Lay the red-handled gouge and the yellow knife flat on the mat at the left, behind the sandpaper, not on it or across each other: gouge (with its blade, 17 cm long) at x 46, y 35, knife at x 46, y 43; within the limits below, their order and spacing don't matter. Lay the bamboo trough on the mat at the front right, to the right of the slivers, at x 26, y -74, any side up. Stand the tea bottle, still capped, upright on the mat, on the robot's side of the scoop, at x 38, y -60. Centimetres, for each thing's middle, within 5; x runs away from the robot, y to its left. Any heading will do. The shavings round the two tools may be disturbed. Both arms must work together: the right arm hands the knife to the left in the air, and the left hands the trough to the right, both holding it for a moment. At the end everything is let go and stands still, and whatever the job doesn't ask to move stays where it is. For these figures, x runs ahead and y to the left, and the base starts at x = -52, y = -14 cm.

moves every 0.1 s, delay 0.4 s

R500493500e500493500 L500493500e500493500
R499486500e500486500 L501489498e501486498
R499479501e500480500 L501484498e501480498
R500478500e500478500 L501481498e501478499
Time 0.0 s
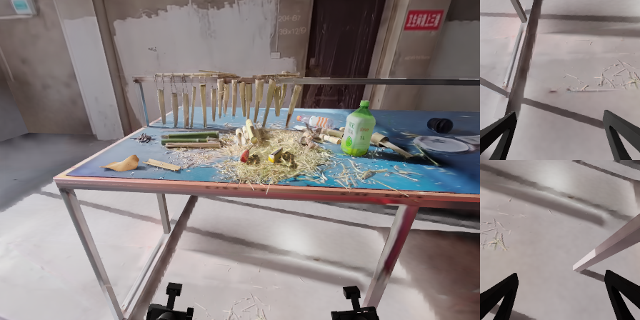C525 R591694363510563577599484500089e580658212 L444691364493562578599516496089e449658213 E500524

R500477500e500478500 L501481498e501478499
R499477500e500478500 L501481498e501478499
R499477501e500478500 L501480498e501478499
R500477501e500477500 L502480498e501478499
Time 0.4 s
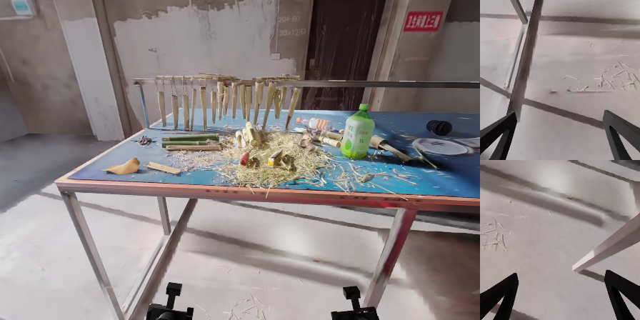C525 R593692361510563577599484500089e582657210 L447688362493562578599516496089e451657211 E500524

R500477501e500477500 L501480499e500477499
R499477500e500477500 L502479499e500477500
R499476500e500478500 L502480499e500478500
R500477500e500478500 L502480499e501478499
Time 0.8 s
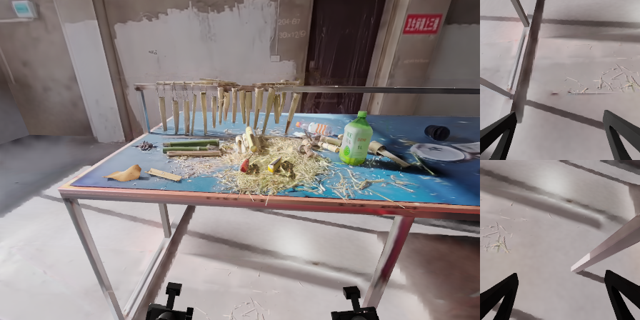C525 R593697359510563577599484500089e582661209 L446693360492562578599516497089e451661209 E500524

R500477501e500478500 L501480499e501478500
R499476501e500477500 L501480499e501477499
R499477500e500477500 L502480499e500477499
R500477500e500477500 L502479499e500477500
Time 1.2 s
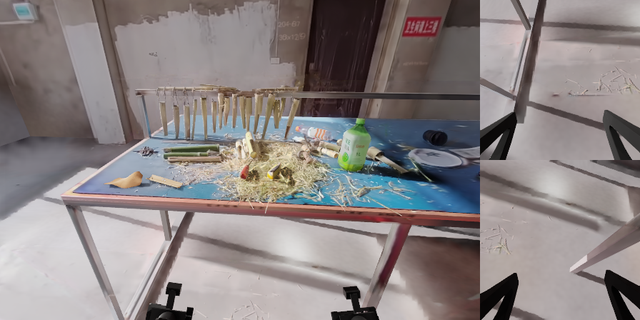C524 R590692362509563577599484501089e581656212 L444688362492562578599516497089e450656211 E500524

R500477500e500478500 L502480499e501478499
R500477500e500478500 L501480499e501478499
R500477501e500478500 L502480499e501478499
R499477501e500477500 L502480499e500477499
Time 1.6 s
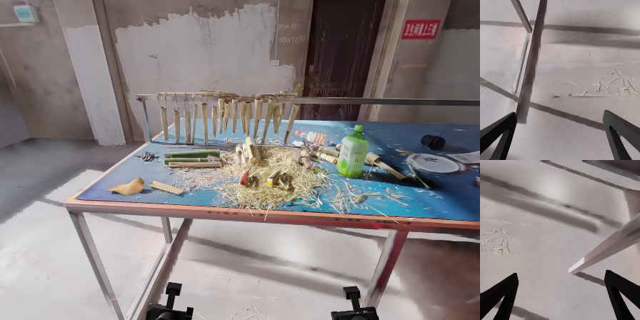C525 R588692363510563577599484500089e578657213 L441689364492562578599516497089e447657213 E500524

R499477500e500477500 L502480499e500477499
R500477500e500477500 L501480498e500477499
R500477500e500478500 L501480498e501478499
R500477501e500478500 L502480499e501478499
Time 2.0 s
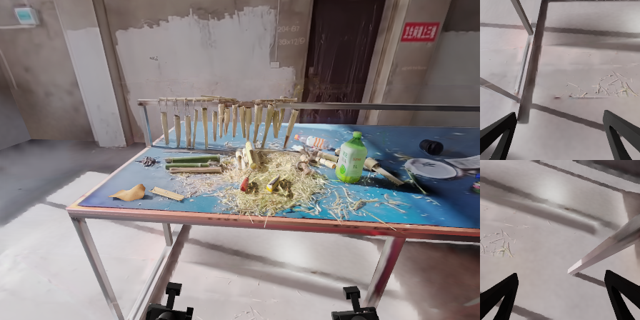C525 R593693365510563577599484501089e583658214 L446689364492562578599516497089e452658214 E500524

R499477501e500478500 L502480499e501478500
R499477500e500477500 L502480499e500477499
R499477500e500477500 L502480499e500477499
R500477500e500477500 L502480499e501477499
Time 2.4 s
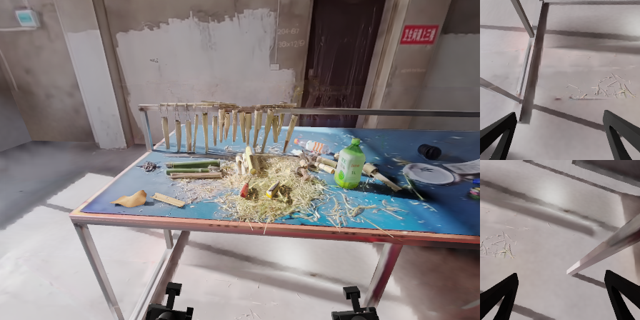C525 R590692361511563577599484500089e579657211 L444688363493562578599516496089e448657212 E500524

R500477501e500478500 L501480499e501478499
R500477501e500478500 L502480498e501478499
R500477500e500478500 L502480499e500478499
R500476500e500477500 L502480499e500477499
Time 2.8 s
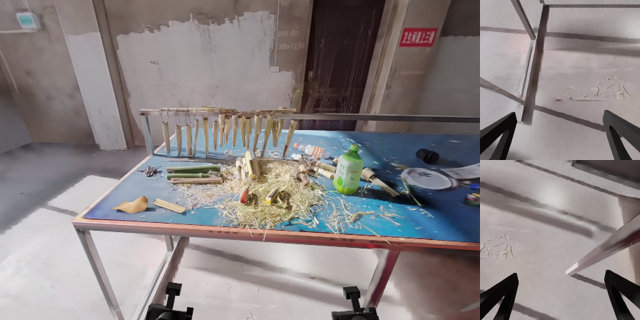C525 R591694359511563577599484499089e580659209 L444691361493562578599516496089e449659210 E500524

R499477500e500477500 L502480499e501477499
R499477501e500477500 L501480499e501477499
R500477500e500478500 L502480499e501478499
R500477500e500478500 L502480499e500478499
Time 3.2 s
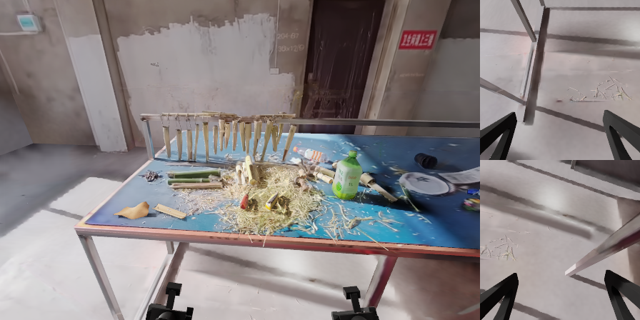C525 R591692362510563577599484500089e580657211 L444688362492562578599516497089e450657211 E500524

R500477500e500478500 L502480499e500478499
R500477501e500478500 L502480499e500478499
R500477501e500477500 L501480499e501477499
R499477500e500477500 L501480498e501477499
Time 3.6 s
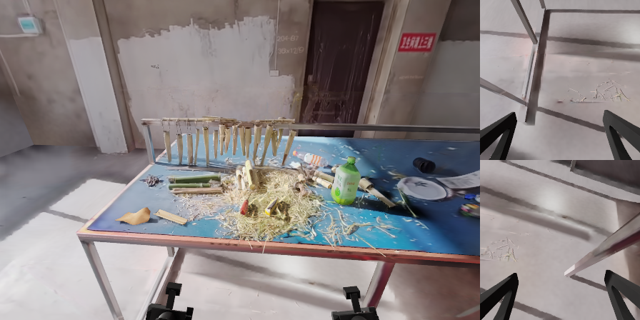C525 R589694365510563577599484500089e579658214 L443690366492562578599516497089e448658215 E500524

R499476500e500477500 L502480498e501477499
R500477500e500478500 L502480499e500478499
R500477501e500478500 L502480499e500478500
R500477501e500478500 L502480499e501478499
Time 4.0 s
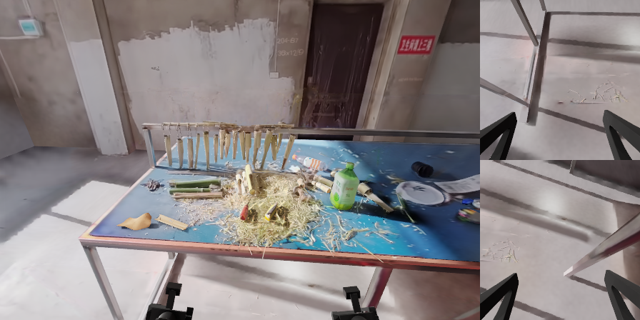C525 R590694362510563577599484500089e580658212 L443690362492562578599516497089e449658212 E500524

R500477500e500477500 L501480499e501477499
R499477500e500477500 L502480499e501477499
R499477500e500477500 L502480499e500477499
R500477500e500478500 L502480499e500478499
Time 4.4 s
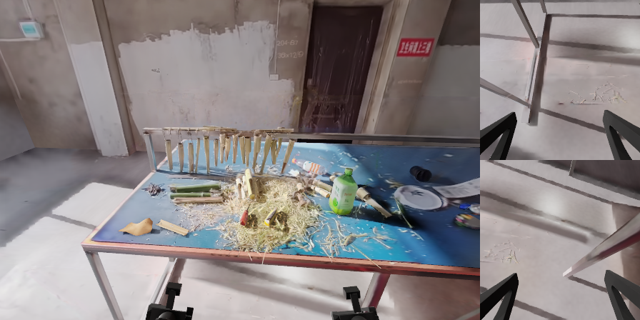C525 R591694363510563577599484501089e581659212 L444690363492562578599516497089e451659212 E500524

R500477500e500478500 L501480498e501478499
R500477501e500478500 L501480498e501478499
R500476501e500477500 L502480499e501477499
R500476501e500477500 L501479499e500477500
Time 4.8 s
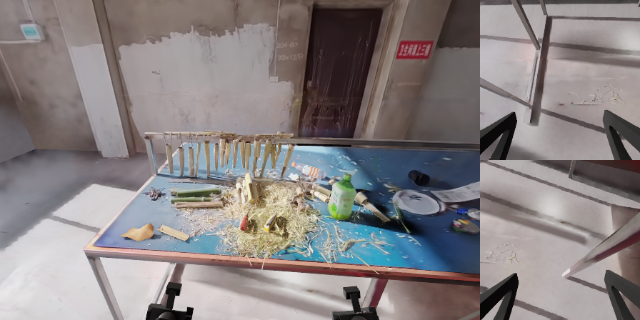C525 R591694361509563577599484501089e582658211 L445690361492562578599516497089e451658210 E500524

R500477500e500477500 L502480499e500477499
R500477500e500478500 L502480499e500478499
R500477500e500478500 L502480499e501478499
R499478500e500478500 L501480499e501478499
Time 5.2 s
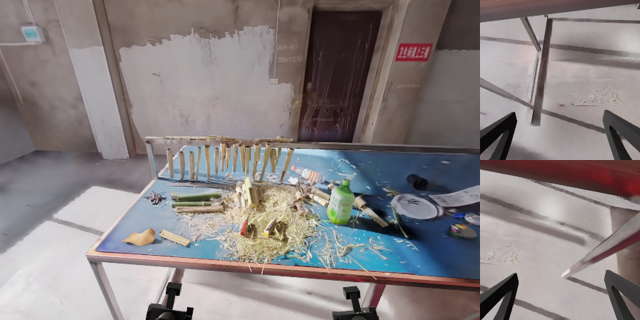C525 R592694363509563577599484501089e583658213 L446690363492562578599516498089e452658212 E500524

R500477500e500477500 L502480499e501477499
R500483500e500483500 L502486499e500483499
R500490500e500490500 L502493498e500490499
R500496501e500496500 L502499498e501496499
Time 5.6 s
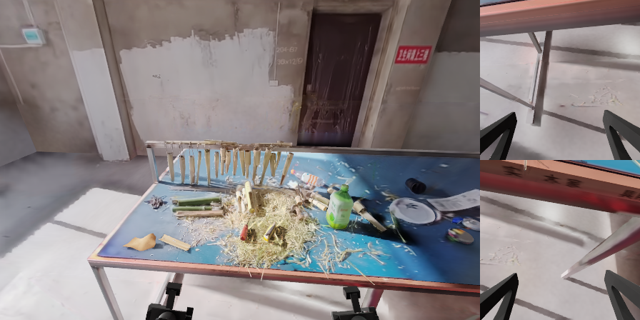C525 R590693362510563577599484500089e580658212 L444689363492562578599516497089e449658213 E500524

Re500498500 L501501499e501498499
Re500498500 L502501499e501498500
Re500498500 L502501499e500498499
hold
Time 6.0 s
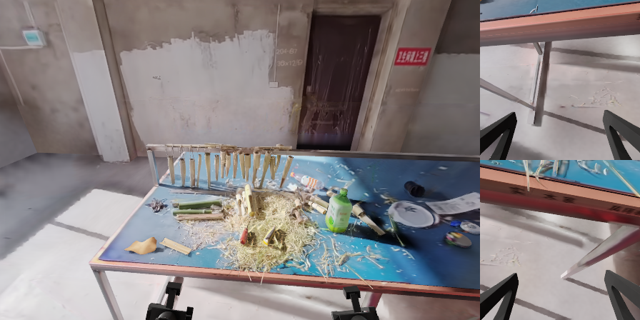C524 R591691361511563577599484499089e579656210 L444688363493562578599516496089e448656212 E500527

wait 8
E500641
E500641
E500599
E500526
hold
hold
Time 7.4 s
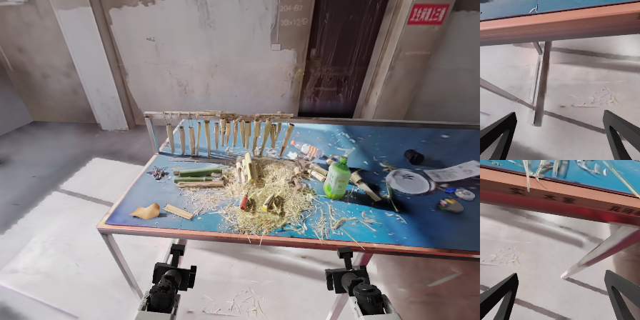C534 R589695360511563577599484499089e577660210 L442691362493562578599516496089e446660211 E500538

R500491500e500492500 L500492500e500492500
R500484500e500485500 L500485500e500485500
R500480500e500480500 L500479500e500480500
R500478500e500478500 L500477500e500478500
R500478499e500477499 L500477500e500477500
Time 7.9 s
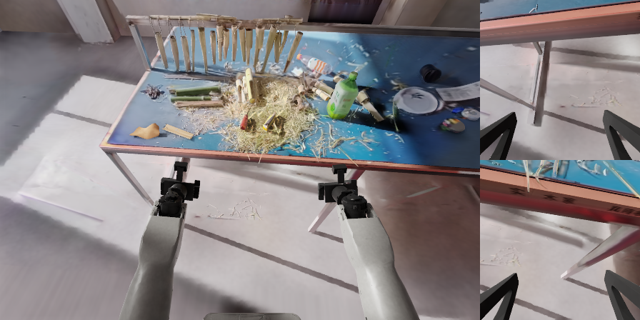C553 R591687360510563577599484500089e580651210 L445683361493562578599516496089e449651211 E500553

R500478499e500477500 L500476500e500477500
R500478500e500477500 L500477500e500477500
R500478500e500478500 L500477500e500478500
R500478499e500478499 L500477500e500478500
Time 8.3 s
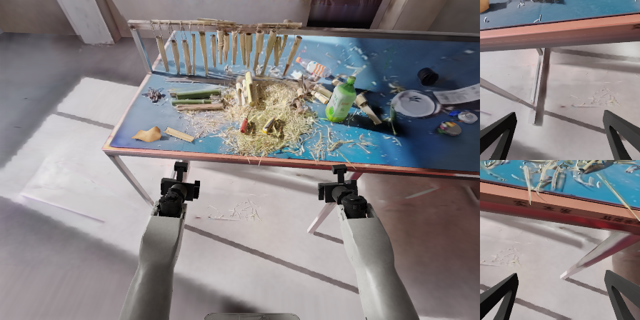C554 R589687358510563577599484500089e578651208 L442683359493563578599516496089e447651209 E500553

R500478500e500478500 L500477501e500478500
R500478500e500477500 L500476501e500477500
R500478499e500477500 L500477500e500477500
R500477500e500477500 L500477500e500477500
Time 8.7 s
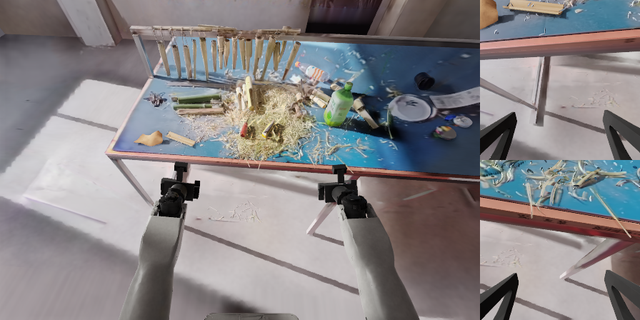C554 R590687355510563577599484500089e579651205 L444683357493563578599516496089e448651206 E500553

R500478500e500478500 L500477500e500478500
R500478499e500478500 L500477500e500478500
R500482500e500482500 L500482500e500482500
R500489500e500488500 L500488500e500488500
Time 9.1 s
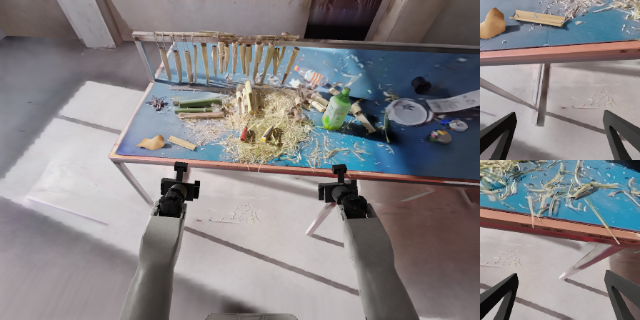C553 R594687356510563577599484500089e583652206 L447684357493563578599516496089e452652207 E500553

R500495499e500494500 L500495500e500494500
Re500495499 Le500495500
Re500496499 Le500496500
Re500496500 Le500496500
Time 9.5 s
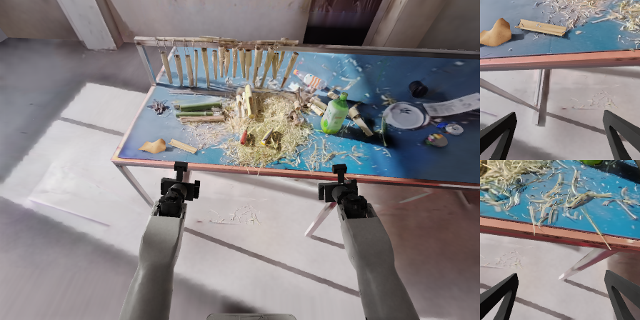C554 R591686358510563577599484500089e581652207 L445682358492562578599516497089e451652207 E500553

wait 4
R491497496499498501500 L511498498499501498500
R482494493499496502500 L523497497498502495500
R471491488499493503494 L540496496496504492492
R463491483498492504494 L551495496496505490492
R460491481497491504491 L556494496496505490491
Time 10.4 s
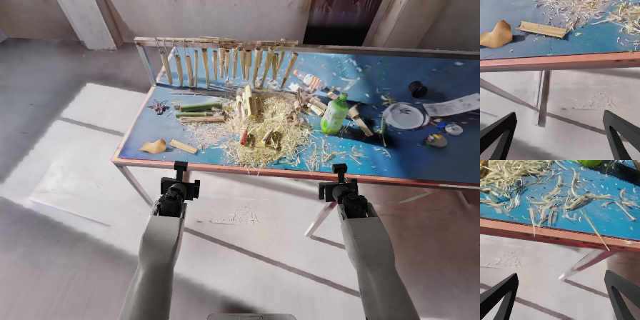C554 R592685357510563577599484500089e581651207 L446682358493563578599516496089e451651208 E500553

R460490481497491504495 L554492496496504490495
R460488482498491504492 L554491497496504490491
R461487481498491504495 L554491497496504489494
R460489481498491504492 L554492496496505489492
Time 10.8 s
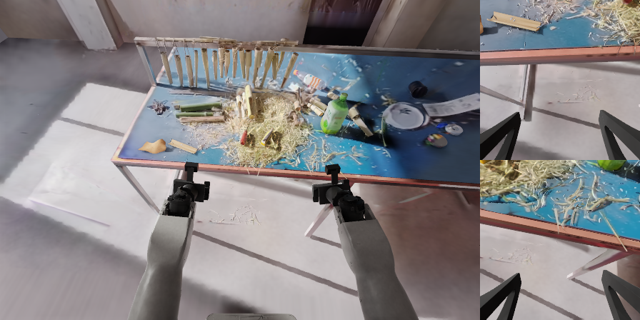C554 R580681353500565576599488510082e582651203 L460683356503568573599506491080e455651208 E500553

R461489481498491504495 L554492496496505489495e515498506
R466490484498492504494 L548492497496504491493e511498507
R470491486498493503500 L541492499497503493500
R484495492499497501500 L519494501499501497500
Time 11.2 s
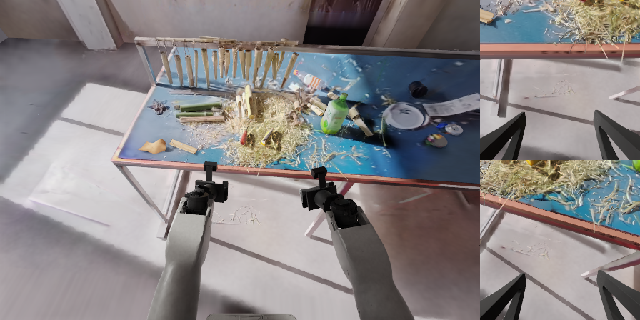C554 R564676346487567573597494523072e582650199 L481682353516572568599492485069e464651209 E500553

R494498497 L506496501e494499504
L500498501e493499502
L497498502
L498497503
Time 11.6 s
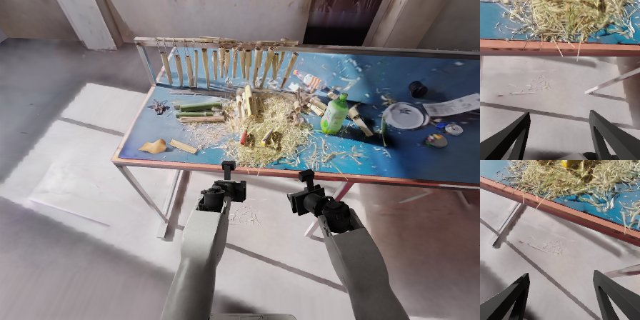C554 R551673341477568570595499533066e583650197 L499680351529572563596479480061e468651210 E500553

L499497502
L500497501
hold
hold
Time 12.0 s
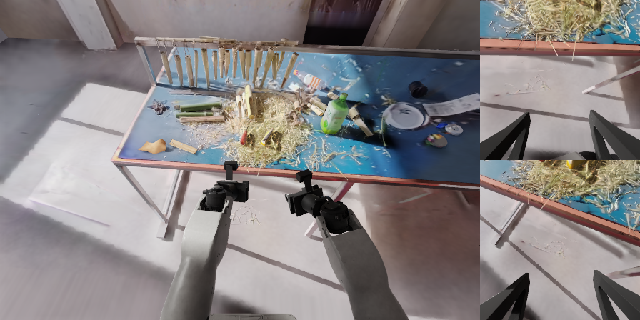C554 R549672340476568569594499533066e583650197 L500680351530572562595478480061e467651211 E500553

B505500499
B510500499
B515500500
B518500500
R500498500 B519500500
R500498500 B519500500
R500498500 B519500500
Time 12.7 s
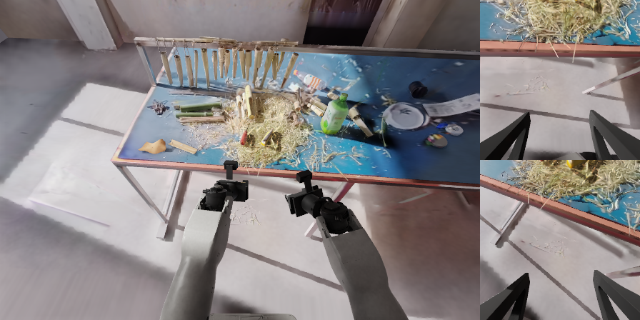C554 R549673341476568569594499533066e583650198 L500680352530572562596478480061e467651212 E500553

R500498500 B520500500
B520500500
B520500500
B520500500
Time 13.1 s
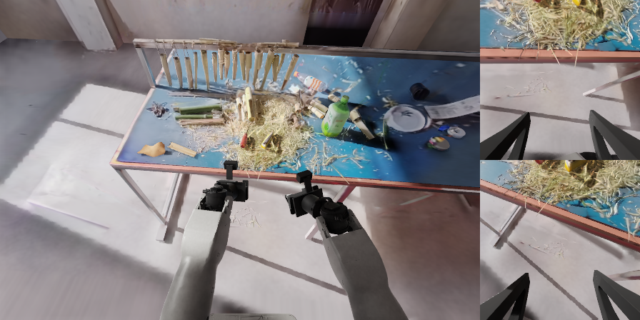C554 R550676340475568569594499534066e584653197 L500682351529572563596478481061e468654210 E500553

B520500500
B520500500
B520500500
B520500500
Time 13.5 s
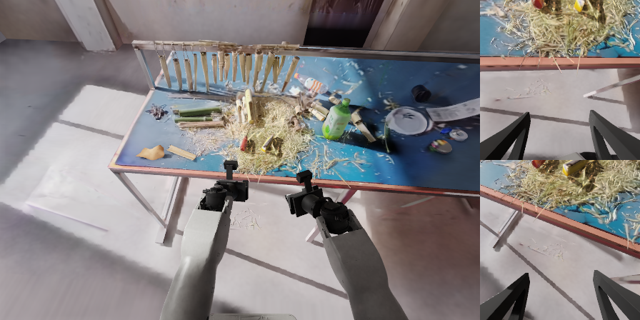C553 R548672342476568569594499533066e581649199 L499678354530572562596478480061e466650214 E500553

B519500500
B519500500
B519500500
B520500500
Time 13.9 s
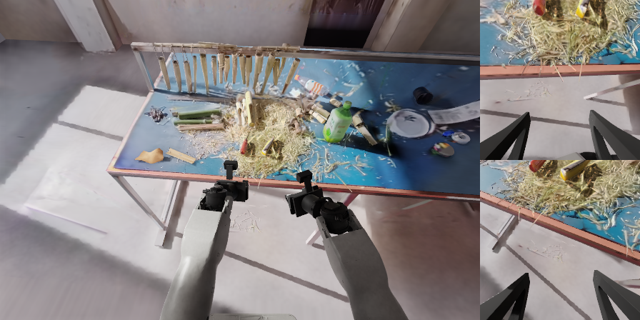C554 R547676341476568569594499533066e581653197 L498683352530572562596478480061e465654212 E500553

B520500500
B520500500
B520500500
B520500500
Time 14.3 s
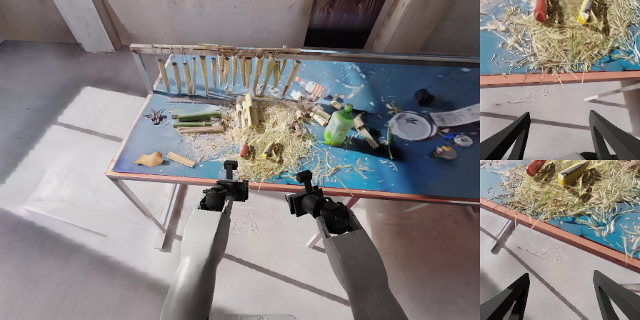C553 R548673344476568569594499534066e582650201 L499680355529572563596478480061e466651215 E500553

B520500500
B520500500
B520500500
B519500500
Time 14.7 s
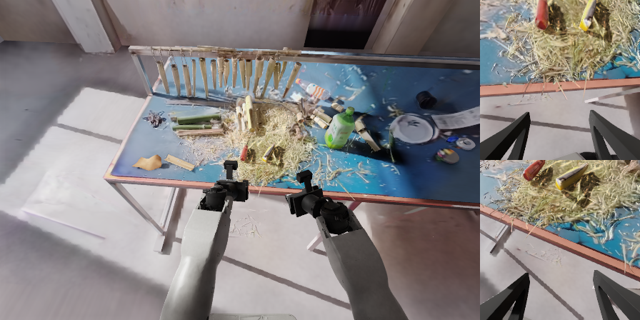C553 R552674342476568569594499534066e586651199 L502681354529572563596478480061e470652213 E500553

B519500500
B519500500
B520500500
B520500500
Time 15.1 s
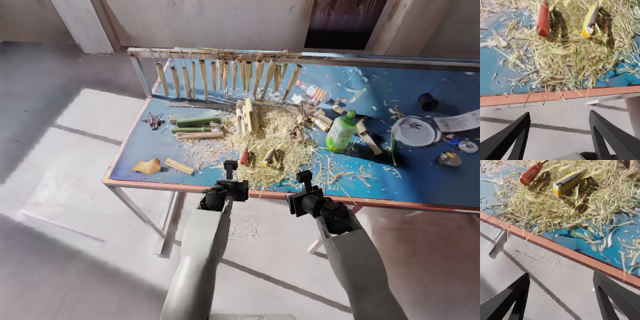C552 R548667346476568569594499534066e581644203 L498673358529572563596478480061e466645217 E500553

B520500500
B520500500
B520500500
B520500500
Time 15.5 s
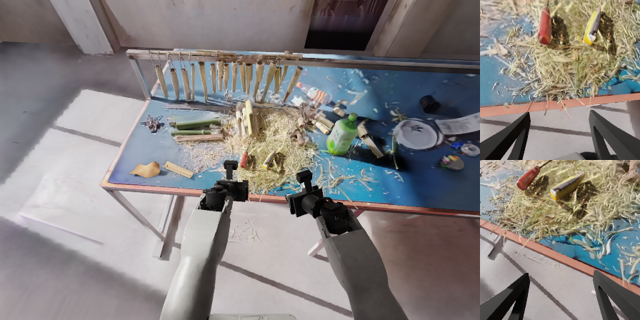C553 R548676341475568569594499534066e583653198 L499682352529572563596478481061e467654211 E500553

B520500500
B519500500
B519500500
B519500500
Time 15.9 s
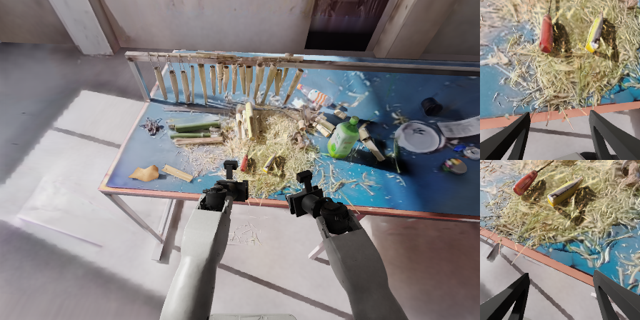C554 R550674342476568569594499534066e584651198 L501681353529572563596478480061e469652213 E500553

B520500500
B520500500
B520500500
B520500500
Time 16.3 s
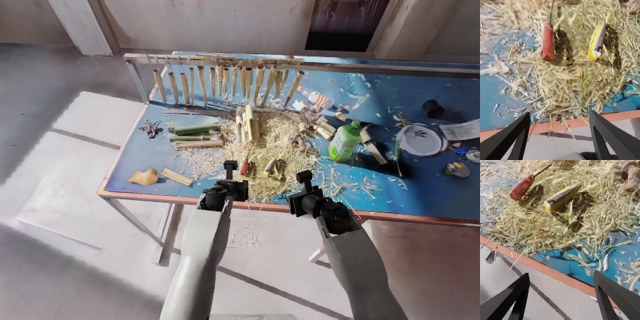C553 R552670345475568569594499535066e588647202 L502677355528572563596478482061e472649215 E500553

B520500500
B520500500
B520500500
B519500500
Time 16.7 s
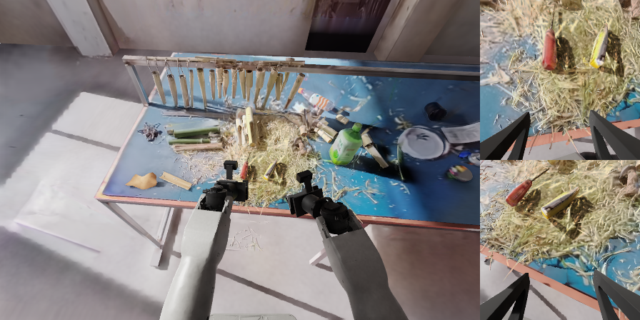C553 R550679341476568569594499534066e584656198 L500685352529572563596478480061e468657212 E500553

B519500500
B519500500
B520500500
B520500500
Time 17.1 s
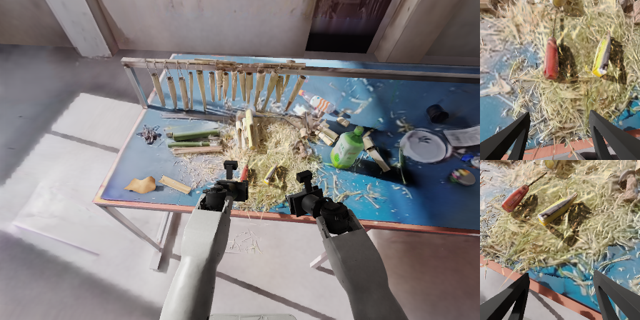C554 R553673340476568569594499533066e585650196 L503680352530572562595478480061e470651212 E500553

B520500500
B520500500
B520500500
B520500500
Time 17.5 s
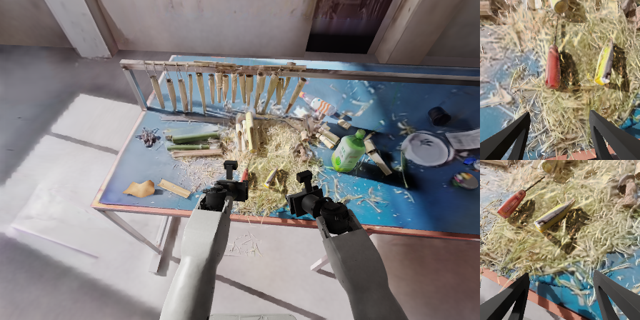C554 R550672344476568569594499533066e582649200 L500678355530572562595478479061e467650215 E500553

B520500500
B520500500
B519500500
B514500500
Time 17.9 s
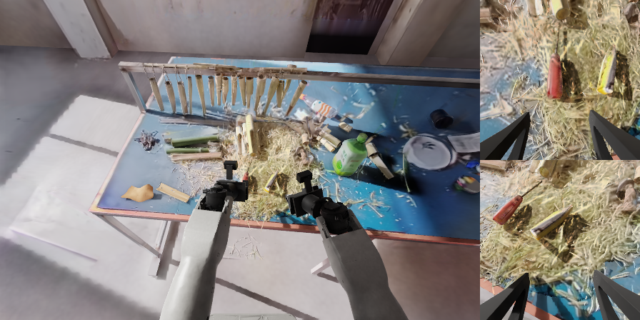C554 R547674341475568569594499534066e582651198 L498681353529572563596478481061e466653212 E500553

B509500500
B505500500
hold
hold
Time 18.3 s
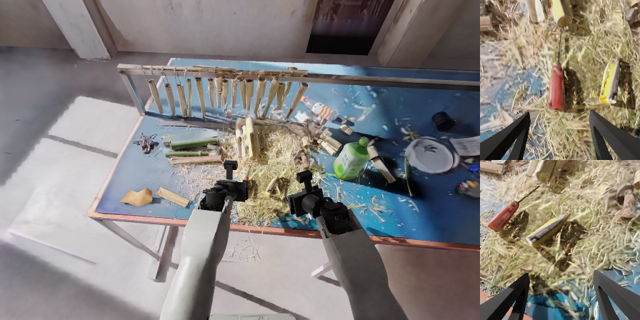C553 R551669340475568569594499534066e586646197 L501676351529572563596478481061e470647210 E500553

hold
hold
L504511505
L507523509
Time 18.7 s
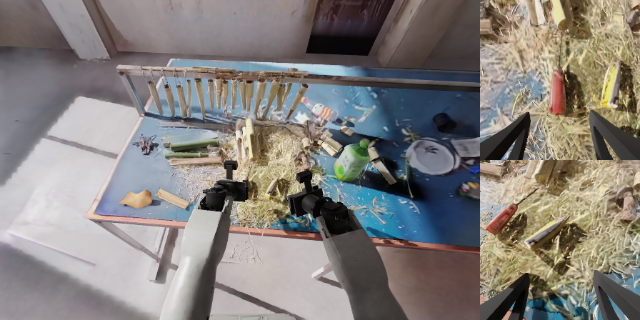C554 R549674342476568569594499534066e583651199 L500681353529572563596478480061e468652213 E500553

L511536512499501499500
L513540515e491498520
L511533515e489498521
L506523514
L497514512
L500510507
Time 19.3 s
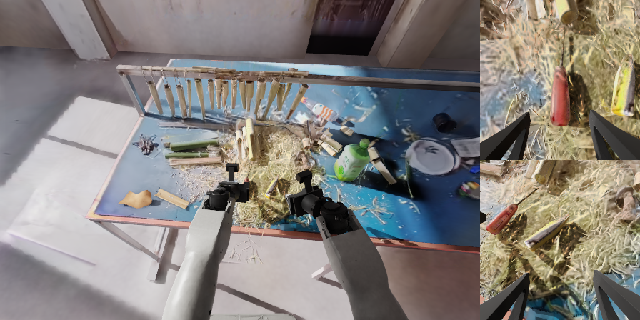C554 R549674342476568569594499534066e583651199 L502691357529572563596478481061e467652216 E500553

L501505502499501500494
L500502500499501500494e494499503
L501499500500500500488e494499502
L499498501500500500488
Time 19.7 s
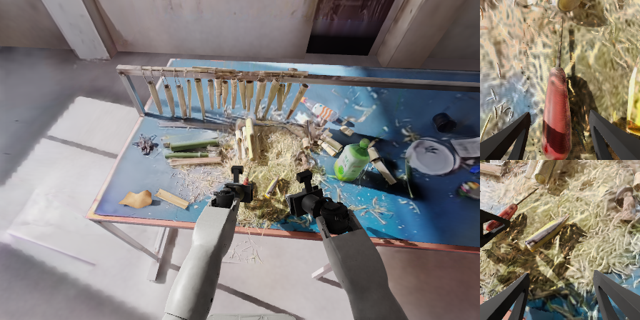C554 R549674342476568569594499534066e583651199 L505700362530572563595477480061e466652222 E500553

L499498501500500500488
L500498500500500500488
L501499500500500500488
L501499500500500500488
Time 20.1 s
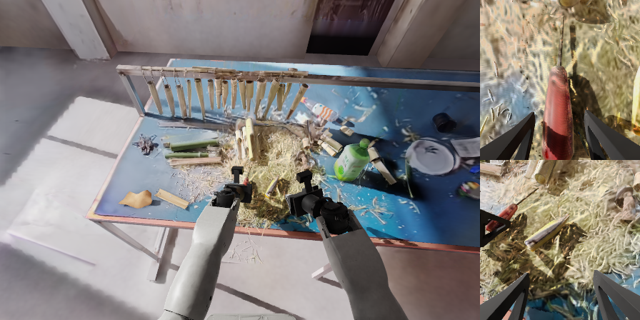C554 R549674342476568569594499534066e583651199 L505702362530573562595477480047e465652223 E500553

L500499500500500500488
L501499500500500500494
L500499500500500500494
L499493493500500500494
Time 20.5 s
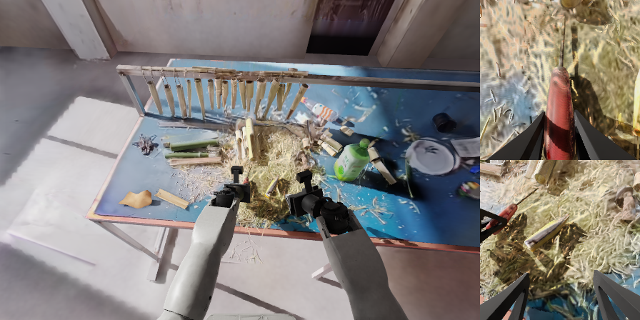C554 R549674342476568569594499534066e583651199 L505701362530572562595477480029e464652223 E500553

L498488486500500500504
L497476484
L495474481
L496466488e490500490
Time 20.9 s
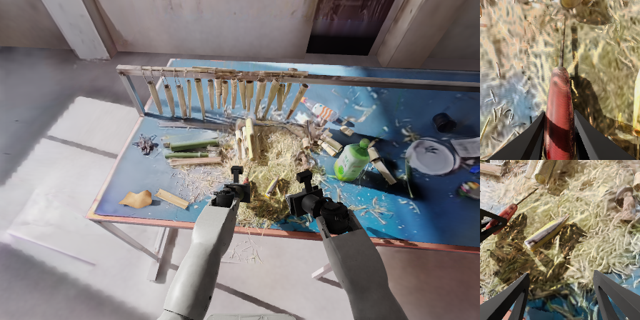C554 R549674342476568569594499534066e583651199 L505701362530573562595478480029e464652223 E500553

L497461496e490499498
L497475499
L498488502
L499498501
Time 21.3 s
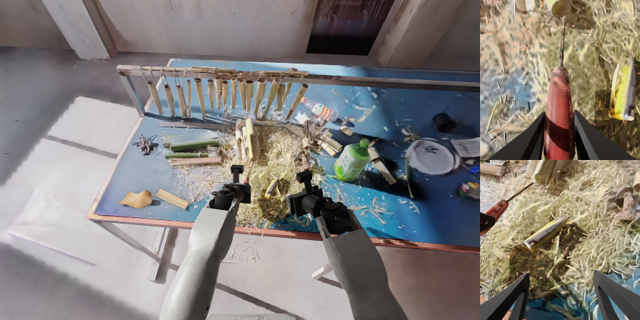C554 R549674342476568569594499534066e583651199 L505691357530573562595477480029e463652218 E500553

hold
hold
hold
hold
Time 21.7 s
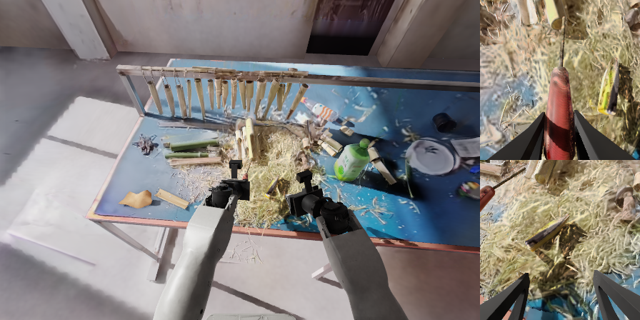C554 R549674342476568569594499534066e583651199 L504684356530572562595478480029e461652218 E500553

L485499502
L471499505500499500500
L450500509500498501500
L437499511501497502500e457495505
L436498512501497501500e452493506
L434497513501497501500
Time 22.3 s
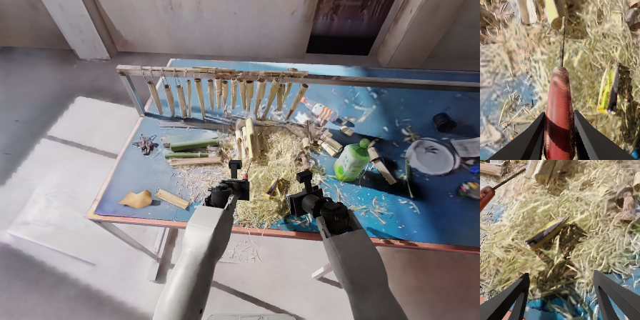C554 R549674342476568569594499534066e583651199 L503684356531572562595476480029e459652218 E500553

R496500502500504500500 L433496514501497501500
R491502503501508500500 L437497513501497501500
R482504503501512502500 L439497512500497501500
R476507502501515502500 L439498511e454484508
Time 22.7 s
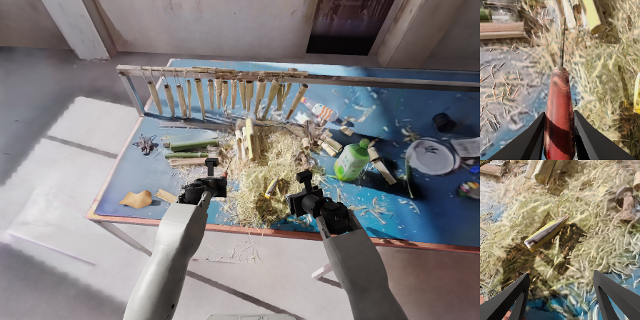C554 R549674342476568569594499534066e582651199 L480684359529572563596477483029e445651219 E500553

R473507502501517502500 L437496512501497501500e451481509
R479503502501510502500e468497498 L455496509e466486506
R486501501500504502500e496499501 L477496505e485493504
R490503502501507501500 L476497506
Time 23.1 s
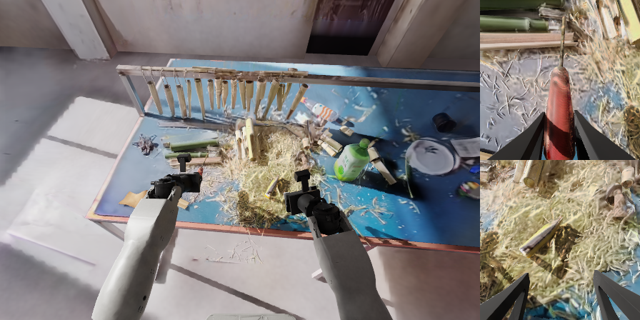C554 R548675344486567573598498521066e572652198 L456684364526572564596477487029e432648221 E500553

R501502504501508498500e493498501 L486498504e488493504
R492500502501503501500e502500503 L485498504e491495503
R491498501e515501503 L491495504e497497502
R504498502e519501504 L500495503e500499502
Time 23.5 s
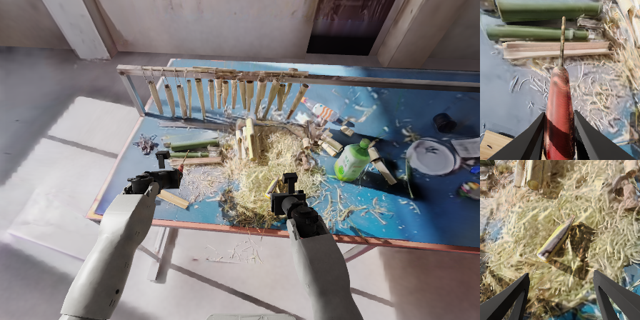C554 R540677343494567574600500508066e559651196 L440683367523572566597478490029e420643223 E500553

R498501504501507498500 L478497506500498500500
R492500504501507499500e493499504 L478497506e487492504
R487499501500503502500e503500504 L484497504e489493503
R494498501e518501505 L492495502e494496501
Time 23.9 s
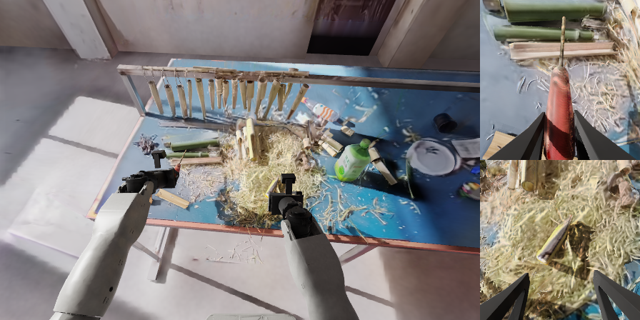C554 R540678344498566575600500502066e559651197 L436684367523572565597479490029e416641224 E500553

R510498502e522501505 L499497501e499498500
R497501503502507499500 L478498505501499499500
R492500502502507500500e495499505 L477497505e487492504
R486501500500503503500e504500506 L482498503e490493503
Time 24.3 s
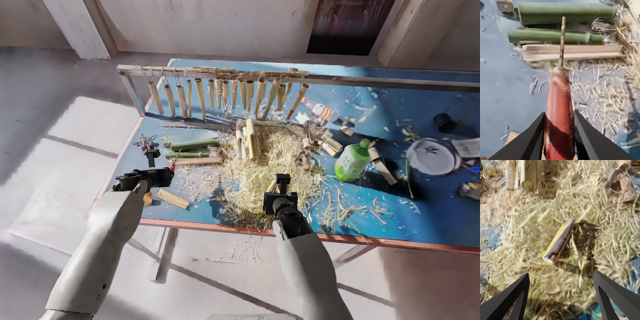C554 R535679344501567575600501498066e559651198 L430683368521573565597479492029e414640225 E500553

R494499500e519501507 L491496502e495496502
R502502504501508498500 L475496506
R498502503501507499500e498499507 L476498505e491493505
R489502500e506500507 L481498503e494495503
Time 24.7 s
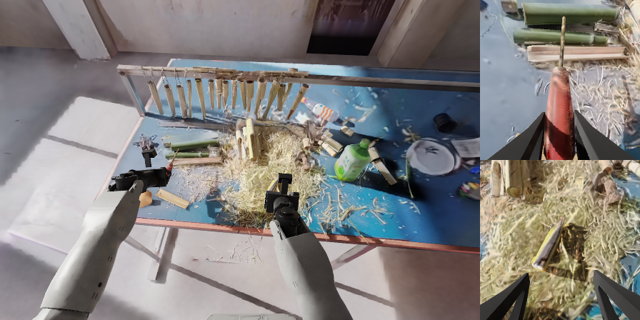C554 R535679345507565576600500490066e560651199 L426684369522572566597477492029e412639225 E500553

R494499499e518501508 L493496502e499498501
R508499501e523501509 L502497501e500499501
R499502503501508499500 L478499504500498500500
R494502502500507500500e492499507 L477498505e489491505
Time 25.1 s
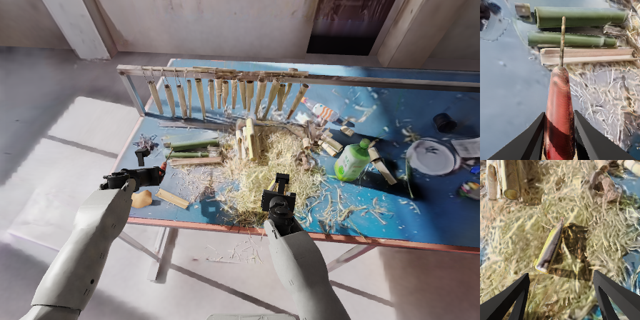C554 R533680345512564576599500485066e561652201 L419684370522572566597477492029e409637226 E500553

R488502499499503502500e501499507 L483498504e491493504
R488501500500505501500 L468497507
R500502502500506499500e502499508 L475499506e488490507
R498502500e510500509 L483501502e493494504
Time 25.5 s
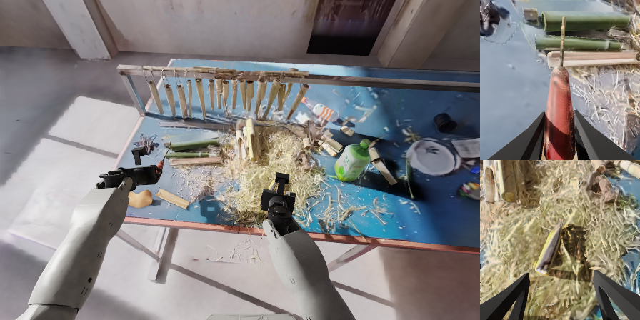C554 R535680346517563575598499479066e564652204 L416684371522572566597477493029e407636227 E500553

R491502500500505501500 L470499505500498501500
R498502501501506499500 L462516511
R497502500 L456532513500497501500
R498501499 L468537510500497502500
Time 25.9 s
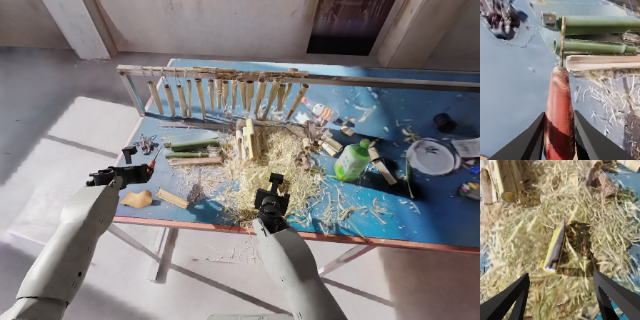C554 R531681347520564574597500474066e561652206 L407684373521572566597478494029e403633230 E500553

L490536508
L504527505
L505517503
L501505502500500500527
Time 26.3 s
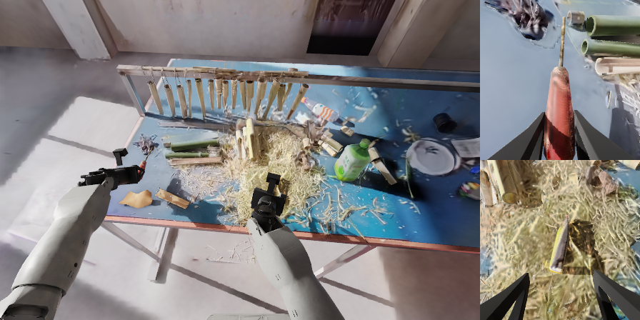C554 R529682347524563574595500470066e560652207 L394692376518572567598478496029e402631235 E500553

L497498502500499500527
L497497501500500500518
L497499500
L497499500
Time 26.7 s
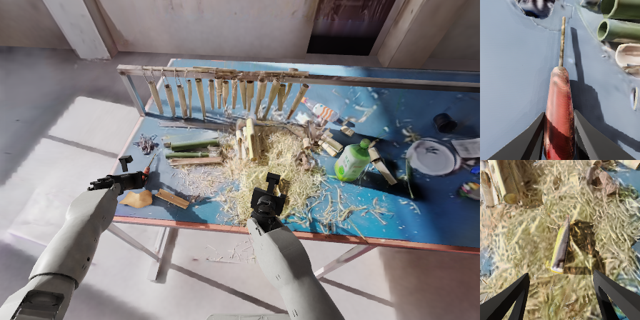C554 R529681347524563574595500469066e560652208 L395703377519572567597478496033e405632239 E500553

L497499500
L498499500
hold
hold
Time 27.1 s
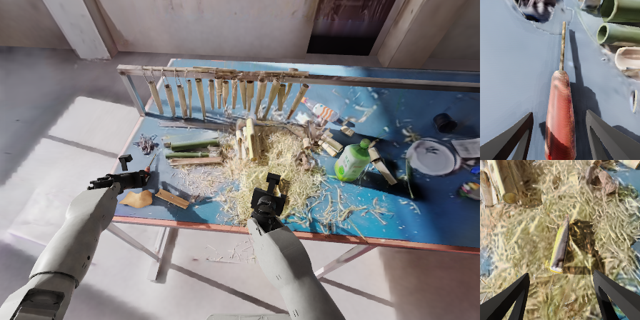C554 R529682347524563574595500469066e561652208 L395703378519571567597477496054e405632240 E500553

hold
hold
hold
R501509506 L499493497
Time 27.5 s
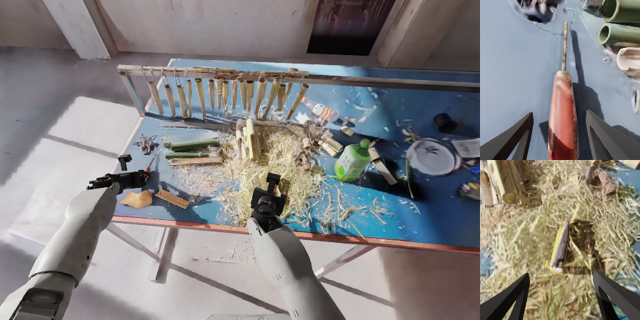C554 R529682347524563574595500469066e561652208 L394703378519572567597478496054e405631240 E500553

R502519513 L497487494
R504530520e487498513 L495479491
R505532523499499500500e485497516 L491478486
R505527519 L496476484
R499518516 L502474486
R501511511 L514473492
R500508506 L521475495
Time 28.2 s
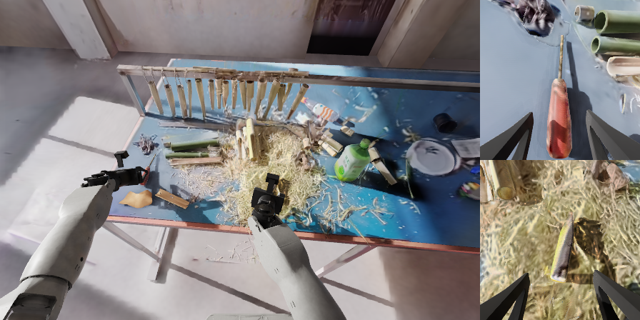C554 R531690352524563574595500470066e560652212 L393695378519571568597477496054e403631237 E500553

R500505502500500500460 L525476497
R500502500500500500460 L528477498
R499500500500500500460 L529480498500504500500e493495495
R499499500500500500469 L530480497501506500500e487490497
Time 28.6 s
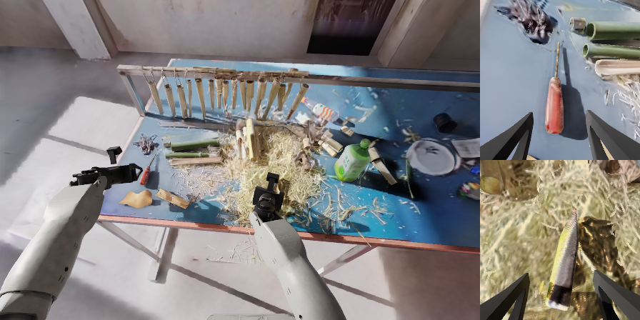C554 R532698358523563574595500470066e558652217 L394684374518571568598479496054e399630231 E500553

R500499500500500500478 L524485496500509502500
R499500499500500500479 L517485499501510503500
R499500499500500500479e494498498 L517493498501511503500
Re494498498 L518495499501511503500e481481506
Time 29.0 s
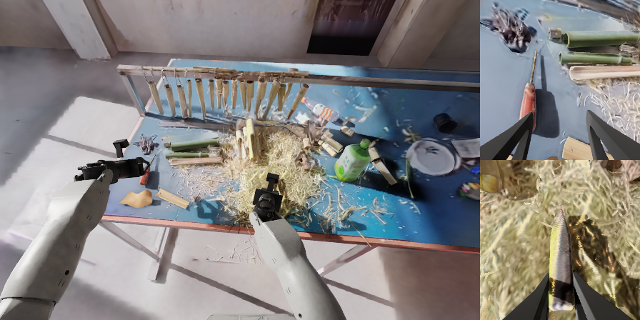C554 R532699358523563574595500470022e558652217 L406675374522571567597477493054e399630229 E500553

L516494500501511502500e480479508
L513492500501512502500
R501485500 L509489503503511503500
R501471500 L513492502502511503500
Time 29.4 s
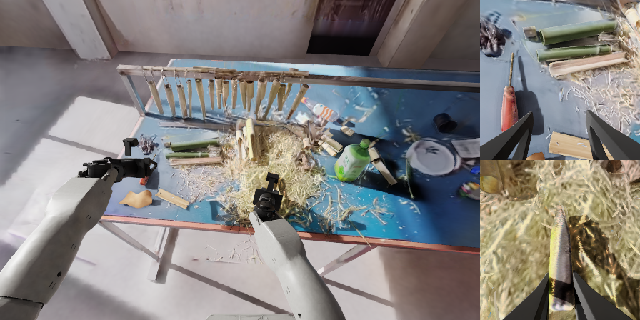C554 R532699358523563574595500470022e557652217 L415673372529571564596480479054e393625229 E500553

R495462503501494501490 L515496499501511502500
R490463505501487501490 L516496500501511502500
R490475507501482500490 L515495501502511502500
R494487507501482499490 L515494501502511502500e492487511
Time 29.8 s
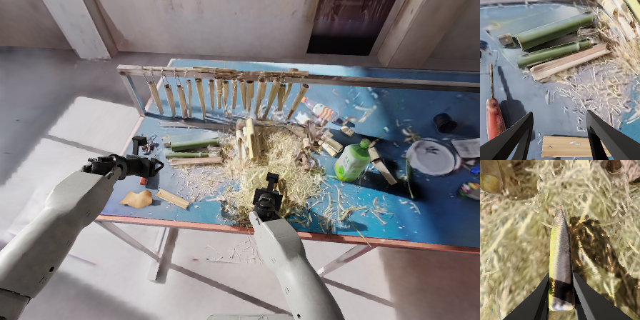C554 R532697357523564573596499470022e557652217 L421671372537571559591484463054e388619233 E500553

R496493507501482499490 L514493501502510502500e493487511
R494493507501481499490 L513493501501511502500
R492491508502481499490 L514493502502511502500
R494490509502481498490 L515493502502511502500
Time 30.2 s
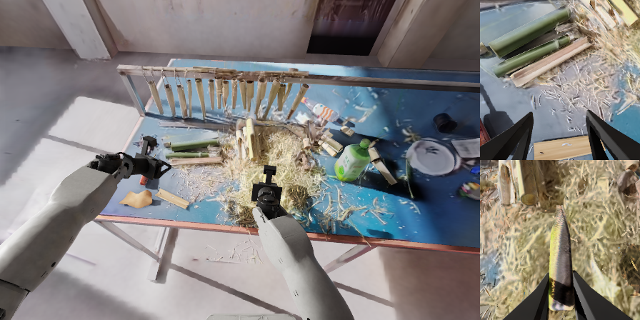C554 R526686358508564576599501489022e564652217 L429671371545572553584486448054e386616236 E500553

R494490509501481499490 L516494501501511502500
R494490510501481499490 L516495500501511502500
R494489511502481499490 L516494502502511502500
R494490511502482499490 L516494501502511502500
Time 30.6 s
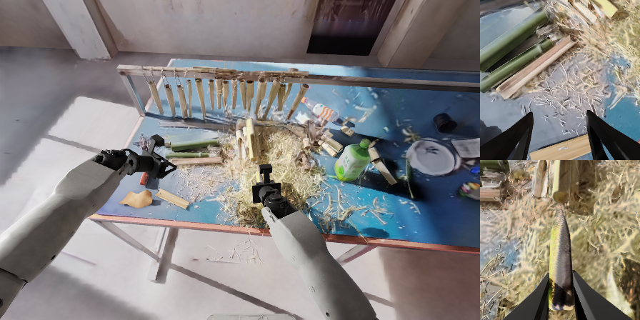C554 R521686359486564576599502517022e578651222 L435670370551572547575489435054e384613240 E500553

R495491511502482499490 L517494501502511502500
R495490511502482499490 L517494501501511501500
R495490511502481499490 L517495501501511501500
R495489513503482499490e525478536 L518495502502511501500
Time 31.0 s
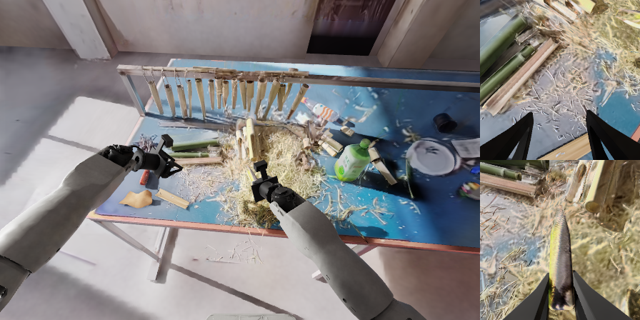C554 R515684360465564568590502544022e591648231 L442669369556573539564492423054e384611245 E500553

R495488514503482499490 L520495501502511501500
R494488513502481499490 L520495500501511502500
R493488513502482499490 L519495500501511502500
R493487514503482499490 L519493502502511501500
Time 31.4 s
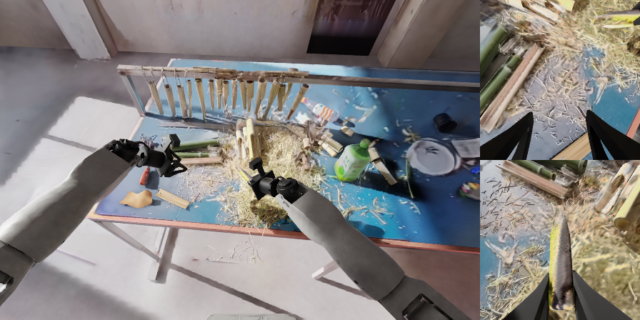C554 R510683361447564556574503567022e601642243 L448668369559575531551495414054e385609250 E500553

R491488513503481500490 L519494502502511501500
R491489512502481500490 L519495501501512501500
R492488513502482500490 L520495500501512501500
R490488513502482500490 L520494501502511501500
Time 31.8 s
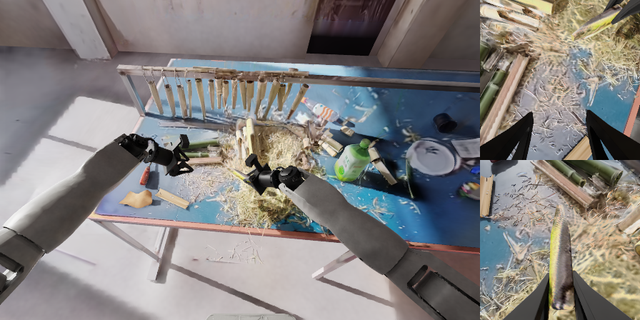C554 R505681363432563538550502586022e607634257 L455667368562576521535498406054e388608255 E500553

R487487512502482500490 L519494501502511501500
R484487510502481501490 L519496500501511501500
R484487509502482501490 L517496501501509501500
R486488510502485500490 L515496501501508501500
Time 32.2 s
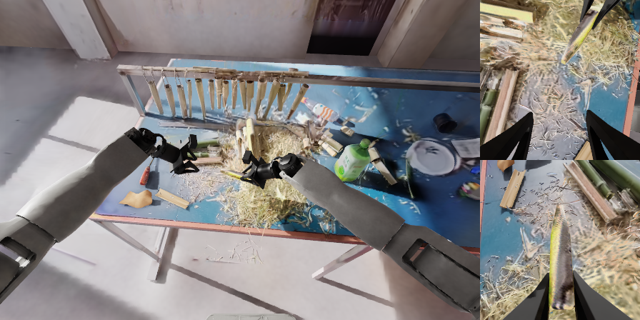C554 R502680364425563520528502596022e607628268 L461666368562577513521499402054e390608260 E500553

R492490508501492500490 L510497500501505501500
R495492506 L504498501
R497496502 L502499500
R499498500 L502500500
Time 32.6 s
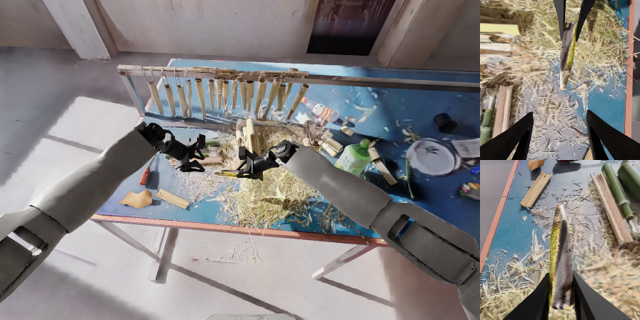C554 R497678366422563499500501600022e601622278 L468665367562578504506501400054e393607265 E500553

R499497500
R498497500
R499498500
R499498500
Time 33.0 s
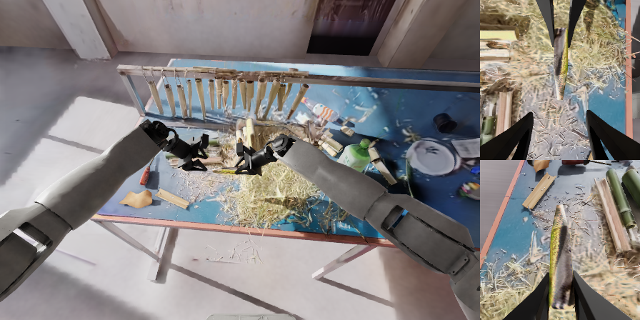C554 R496677368422563498498501600022e598620282 L469665368562579504504501400054e395607267 E500553

R499498500
R499498500
R499498500
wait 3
L509505500
L517512500500501500500
L527520500
L535524500499503499500
L532524500
L525522500
L514511500500500499494
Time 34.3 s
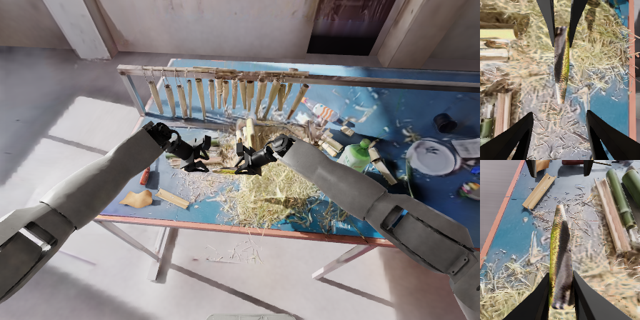C554 R496676368422563498498501600022e598620282 L472668368561579503504501400054e397609267 E500553

L504503500500499499494
L498500501501499500488
L498500500500499500488
L499500498500500500488
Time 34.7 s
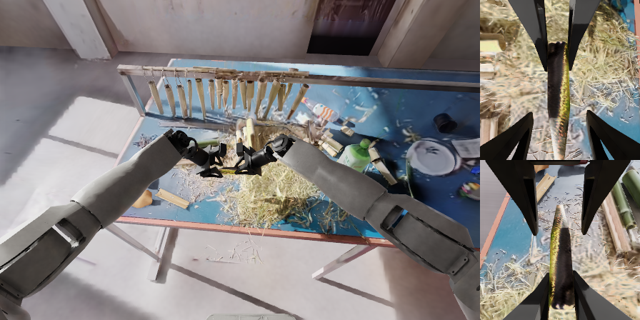C554 R496676368422563498498501600022e598620282 L485677368562578501500501400052e405613271 E500553

L500500498500500500488
L499500499500500500488
L500500500500500500488
L500499500500500500488
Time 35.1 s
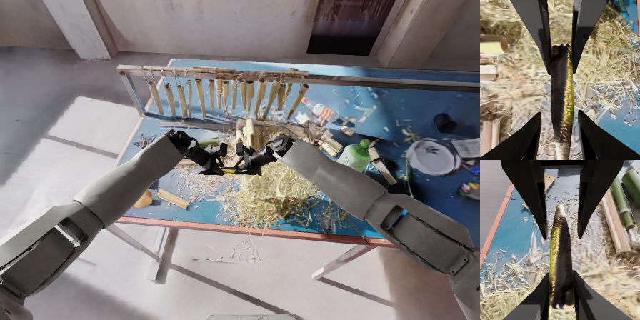C554 R496676368422563498498501600022e598620282 L484677369562578502501502400036e405614271 E500553

L500498500500500500488
L500499501500500500494
L500499501500500500494
L500498500500500500494
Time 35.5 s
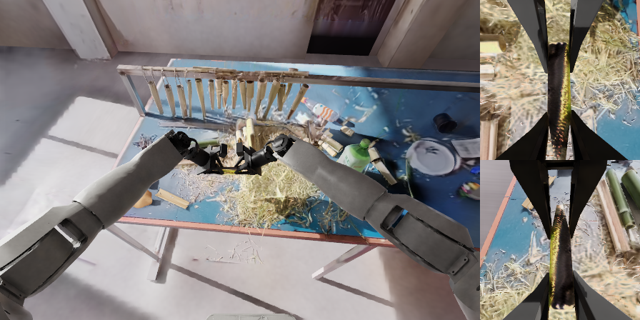C554 R496676368422563498498500600022e598620282 L484677368562578502501501400021e405614271 E500553

L500498500500500500504
hold
hold
R500499500500500500528
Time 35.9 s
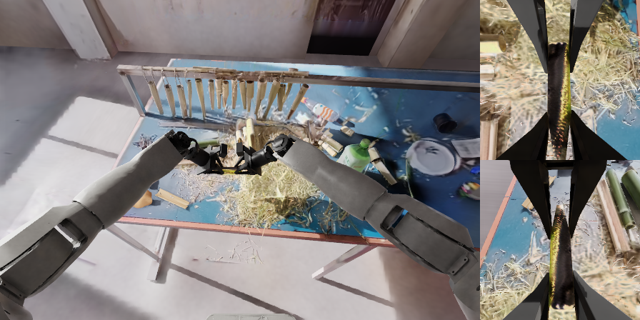C554 R496676368422563498498500600022e598620282 L484677368562578502501501400021e405614271 E500553

R500499500500500500528
R501499500500500500524
R501499501501500500506
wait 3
R512491501 L485499500
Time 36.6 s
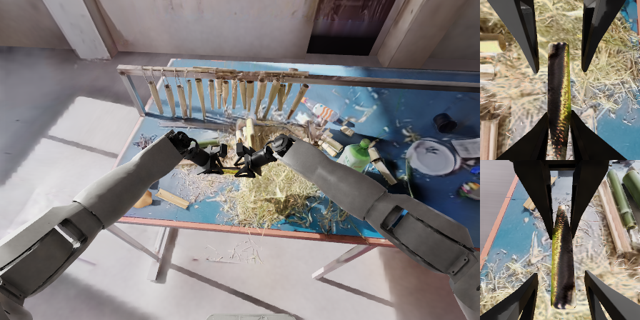C554 R495676368422563497497501600048e598620282 L484678368562579502501501400021e405614271 E500553

R523481501 L471499500
R542473503500504500500 L452500502500494500500
R556471506500509499500 L440503504500487501500
R560477504500515499500 L443506504499482501500
R558486500500519499500 L450507502498481502500
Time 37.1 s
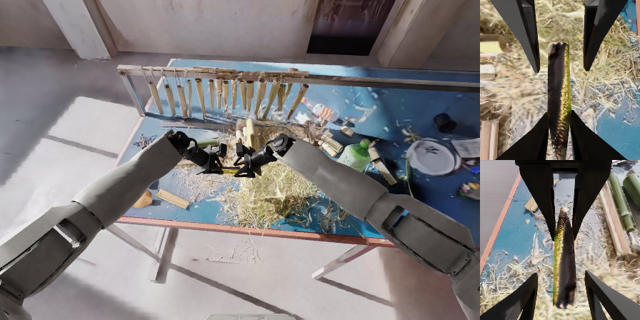C554 R496674367422562497496500600048e601620281 L482677368563578502500502400021e404613270 E500553

R553493493499520500500 L456506502499481501500
R551496491498520499500 L461504502500481500500
R551494492498519499500 L458505502499481500500
R551490495499519500500e527504461 L457507501498481501500
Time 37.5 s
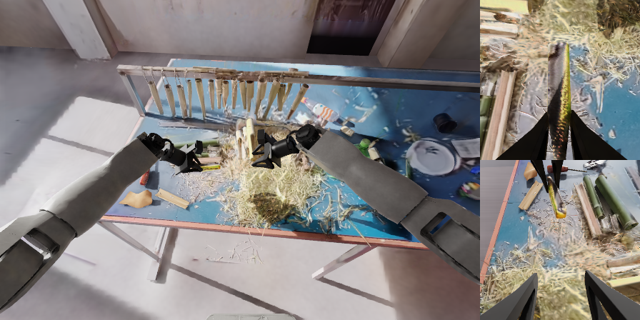C554 R515661371422561511512498599048e616617275 L460677371561578514520502402021e395611263 E500553

R552488496500520500500e523504460 L455506503499480501500e493505479
R551489496499521500500 L456505503499480501500e495506479
R549494490498520500500 L459508501499481500500
R549495492498519500500 L461510499498481500500
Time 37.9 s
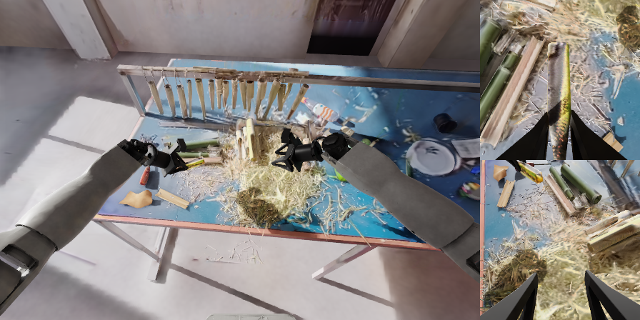C554 R534657369427561531539499592048e630618260 L445678374555578530546501411021e390611255 E500553

R549492493499519500500 L459508501499480500500
R548491494499520499500 L457505503499480501500
R547491494499519500500 L457506503499481501500
R545492493498518501500 L458506503499481500500
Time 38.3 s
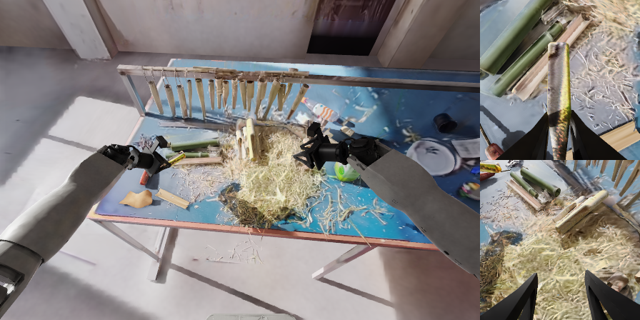C554 R554650370439560552565499576048e638619247 L427679377544578544570501428021e388613248 E500553

R548495494498519500500 L459507503499480500500
R550494496499519500500 L462507503499480500500
R552496497500519501507e506499479 L464507503499481500500
R552499498500519501507e506497481 L464507503499481500500
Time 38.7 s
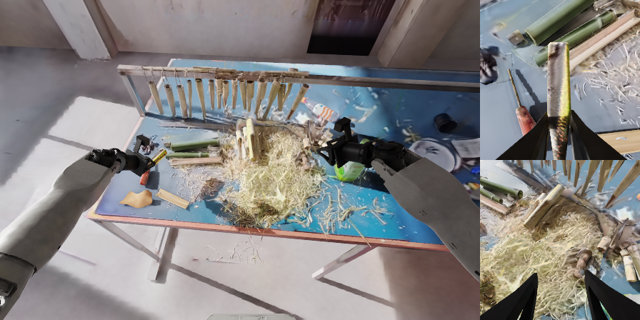C554 R574643371456559568584499555048e642620235 L409680380529579554587501451021e387615244 E500553

R555502499501518500510 L462508505500481500500
R560501502502518500507 L462510506500481499500
R554503502502516501509 L469527507499484499500
R547507501501515501506 L476542509499487500500
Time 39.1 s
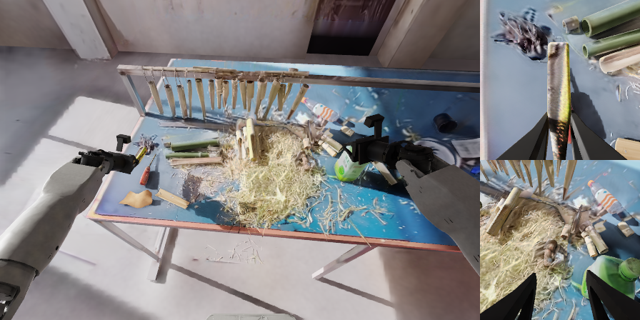C554 R596640371477559578596500529052e643621227 L391681382512579560598501478021e390618243 E500553

R523507499500508501500e504495496 L491543510500493500500
R505505499e509491499 L503538510
L506523508
R502496501 L502512506
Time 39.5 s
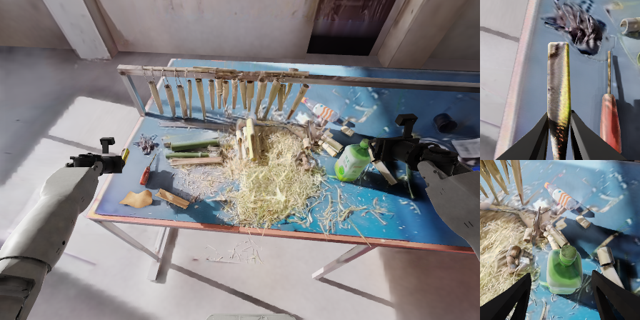C554 R620638372497555583600498504063e644621222 L374689383497579561600501504021e396622246 E500553

R501498500 L502502505501501500530
Re505494501 L499499502500501501530
R500498500e504494501 L501498501500501501521
R501498500
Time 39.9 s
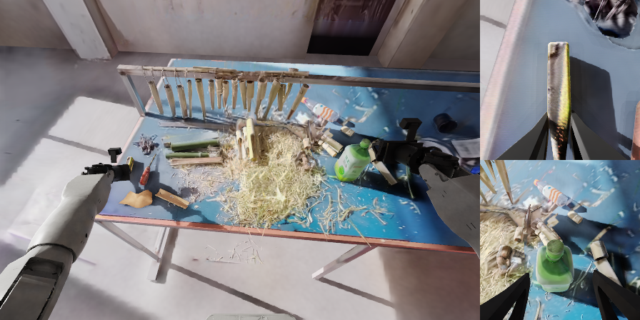C554 R623641371500556583600500500065e645620221 L374704385495580560600500508021e404625253 E500553

hold
hold
hold
hold
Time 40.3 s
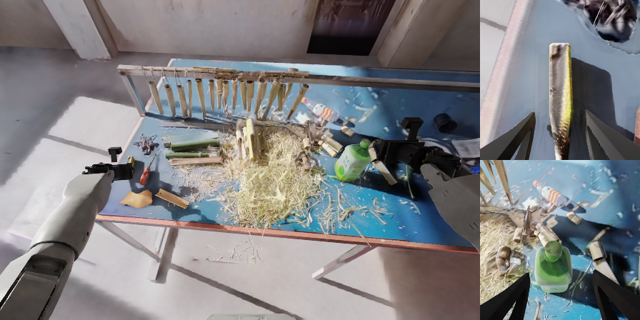C554 R623640371501556583600500499065e646619221 L374704386495579561600500508050e404625254 E500553

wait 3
R498506508 L500486495
R496514516 L500473490
R497516521 L502464487
R496516522 L502468483
R496515523 L507471481
R498508515 L507484487
R499505513 L512484489499502500500
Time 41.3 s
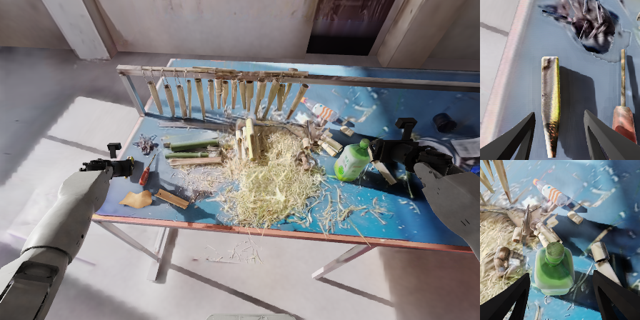C554 R622644375501556583600499500065e645620224 L376695386496578562600500507050e401624250 E500553

R499506514 L516481487498503500500
R501510517e494500516 L523474486499504499500e483491481
R499506512e497499511 L511481491e484489488
R500504512 L505488492499509502500
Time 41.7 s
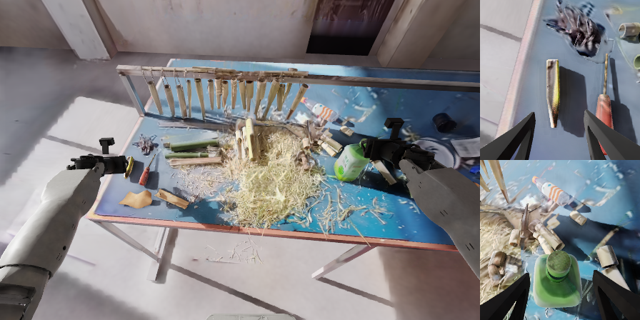C554 R620650382500556583600500500065e641623231 L377684380494579561600502507050e395623240 E500553

R501505515 L506494491498516503500
R500504512500500501460 L510496491498520503500
R498501505500500501460 L502492496500518503500
R500499501500500500460 L501489500500518503500
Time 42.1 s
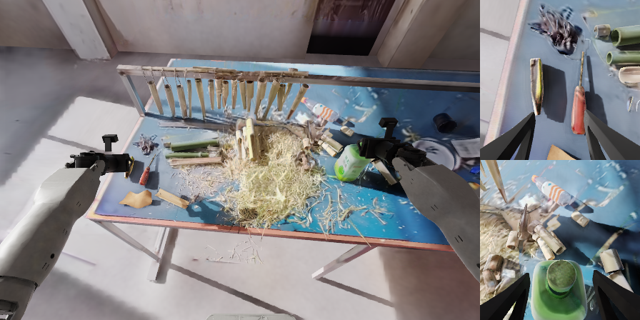C554 R620654386501557582600499500065e639623235 L385676377500579562600500501050e390621236 E500553

R500500500500500500469 L501490501500518503500e482472510
R500500499500500500471 L503492500500518502500e485475510
R500500499500500500471 L502491499500518502500
R500500500500500500471 L501491500500518503505
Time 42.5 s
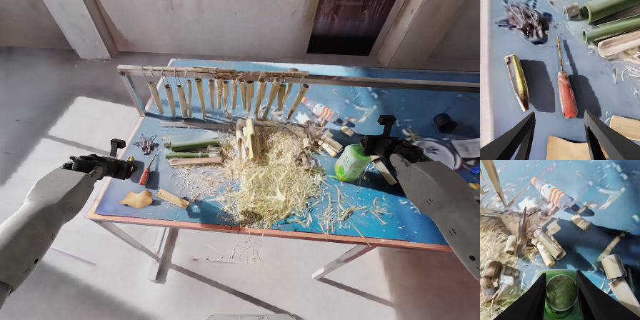C554 R621655390501556583600500499030e638623238 L391678373514581557596502473050e382613236 E500553

L504491501500518502505
L505493501500518502500
L506493500500518502500
R500490500 L507493500500519502500
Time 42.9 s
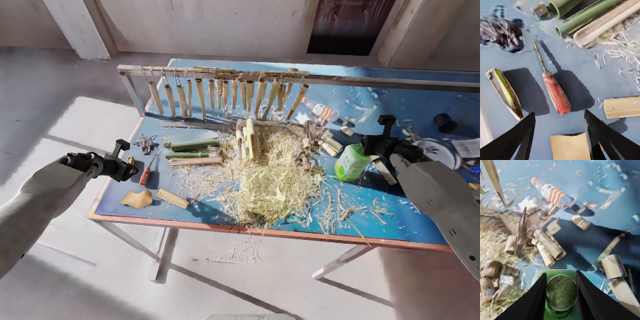C554 R621655390501556583600500499030e638623238 L395677371527582550585504448051e377605239 E500553

R500481500 L507493500500518502500
R500472500 L506493501500518502500
R501465502 L508494500499519501500
R504472503 L508494500499518501500
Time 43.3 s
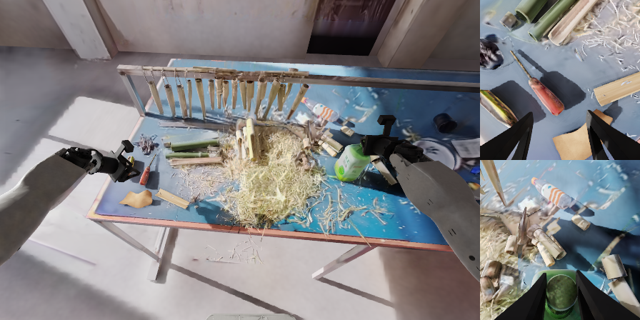C554 R620655390501556583600500499030e638623238 L398677369538584540567505426054e376601243 E500553

R505483504 L511494502500518501500
R503492502 L511495501500519501505
R502495501 L511496500500519501505
R502494502 L510496500500519501500
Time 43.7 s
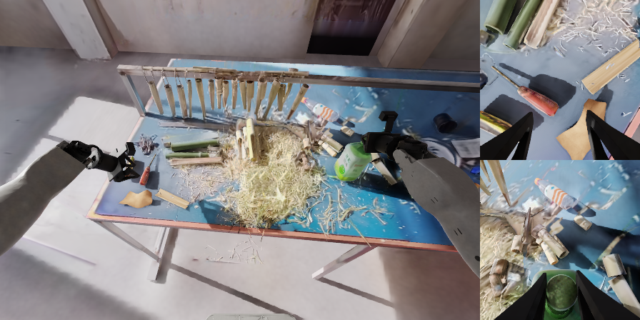C554 R619649389500558582600500500030e639623237 L400676367544586527544505410054e377599248 E500553

R502494502e507492502 L511495500500519501500
R501494501e508491502 L511495500499518502500
R504493502 L512495500499518501500
R503494502 L512495501500519501500
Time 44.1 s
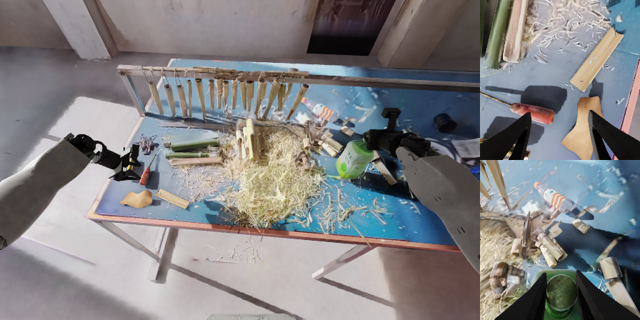C554 R620647389500557582600500500030e639622238 L404675365548587513517505402058e380598254 E500553

R499497501 L512496500500519501500
L512497499499519501500
L512497500499519501500
L510503501500512501500
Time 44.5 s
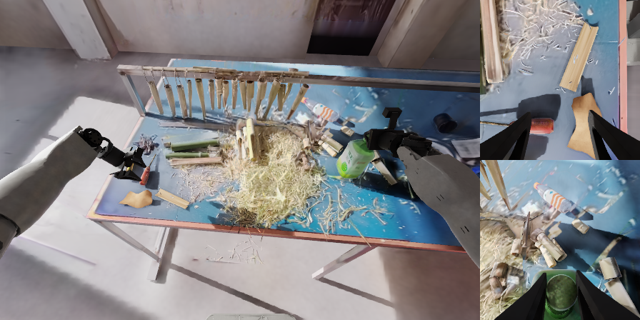C554 R620646389500557582600500500030e641621238 L408675363547588498490503401058e383598260 E500553

Re506493501 L509507502501505500500
Re506493501 L506510500
R502497501 L504510499
R502498501 L504507499500501500500
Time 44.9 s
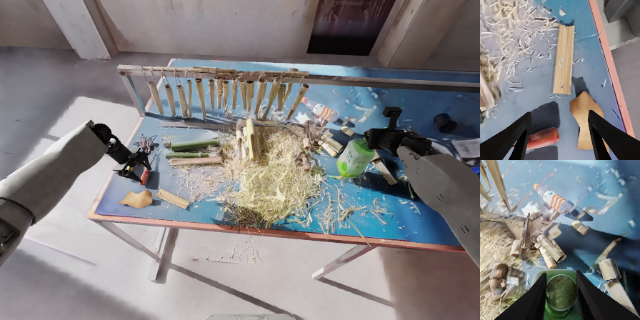C554 R620646389500557582600500500030e641620238 L412675362543589484462501407058e387599265 E500553

L503508499
L504509498
L506509498500501499500
L504507498
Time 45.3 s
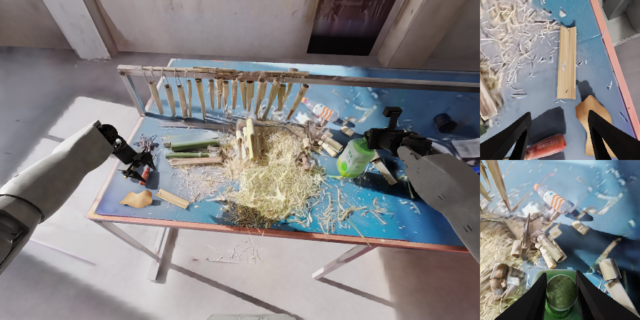C554 R620646390500556583600500500030e642619238 L414677363542589484461502408058e389600267 E500553

L502504499
L502501500e499496502
Le499496502
hold
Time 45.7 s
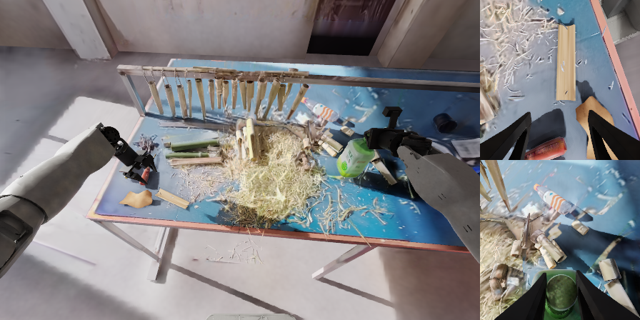C554 R620646390500557582600500500030e642619238 L414680362542589483459502409058e389601267 E500553

L500496504
hold
hold
hold
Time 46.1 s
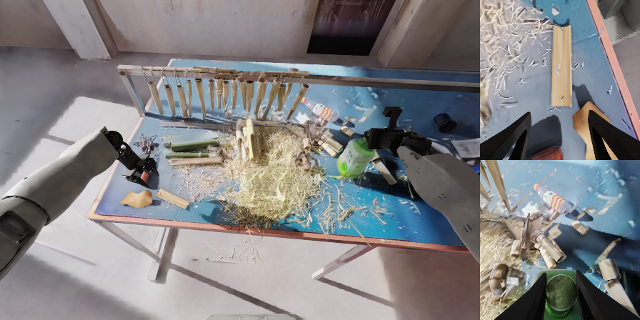C554 R620646390500557582600500500030e642619238 L416683361542589482459501409058e390601267 E500553

hold
hold
hold
R506499490
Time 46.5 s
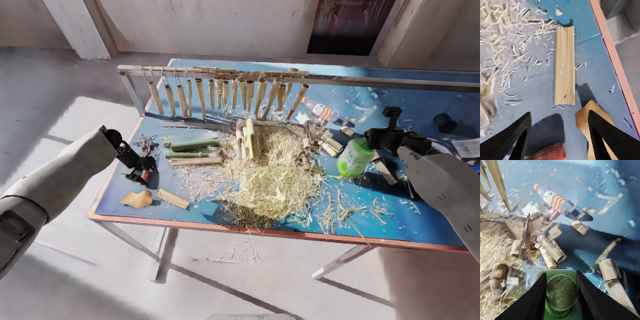C554 R620646390500557582600500500030e643619238 L416682361542589482459502409058e390601267 E500553

R513499480
R520499471
R522504467
R520506467 L504510496
R518507468 L507521493
R511511478 L509531489
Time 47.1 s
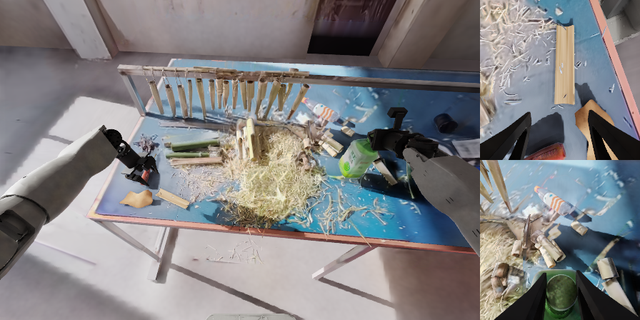C554 R623644386500555583600501500030e645617234 L416682361542589483459502409058e390601267 E500553

R506514487 L512538484
R502514494 L513535484498502500500
R500513496 L512530488
R500512498 L510526493
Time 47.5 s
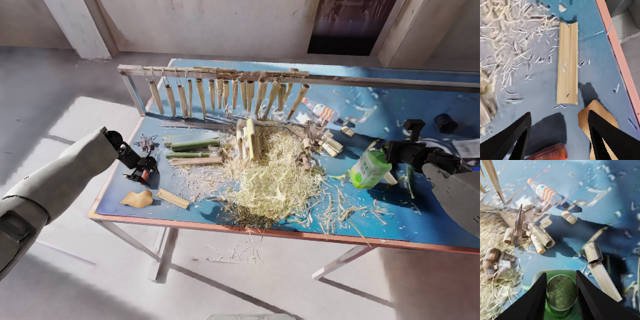C554 R631646374501556583600500499030e652612223 L416685362542589485460503408058e391602267 E500553

R499511499 L508522494
R498511499 L507518495
R498509499e493507499 L504513495
R499508500 L502509496
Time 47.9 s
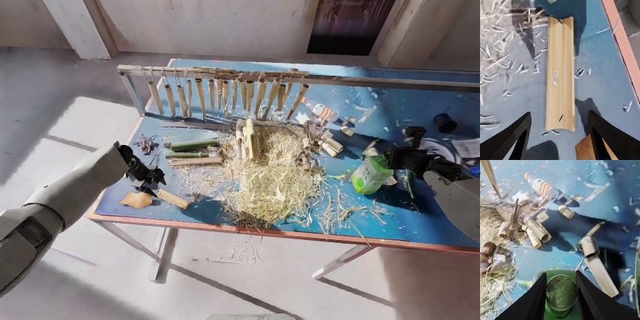C554 R632650372501556583600500499030e653612221 L420698357542589483459502409058e394606267 E500553

R499506499500500501537 L501504498499500500494
R499503499499500500537 L500502498499500500494
R499502498499500500532 L501501498500500500488
R499503498499500500512 L501500498500501500488
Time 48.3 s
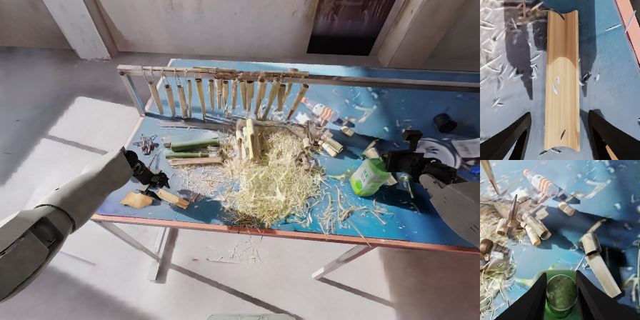C554 R632654372501556583600499500030e652613221 L422703357542589483459502409058e397609268 E500553

R499504497 L501500498500501500488
R499504497 L501501497499500500488
R499503498 L500501498499500500488
R499502499 L500500498500500500488
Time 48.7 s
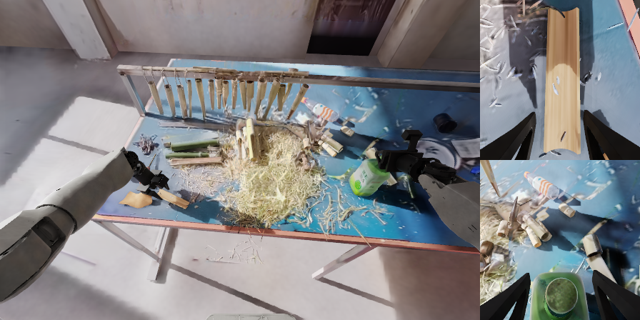C554 R632654373500555583600500499064e651614221 L422704357542589483459502409045e398609268 E500553

L500500498500500500494
L500500498500500500494
R500490490 L501487499500500500494
R500481480 L500473499500500500504
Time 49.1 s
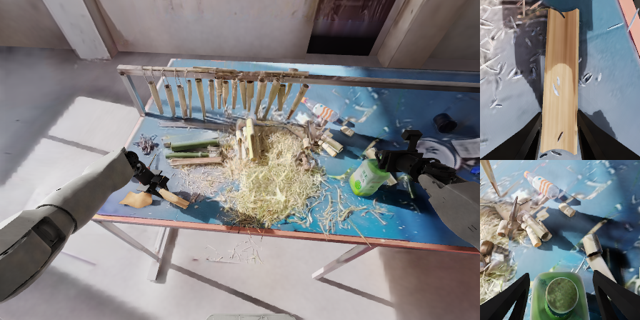C554 R632654373500556583600500499065e651614221 L422704357542589483459502409035e398609268 E500553

R499474471 L499456500
R501482477 L493466504
R500484476 L493461505
R499488480 L496473504
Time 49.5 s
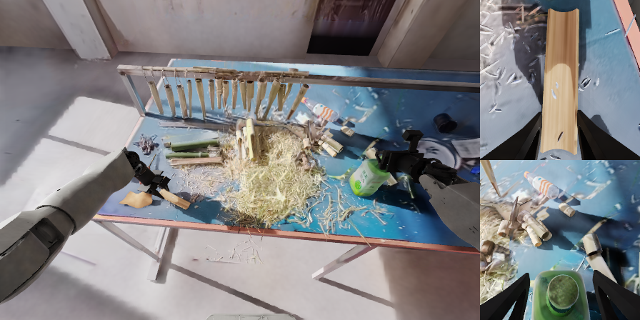C554 R631650370500555583600501499065e652613218 L425702355542589481457501409035e395608266 E500553

R498494487 L502483503
R500501496 L498493505
L499496503
L499496503
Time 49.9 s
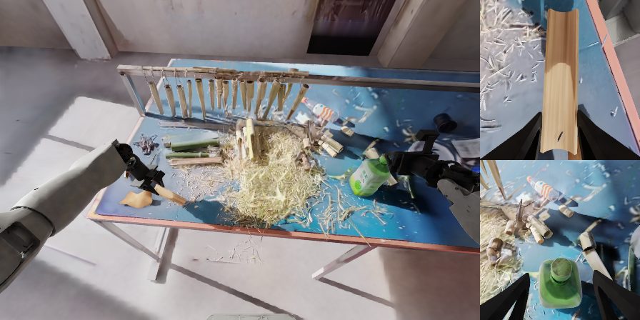C554 R632643362500555583600501499065e656608212 L422691354542589481458500409035e390604264 E500553

L500496503
L500496503
L500497503
L500497502
L500498501
hold
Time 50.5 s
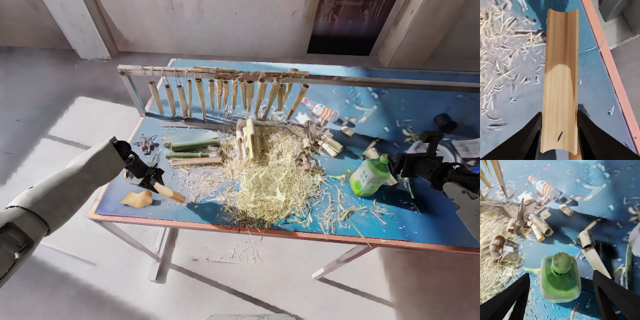C554 R632642360500556583600500500065e658606209 L422688355542589482458501409035e389603263 E500553

hold
R490499497499495500500 L510498500500499500500
R480499495498490499500 L520496499500497500500
R470499493497485498500 L533495497500496499500
R464497492496483498500 L540495496500496499500
R462495492496482498500 L544496494499495499500
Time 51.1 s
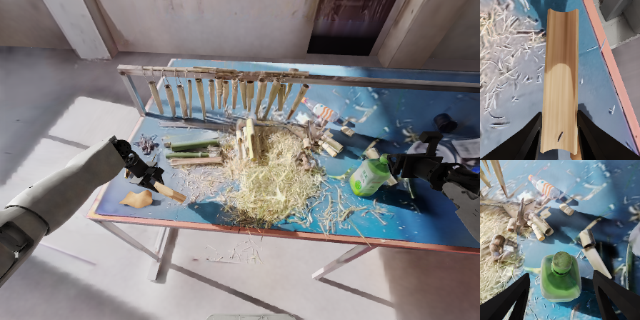C554 R631643360499556583600500500065e658606209 L423688355542589482459501409035e389603263 E500553

R462493493497481497500 L547496493499495499500
R463494494497481497500 L549495494499495499500
R464495495497481498500e502494515 L549494495499495499500
R465496497498481498500e499498516 L549494495500495499500
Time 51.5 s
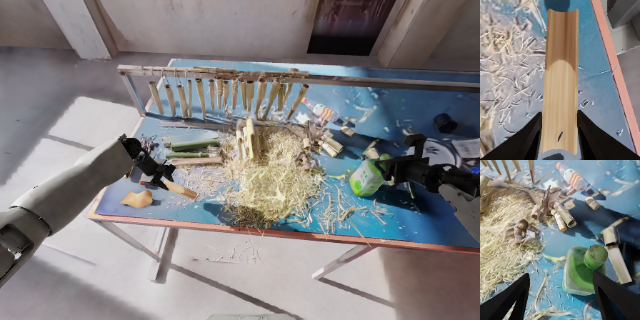C554 R618644356483561577598501521065e661601211 L434685356542589486465502406035e389603263 E500553

R465499498499482498500 L549494495500495498500
R465504499499482498500 L548495494499495498500e514514500
R468505502500482498500 L548495494499495499500e516515501
R468504505501482498500 L550496493500495499500
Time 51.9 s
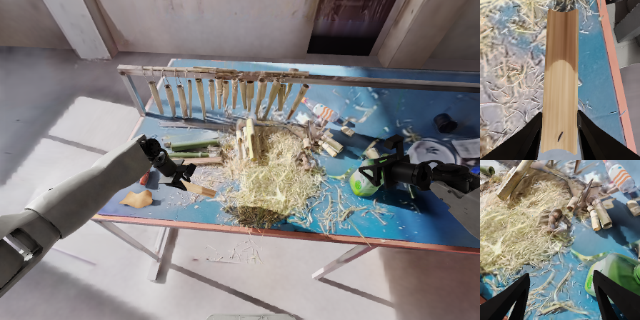C554 R602645352464566566588500548065e663597217 L452683355544589489473501404035e391606263 E500553

R467505505501481499500 L551496492500495499500
R466506505501481499500 L550496493499495499500
R466507506501482499500 L549495494499495499500
R465507506501481499500 L550494494499495499500
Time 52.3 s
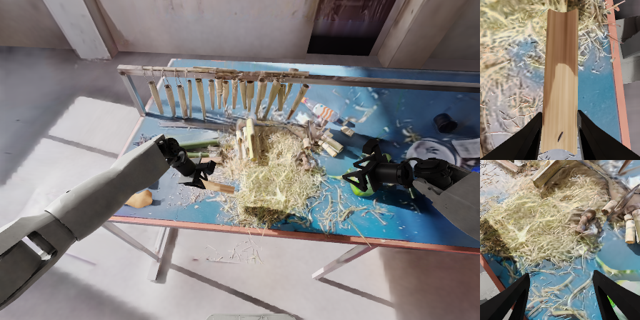C554 R589649349450570551572500570065e662598224 L470680354545589493482502402035e396611264 E500553

R465507506501481499500 L550495493499495499500
R465507506501481499500 L550495493500496499500
R464507505501481499500 L550495493500496499500
R464508505501481499500 L544496493499496499500
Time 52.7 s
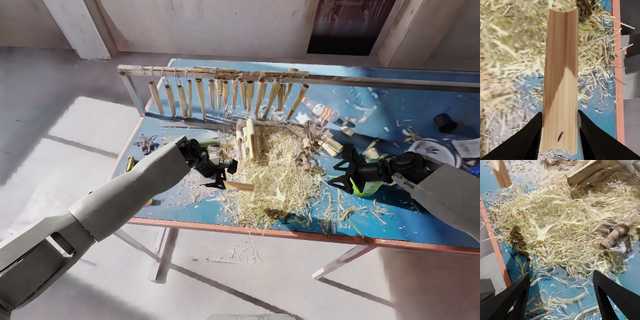C554 R576655349440572535550500587065e657602234 L488677353546589497491502400035e403615266 E500553

R463508505501481500500 L539496494499496499500
R467507505501483500500 L522499495
R470506504501484499500 L509501495e507506497
R481502504501491500500 L500502497e502504496
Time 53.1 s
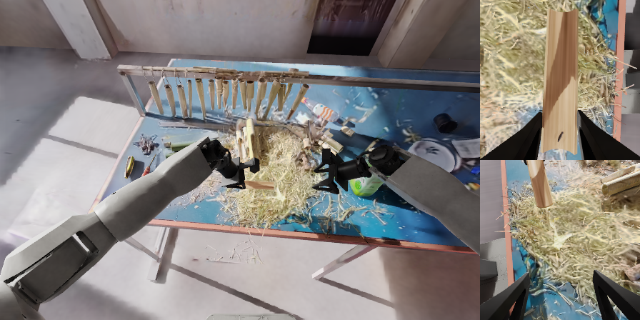C554 R563661348434574516524500597065e650607245 L506675352547588501498502400035e411619269 E500553

R491497505 L499503497
R499496503 L500502497
R500498501 L500501497
L500501498
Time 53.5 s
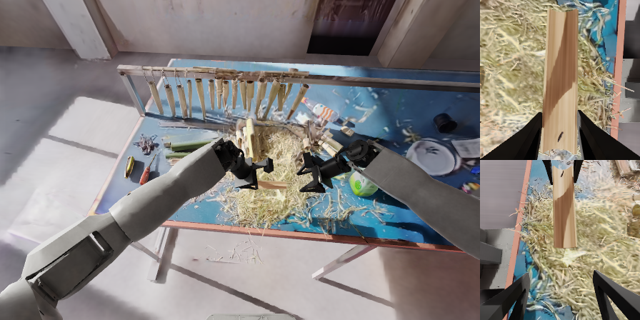C554 R551666348434575501502501600065e642610255 L515674351547588502500502400035e416622270 E500553

R500498500
hold
hold
hold
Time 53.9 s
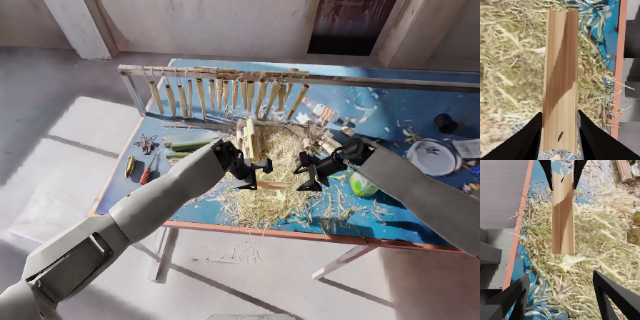C554 R550665349433574500500500600065e641611256 L514675351547588502501502400035e416622270 E500553

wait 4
R492505501
R483511501
R472518500
R463523498499500500500
R465523497
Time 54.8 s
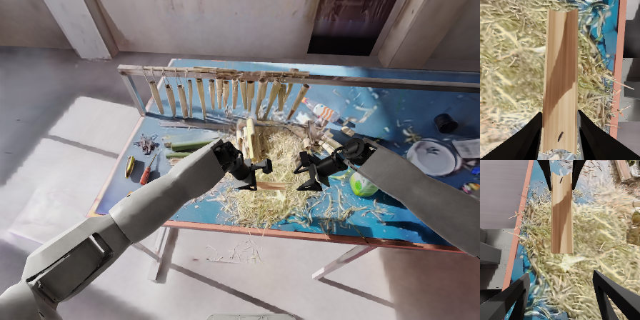C554 R550665349433574501501500600065e640611257 L514675351547588502501501400035e416623269 E500553

R472521498
R485512499499500500494
R494504500500500500494
R499500500500500500488
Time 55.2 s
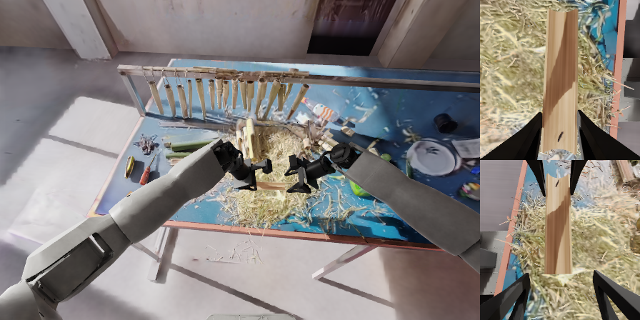C554 R541672350433574502501499600065e635615259 L514675351547588502501501400035e416623269 E500553

R500499500500500500488
R500499500500500499488
R500499500500500499488
R499499500500500500488
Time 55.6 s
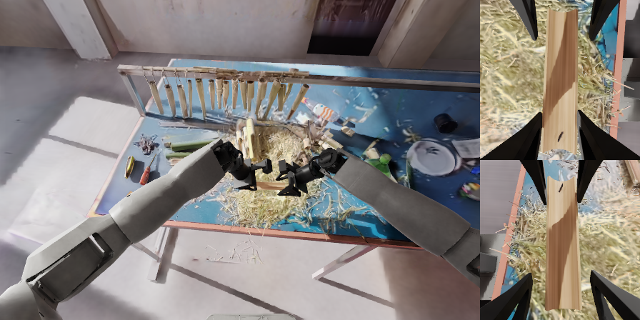C554 R535676349433574501501500600058e631618260 L514675351547588502501501400035e416623269 E500553

R499500500500500500488
R499499500500500500488
R499498500500500500488
R500499500500500500488
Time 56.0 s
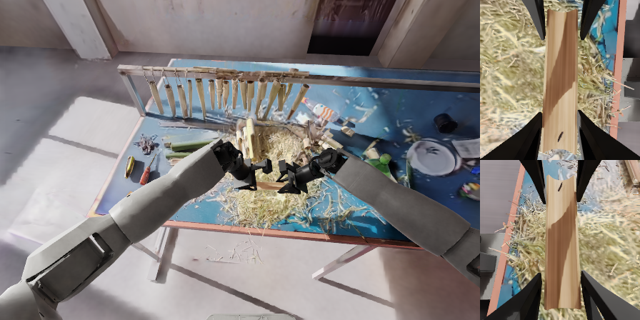C554 R536677350433574501501500600038e631618260 L514675351547588501501501400035e416623269 E500553

R500499500500500500494
R500499500500500500494
R500499500500500500494
R500499500500500500504
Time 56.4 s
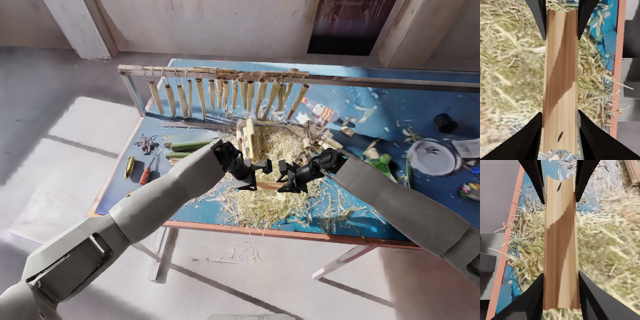C554 R536677350433574501501500600033e631618260 L514675351547588501500501400035e416623269 E500553

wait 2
L500499500500500500528
L500499500500500500528
L500499500500500500519
hold
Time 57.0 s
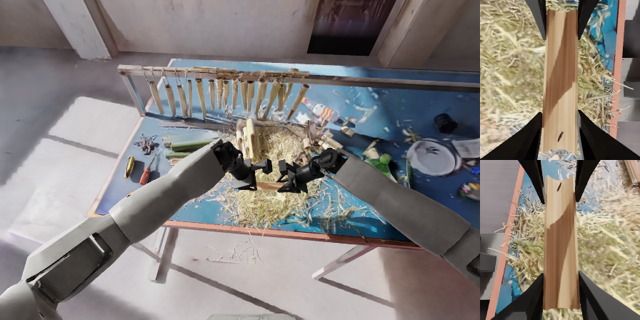C554 R536677350433574501501500600033e631618260 L514675351547588501500501400035e416623269 E500553

hold
hold
hold
R514499500 L493487500
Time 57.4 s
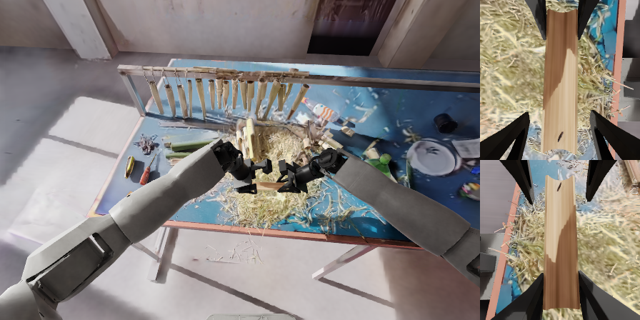C554 R536677350433574501501500600033e631618260 L514675351547588501500501400062e416622269 E500553

R528500499 L487475500
R548500495500503500500 L483468485
R561500492499507499500 L481470472
R564503483499511499500 L488481455
R562504478499514499500 L493496443
R560505472499514499500 L497505441
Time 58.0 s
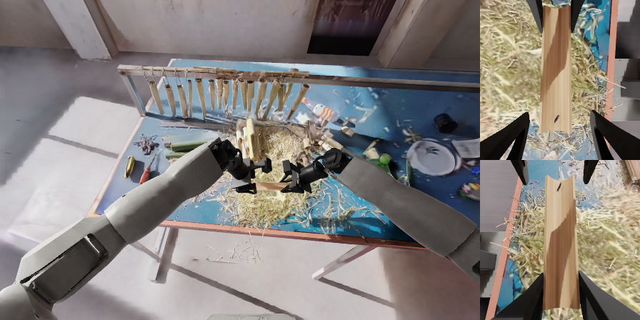C554 R541676349433574501501499600033e634616257 L513670349548588501500501400062e413622268 E500553

R560506471498514499500 L498503446
R560505472498514499500e531476455 L498501471
R560504473499514499500e528473458 L499500490
R560503473499515499500e528468459 L498500502
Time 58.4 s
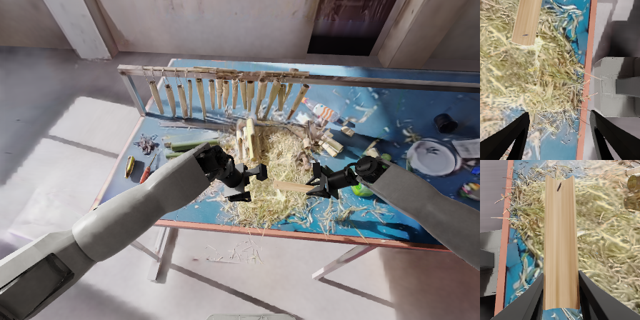C554 R564676345434574513518499598033e648610245 L508662333547588502501502400062e403620260 E500553

R541505476498510499500e520474472 L498498503
R547506475498510499500e520470474 L499497503
R549502478499511500500 L499498503e502502498
R537499484500508499500 L499498502e502502497
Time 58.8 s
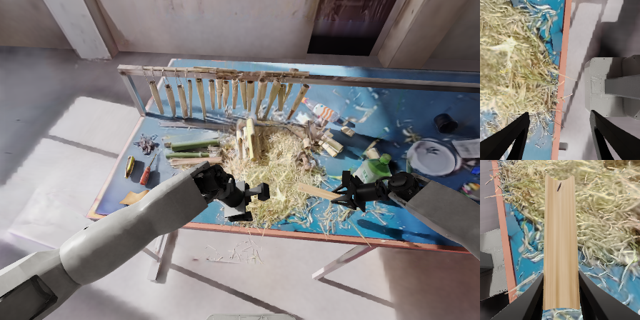C554 R585676338438574525536499593033e658601230 L509664321548588500500500400062e399621253 E500553

R541503480499508498500
R525501488499506500500 L502502496
R534502483499508500500 L502502496
R548501483500512499500
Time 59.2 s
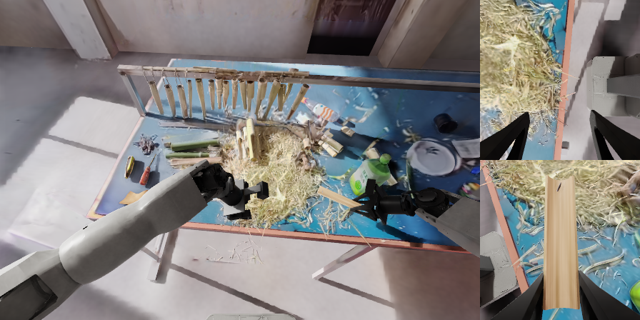C554 R602677331442574533550500587033e666591220 L508663324547588502501502400062e399621253 E500553

R560502479499515499500
R566505477498515497500
R563504482499515498500
R562503485499515499500
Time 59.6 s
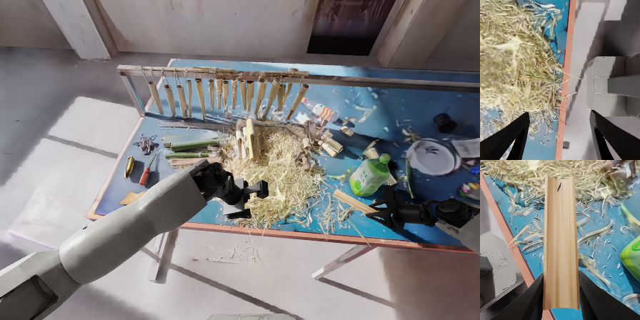C554 R614677326446574540560500580033e670581216 L508663323547588501500501400062e399621253 E500553

R563506491499516499500
R563508495499517498500
R560511505500518499500
R557515509500518500500
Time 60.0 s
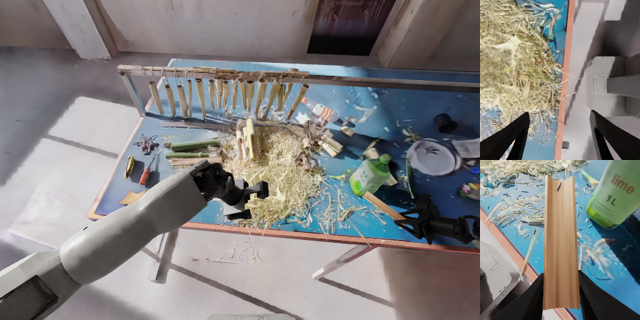C554 R637678320456574551576500565033e674565213 L508663323547588501500501400062e399621253 E500553

R541525510500513500500
R517524507500507501500
R507527509501505502500
R505522507501503501500 Le502503496
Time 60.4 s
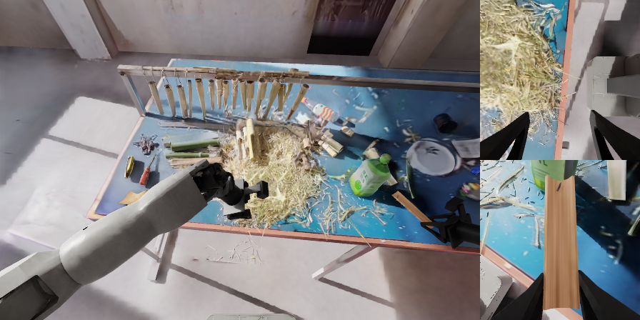C554 R662682319471575559589500545033e675562213 L508663323547588501500501400062e399621253 E500553

R506526509501503500500 Le503503496
R498530507
R497525507e485537498
R494518503e489526497
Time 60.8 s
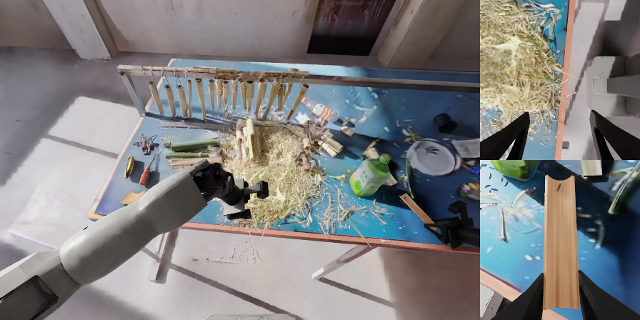C554 R671692321477576561594500535033e672575211 L508663323547588501500501400062e399621253 E500553

R496510498500500501528
R500505497499500500528
R501499500500500500519
hold
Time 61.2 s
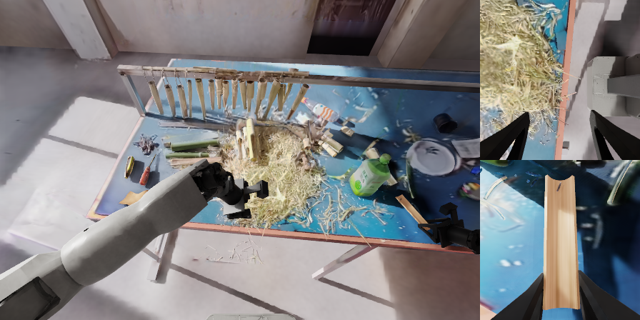C554 R672701325478575562594500534033e668587211 L508663323547588501500501400062e400622252 E500553

hold
hold
hold
R502487496
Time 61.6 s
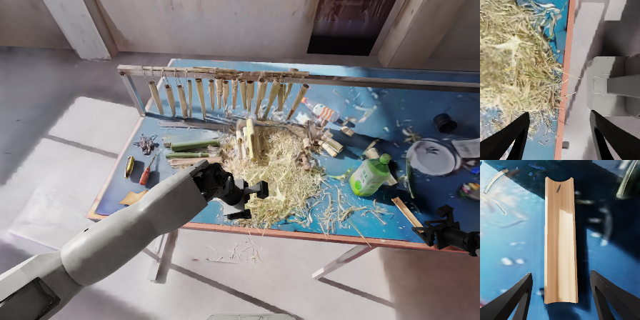C554 R672704323478575562594500534060e667590210 L508663323547588501500501400062e400622252 E500553

R504476491
R508466486
R509472487
R508473486
R504477489
R502476486
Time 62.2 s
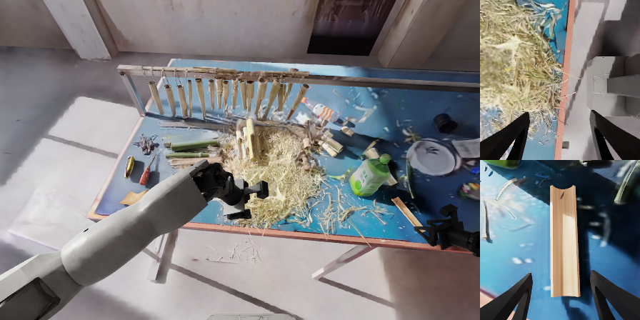C554 R671698322477575562594502533060e669584210 L508663323547588501500501400062e400622252 E500553

R505481490
R505478490
R503483491 Le503503496
R501491492 Le503503496
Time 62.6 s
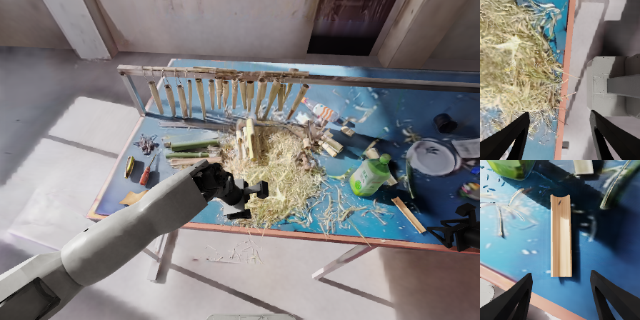C554 R674688318477575562594501533060e674568211 L508663323547588501500501400062e400622252 E500553

R501497497
R500500498
R499501498
L499498501
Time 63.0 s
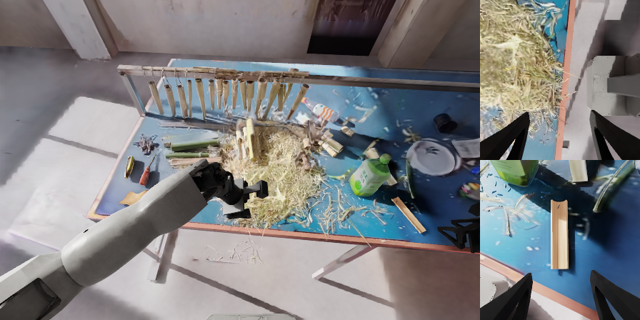C554 R675681315478575562594500534060e676555214 L507663323547588502501502400062e400623252 E500553

R500501498
hold
hold
hold
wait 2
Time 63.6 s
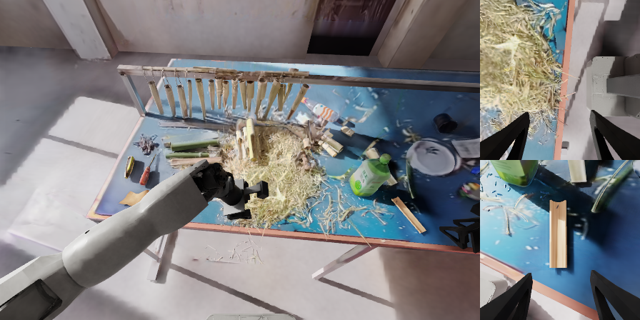C554 R676680315478575562594500534060e676554215 L508663323547588501500501400062e401623251 E500553

hold
hold
hold
hold
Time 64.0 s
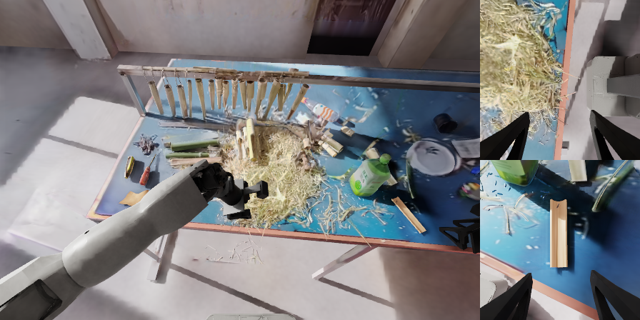C554 R675680315478575562594500534060e676554215 L508663323547588501501501400062e401624251 E500553

hold
hold
hold
hold
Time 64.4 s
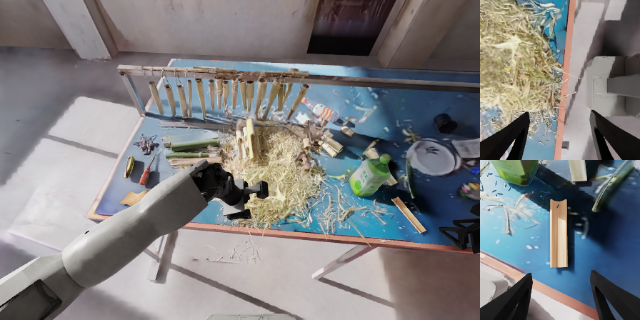C554 R675680315478575562594500534060e676554215 L508663323547588501501501400062e401624251 E500553

hold
hold
hold
hold
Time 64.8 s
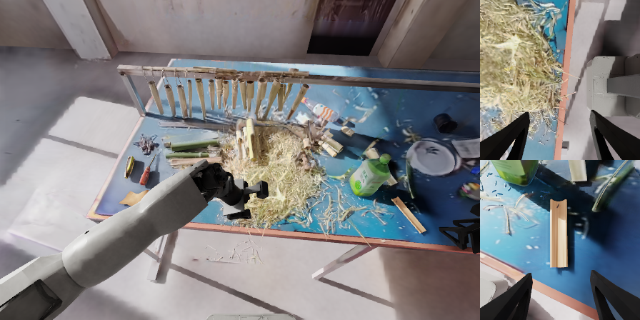C554 R675680315478575562594500534060e676554215 L508663323547588501501501400062e401624251 E500553

done
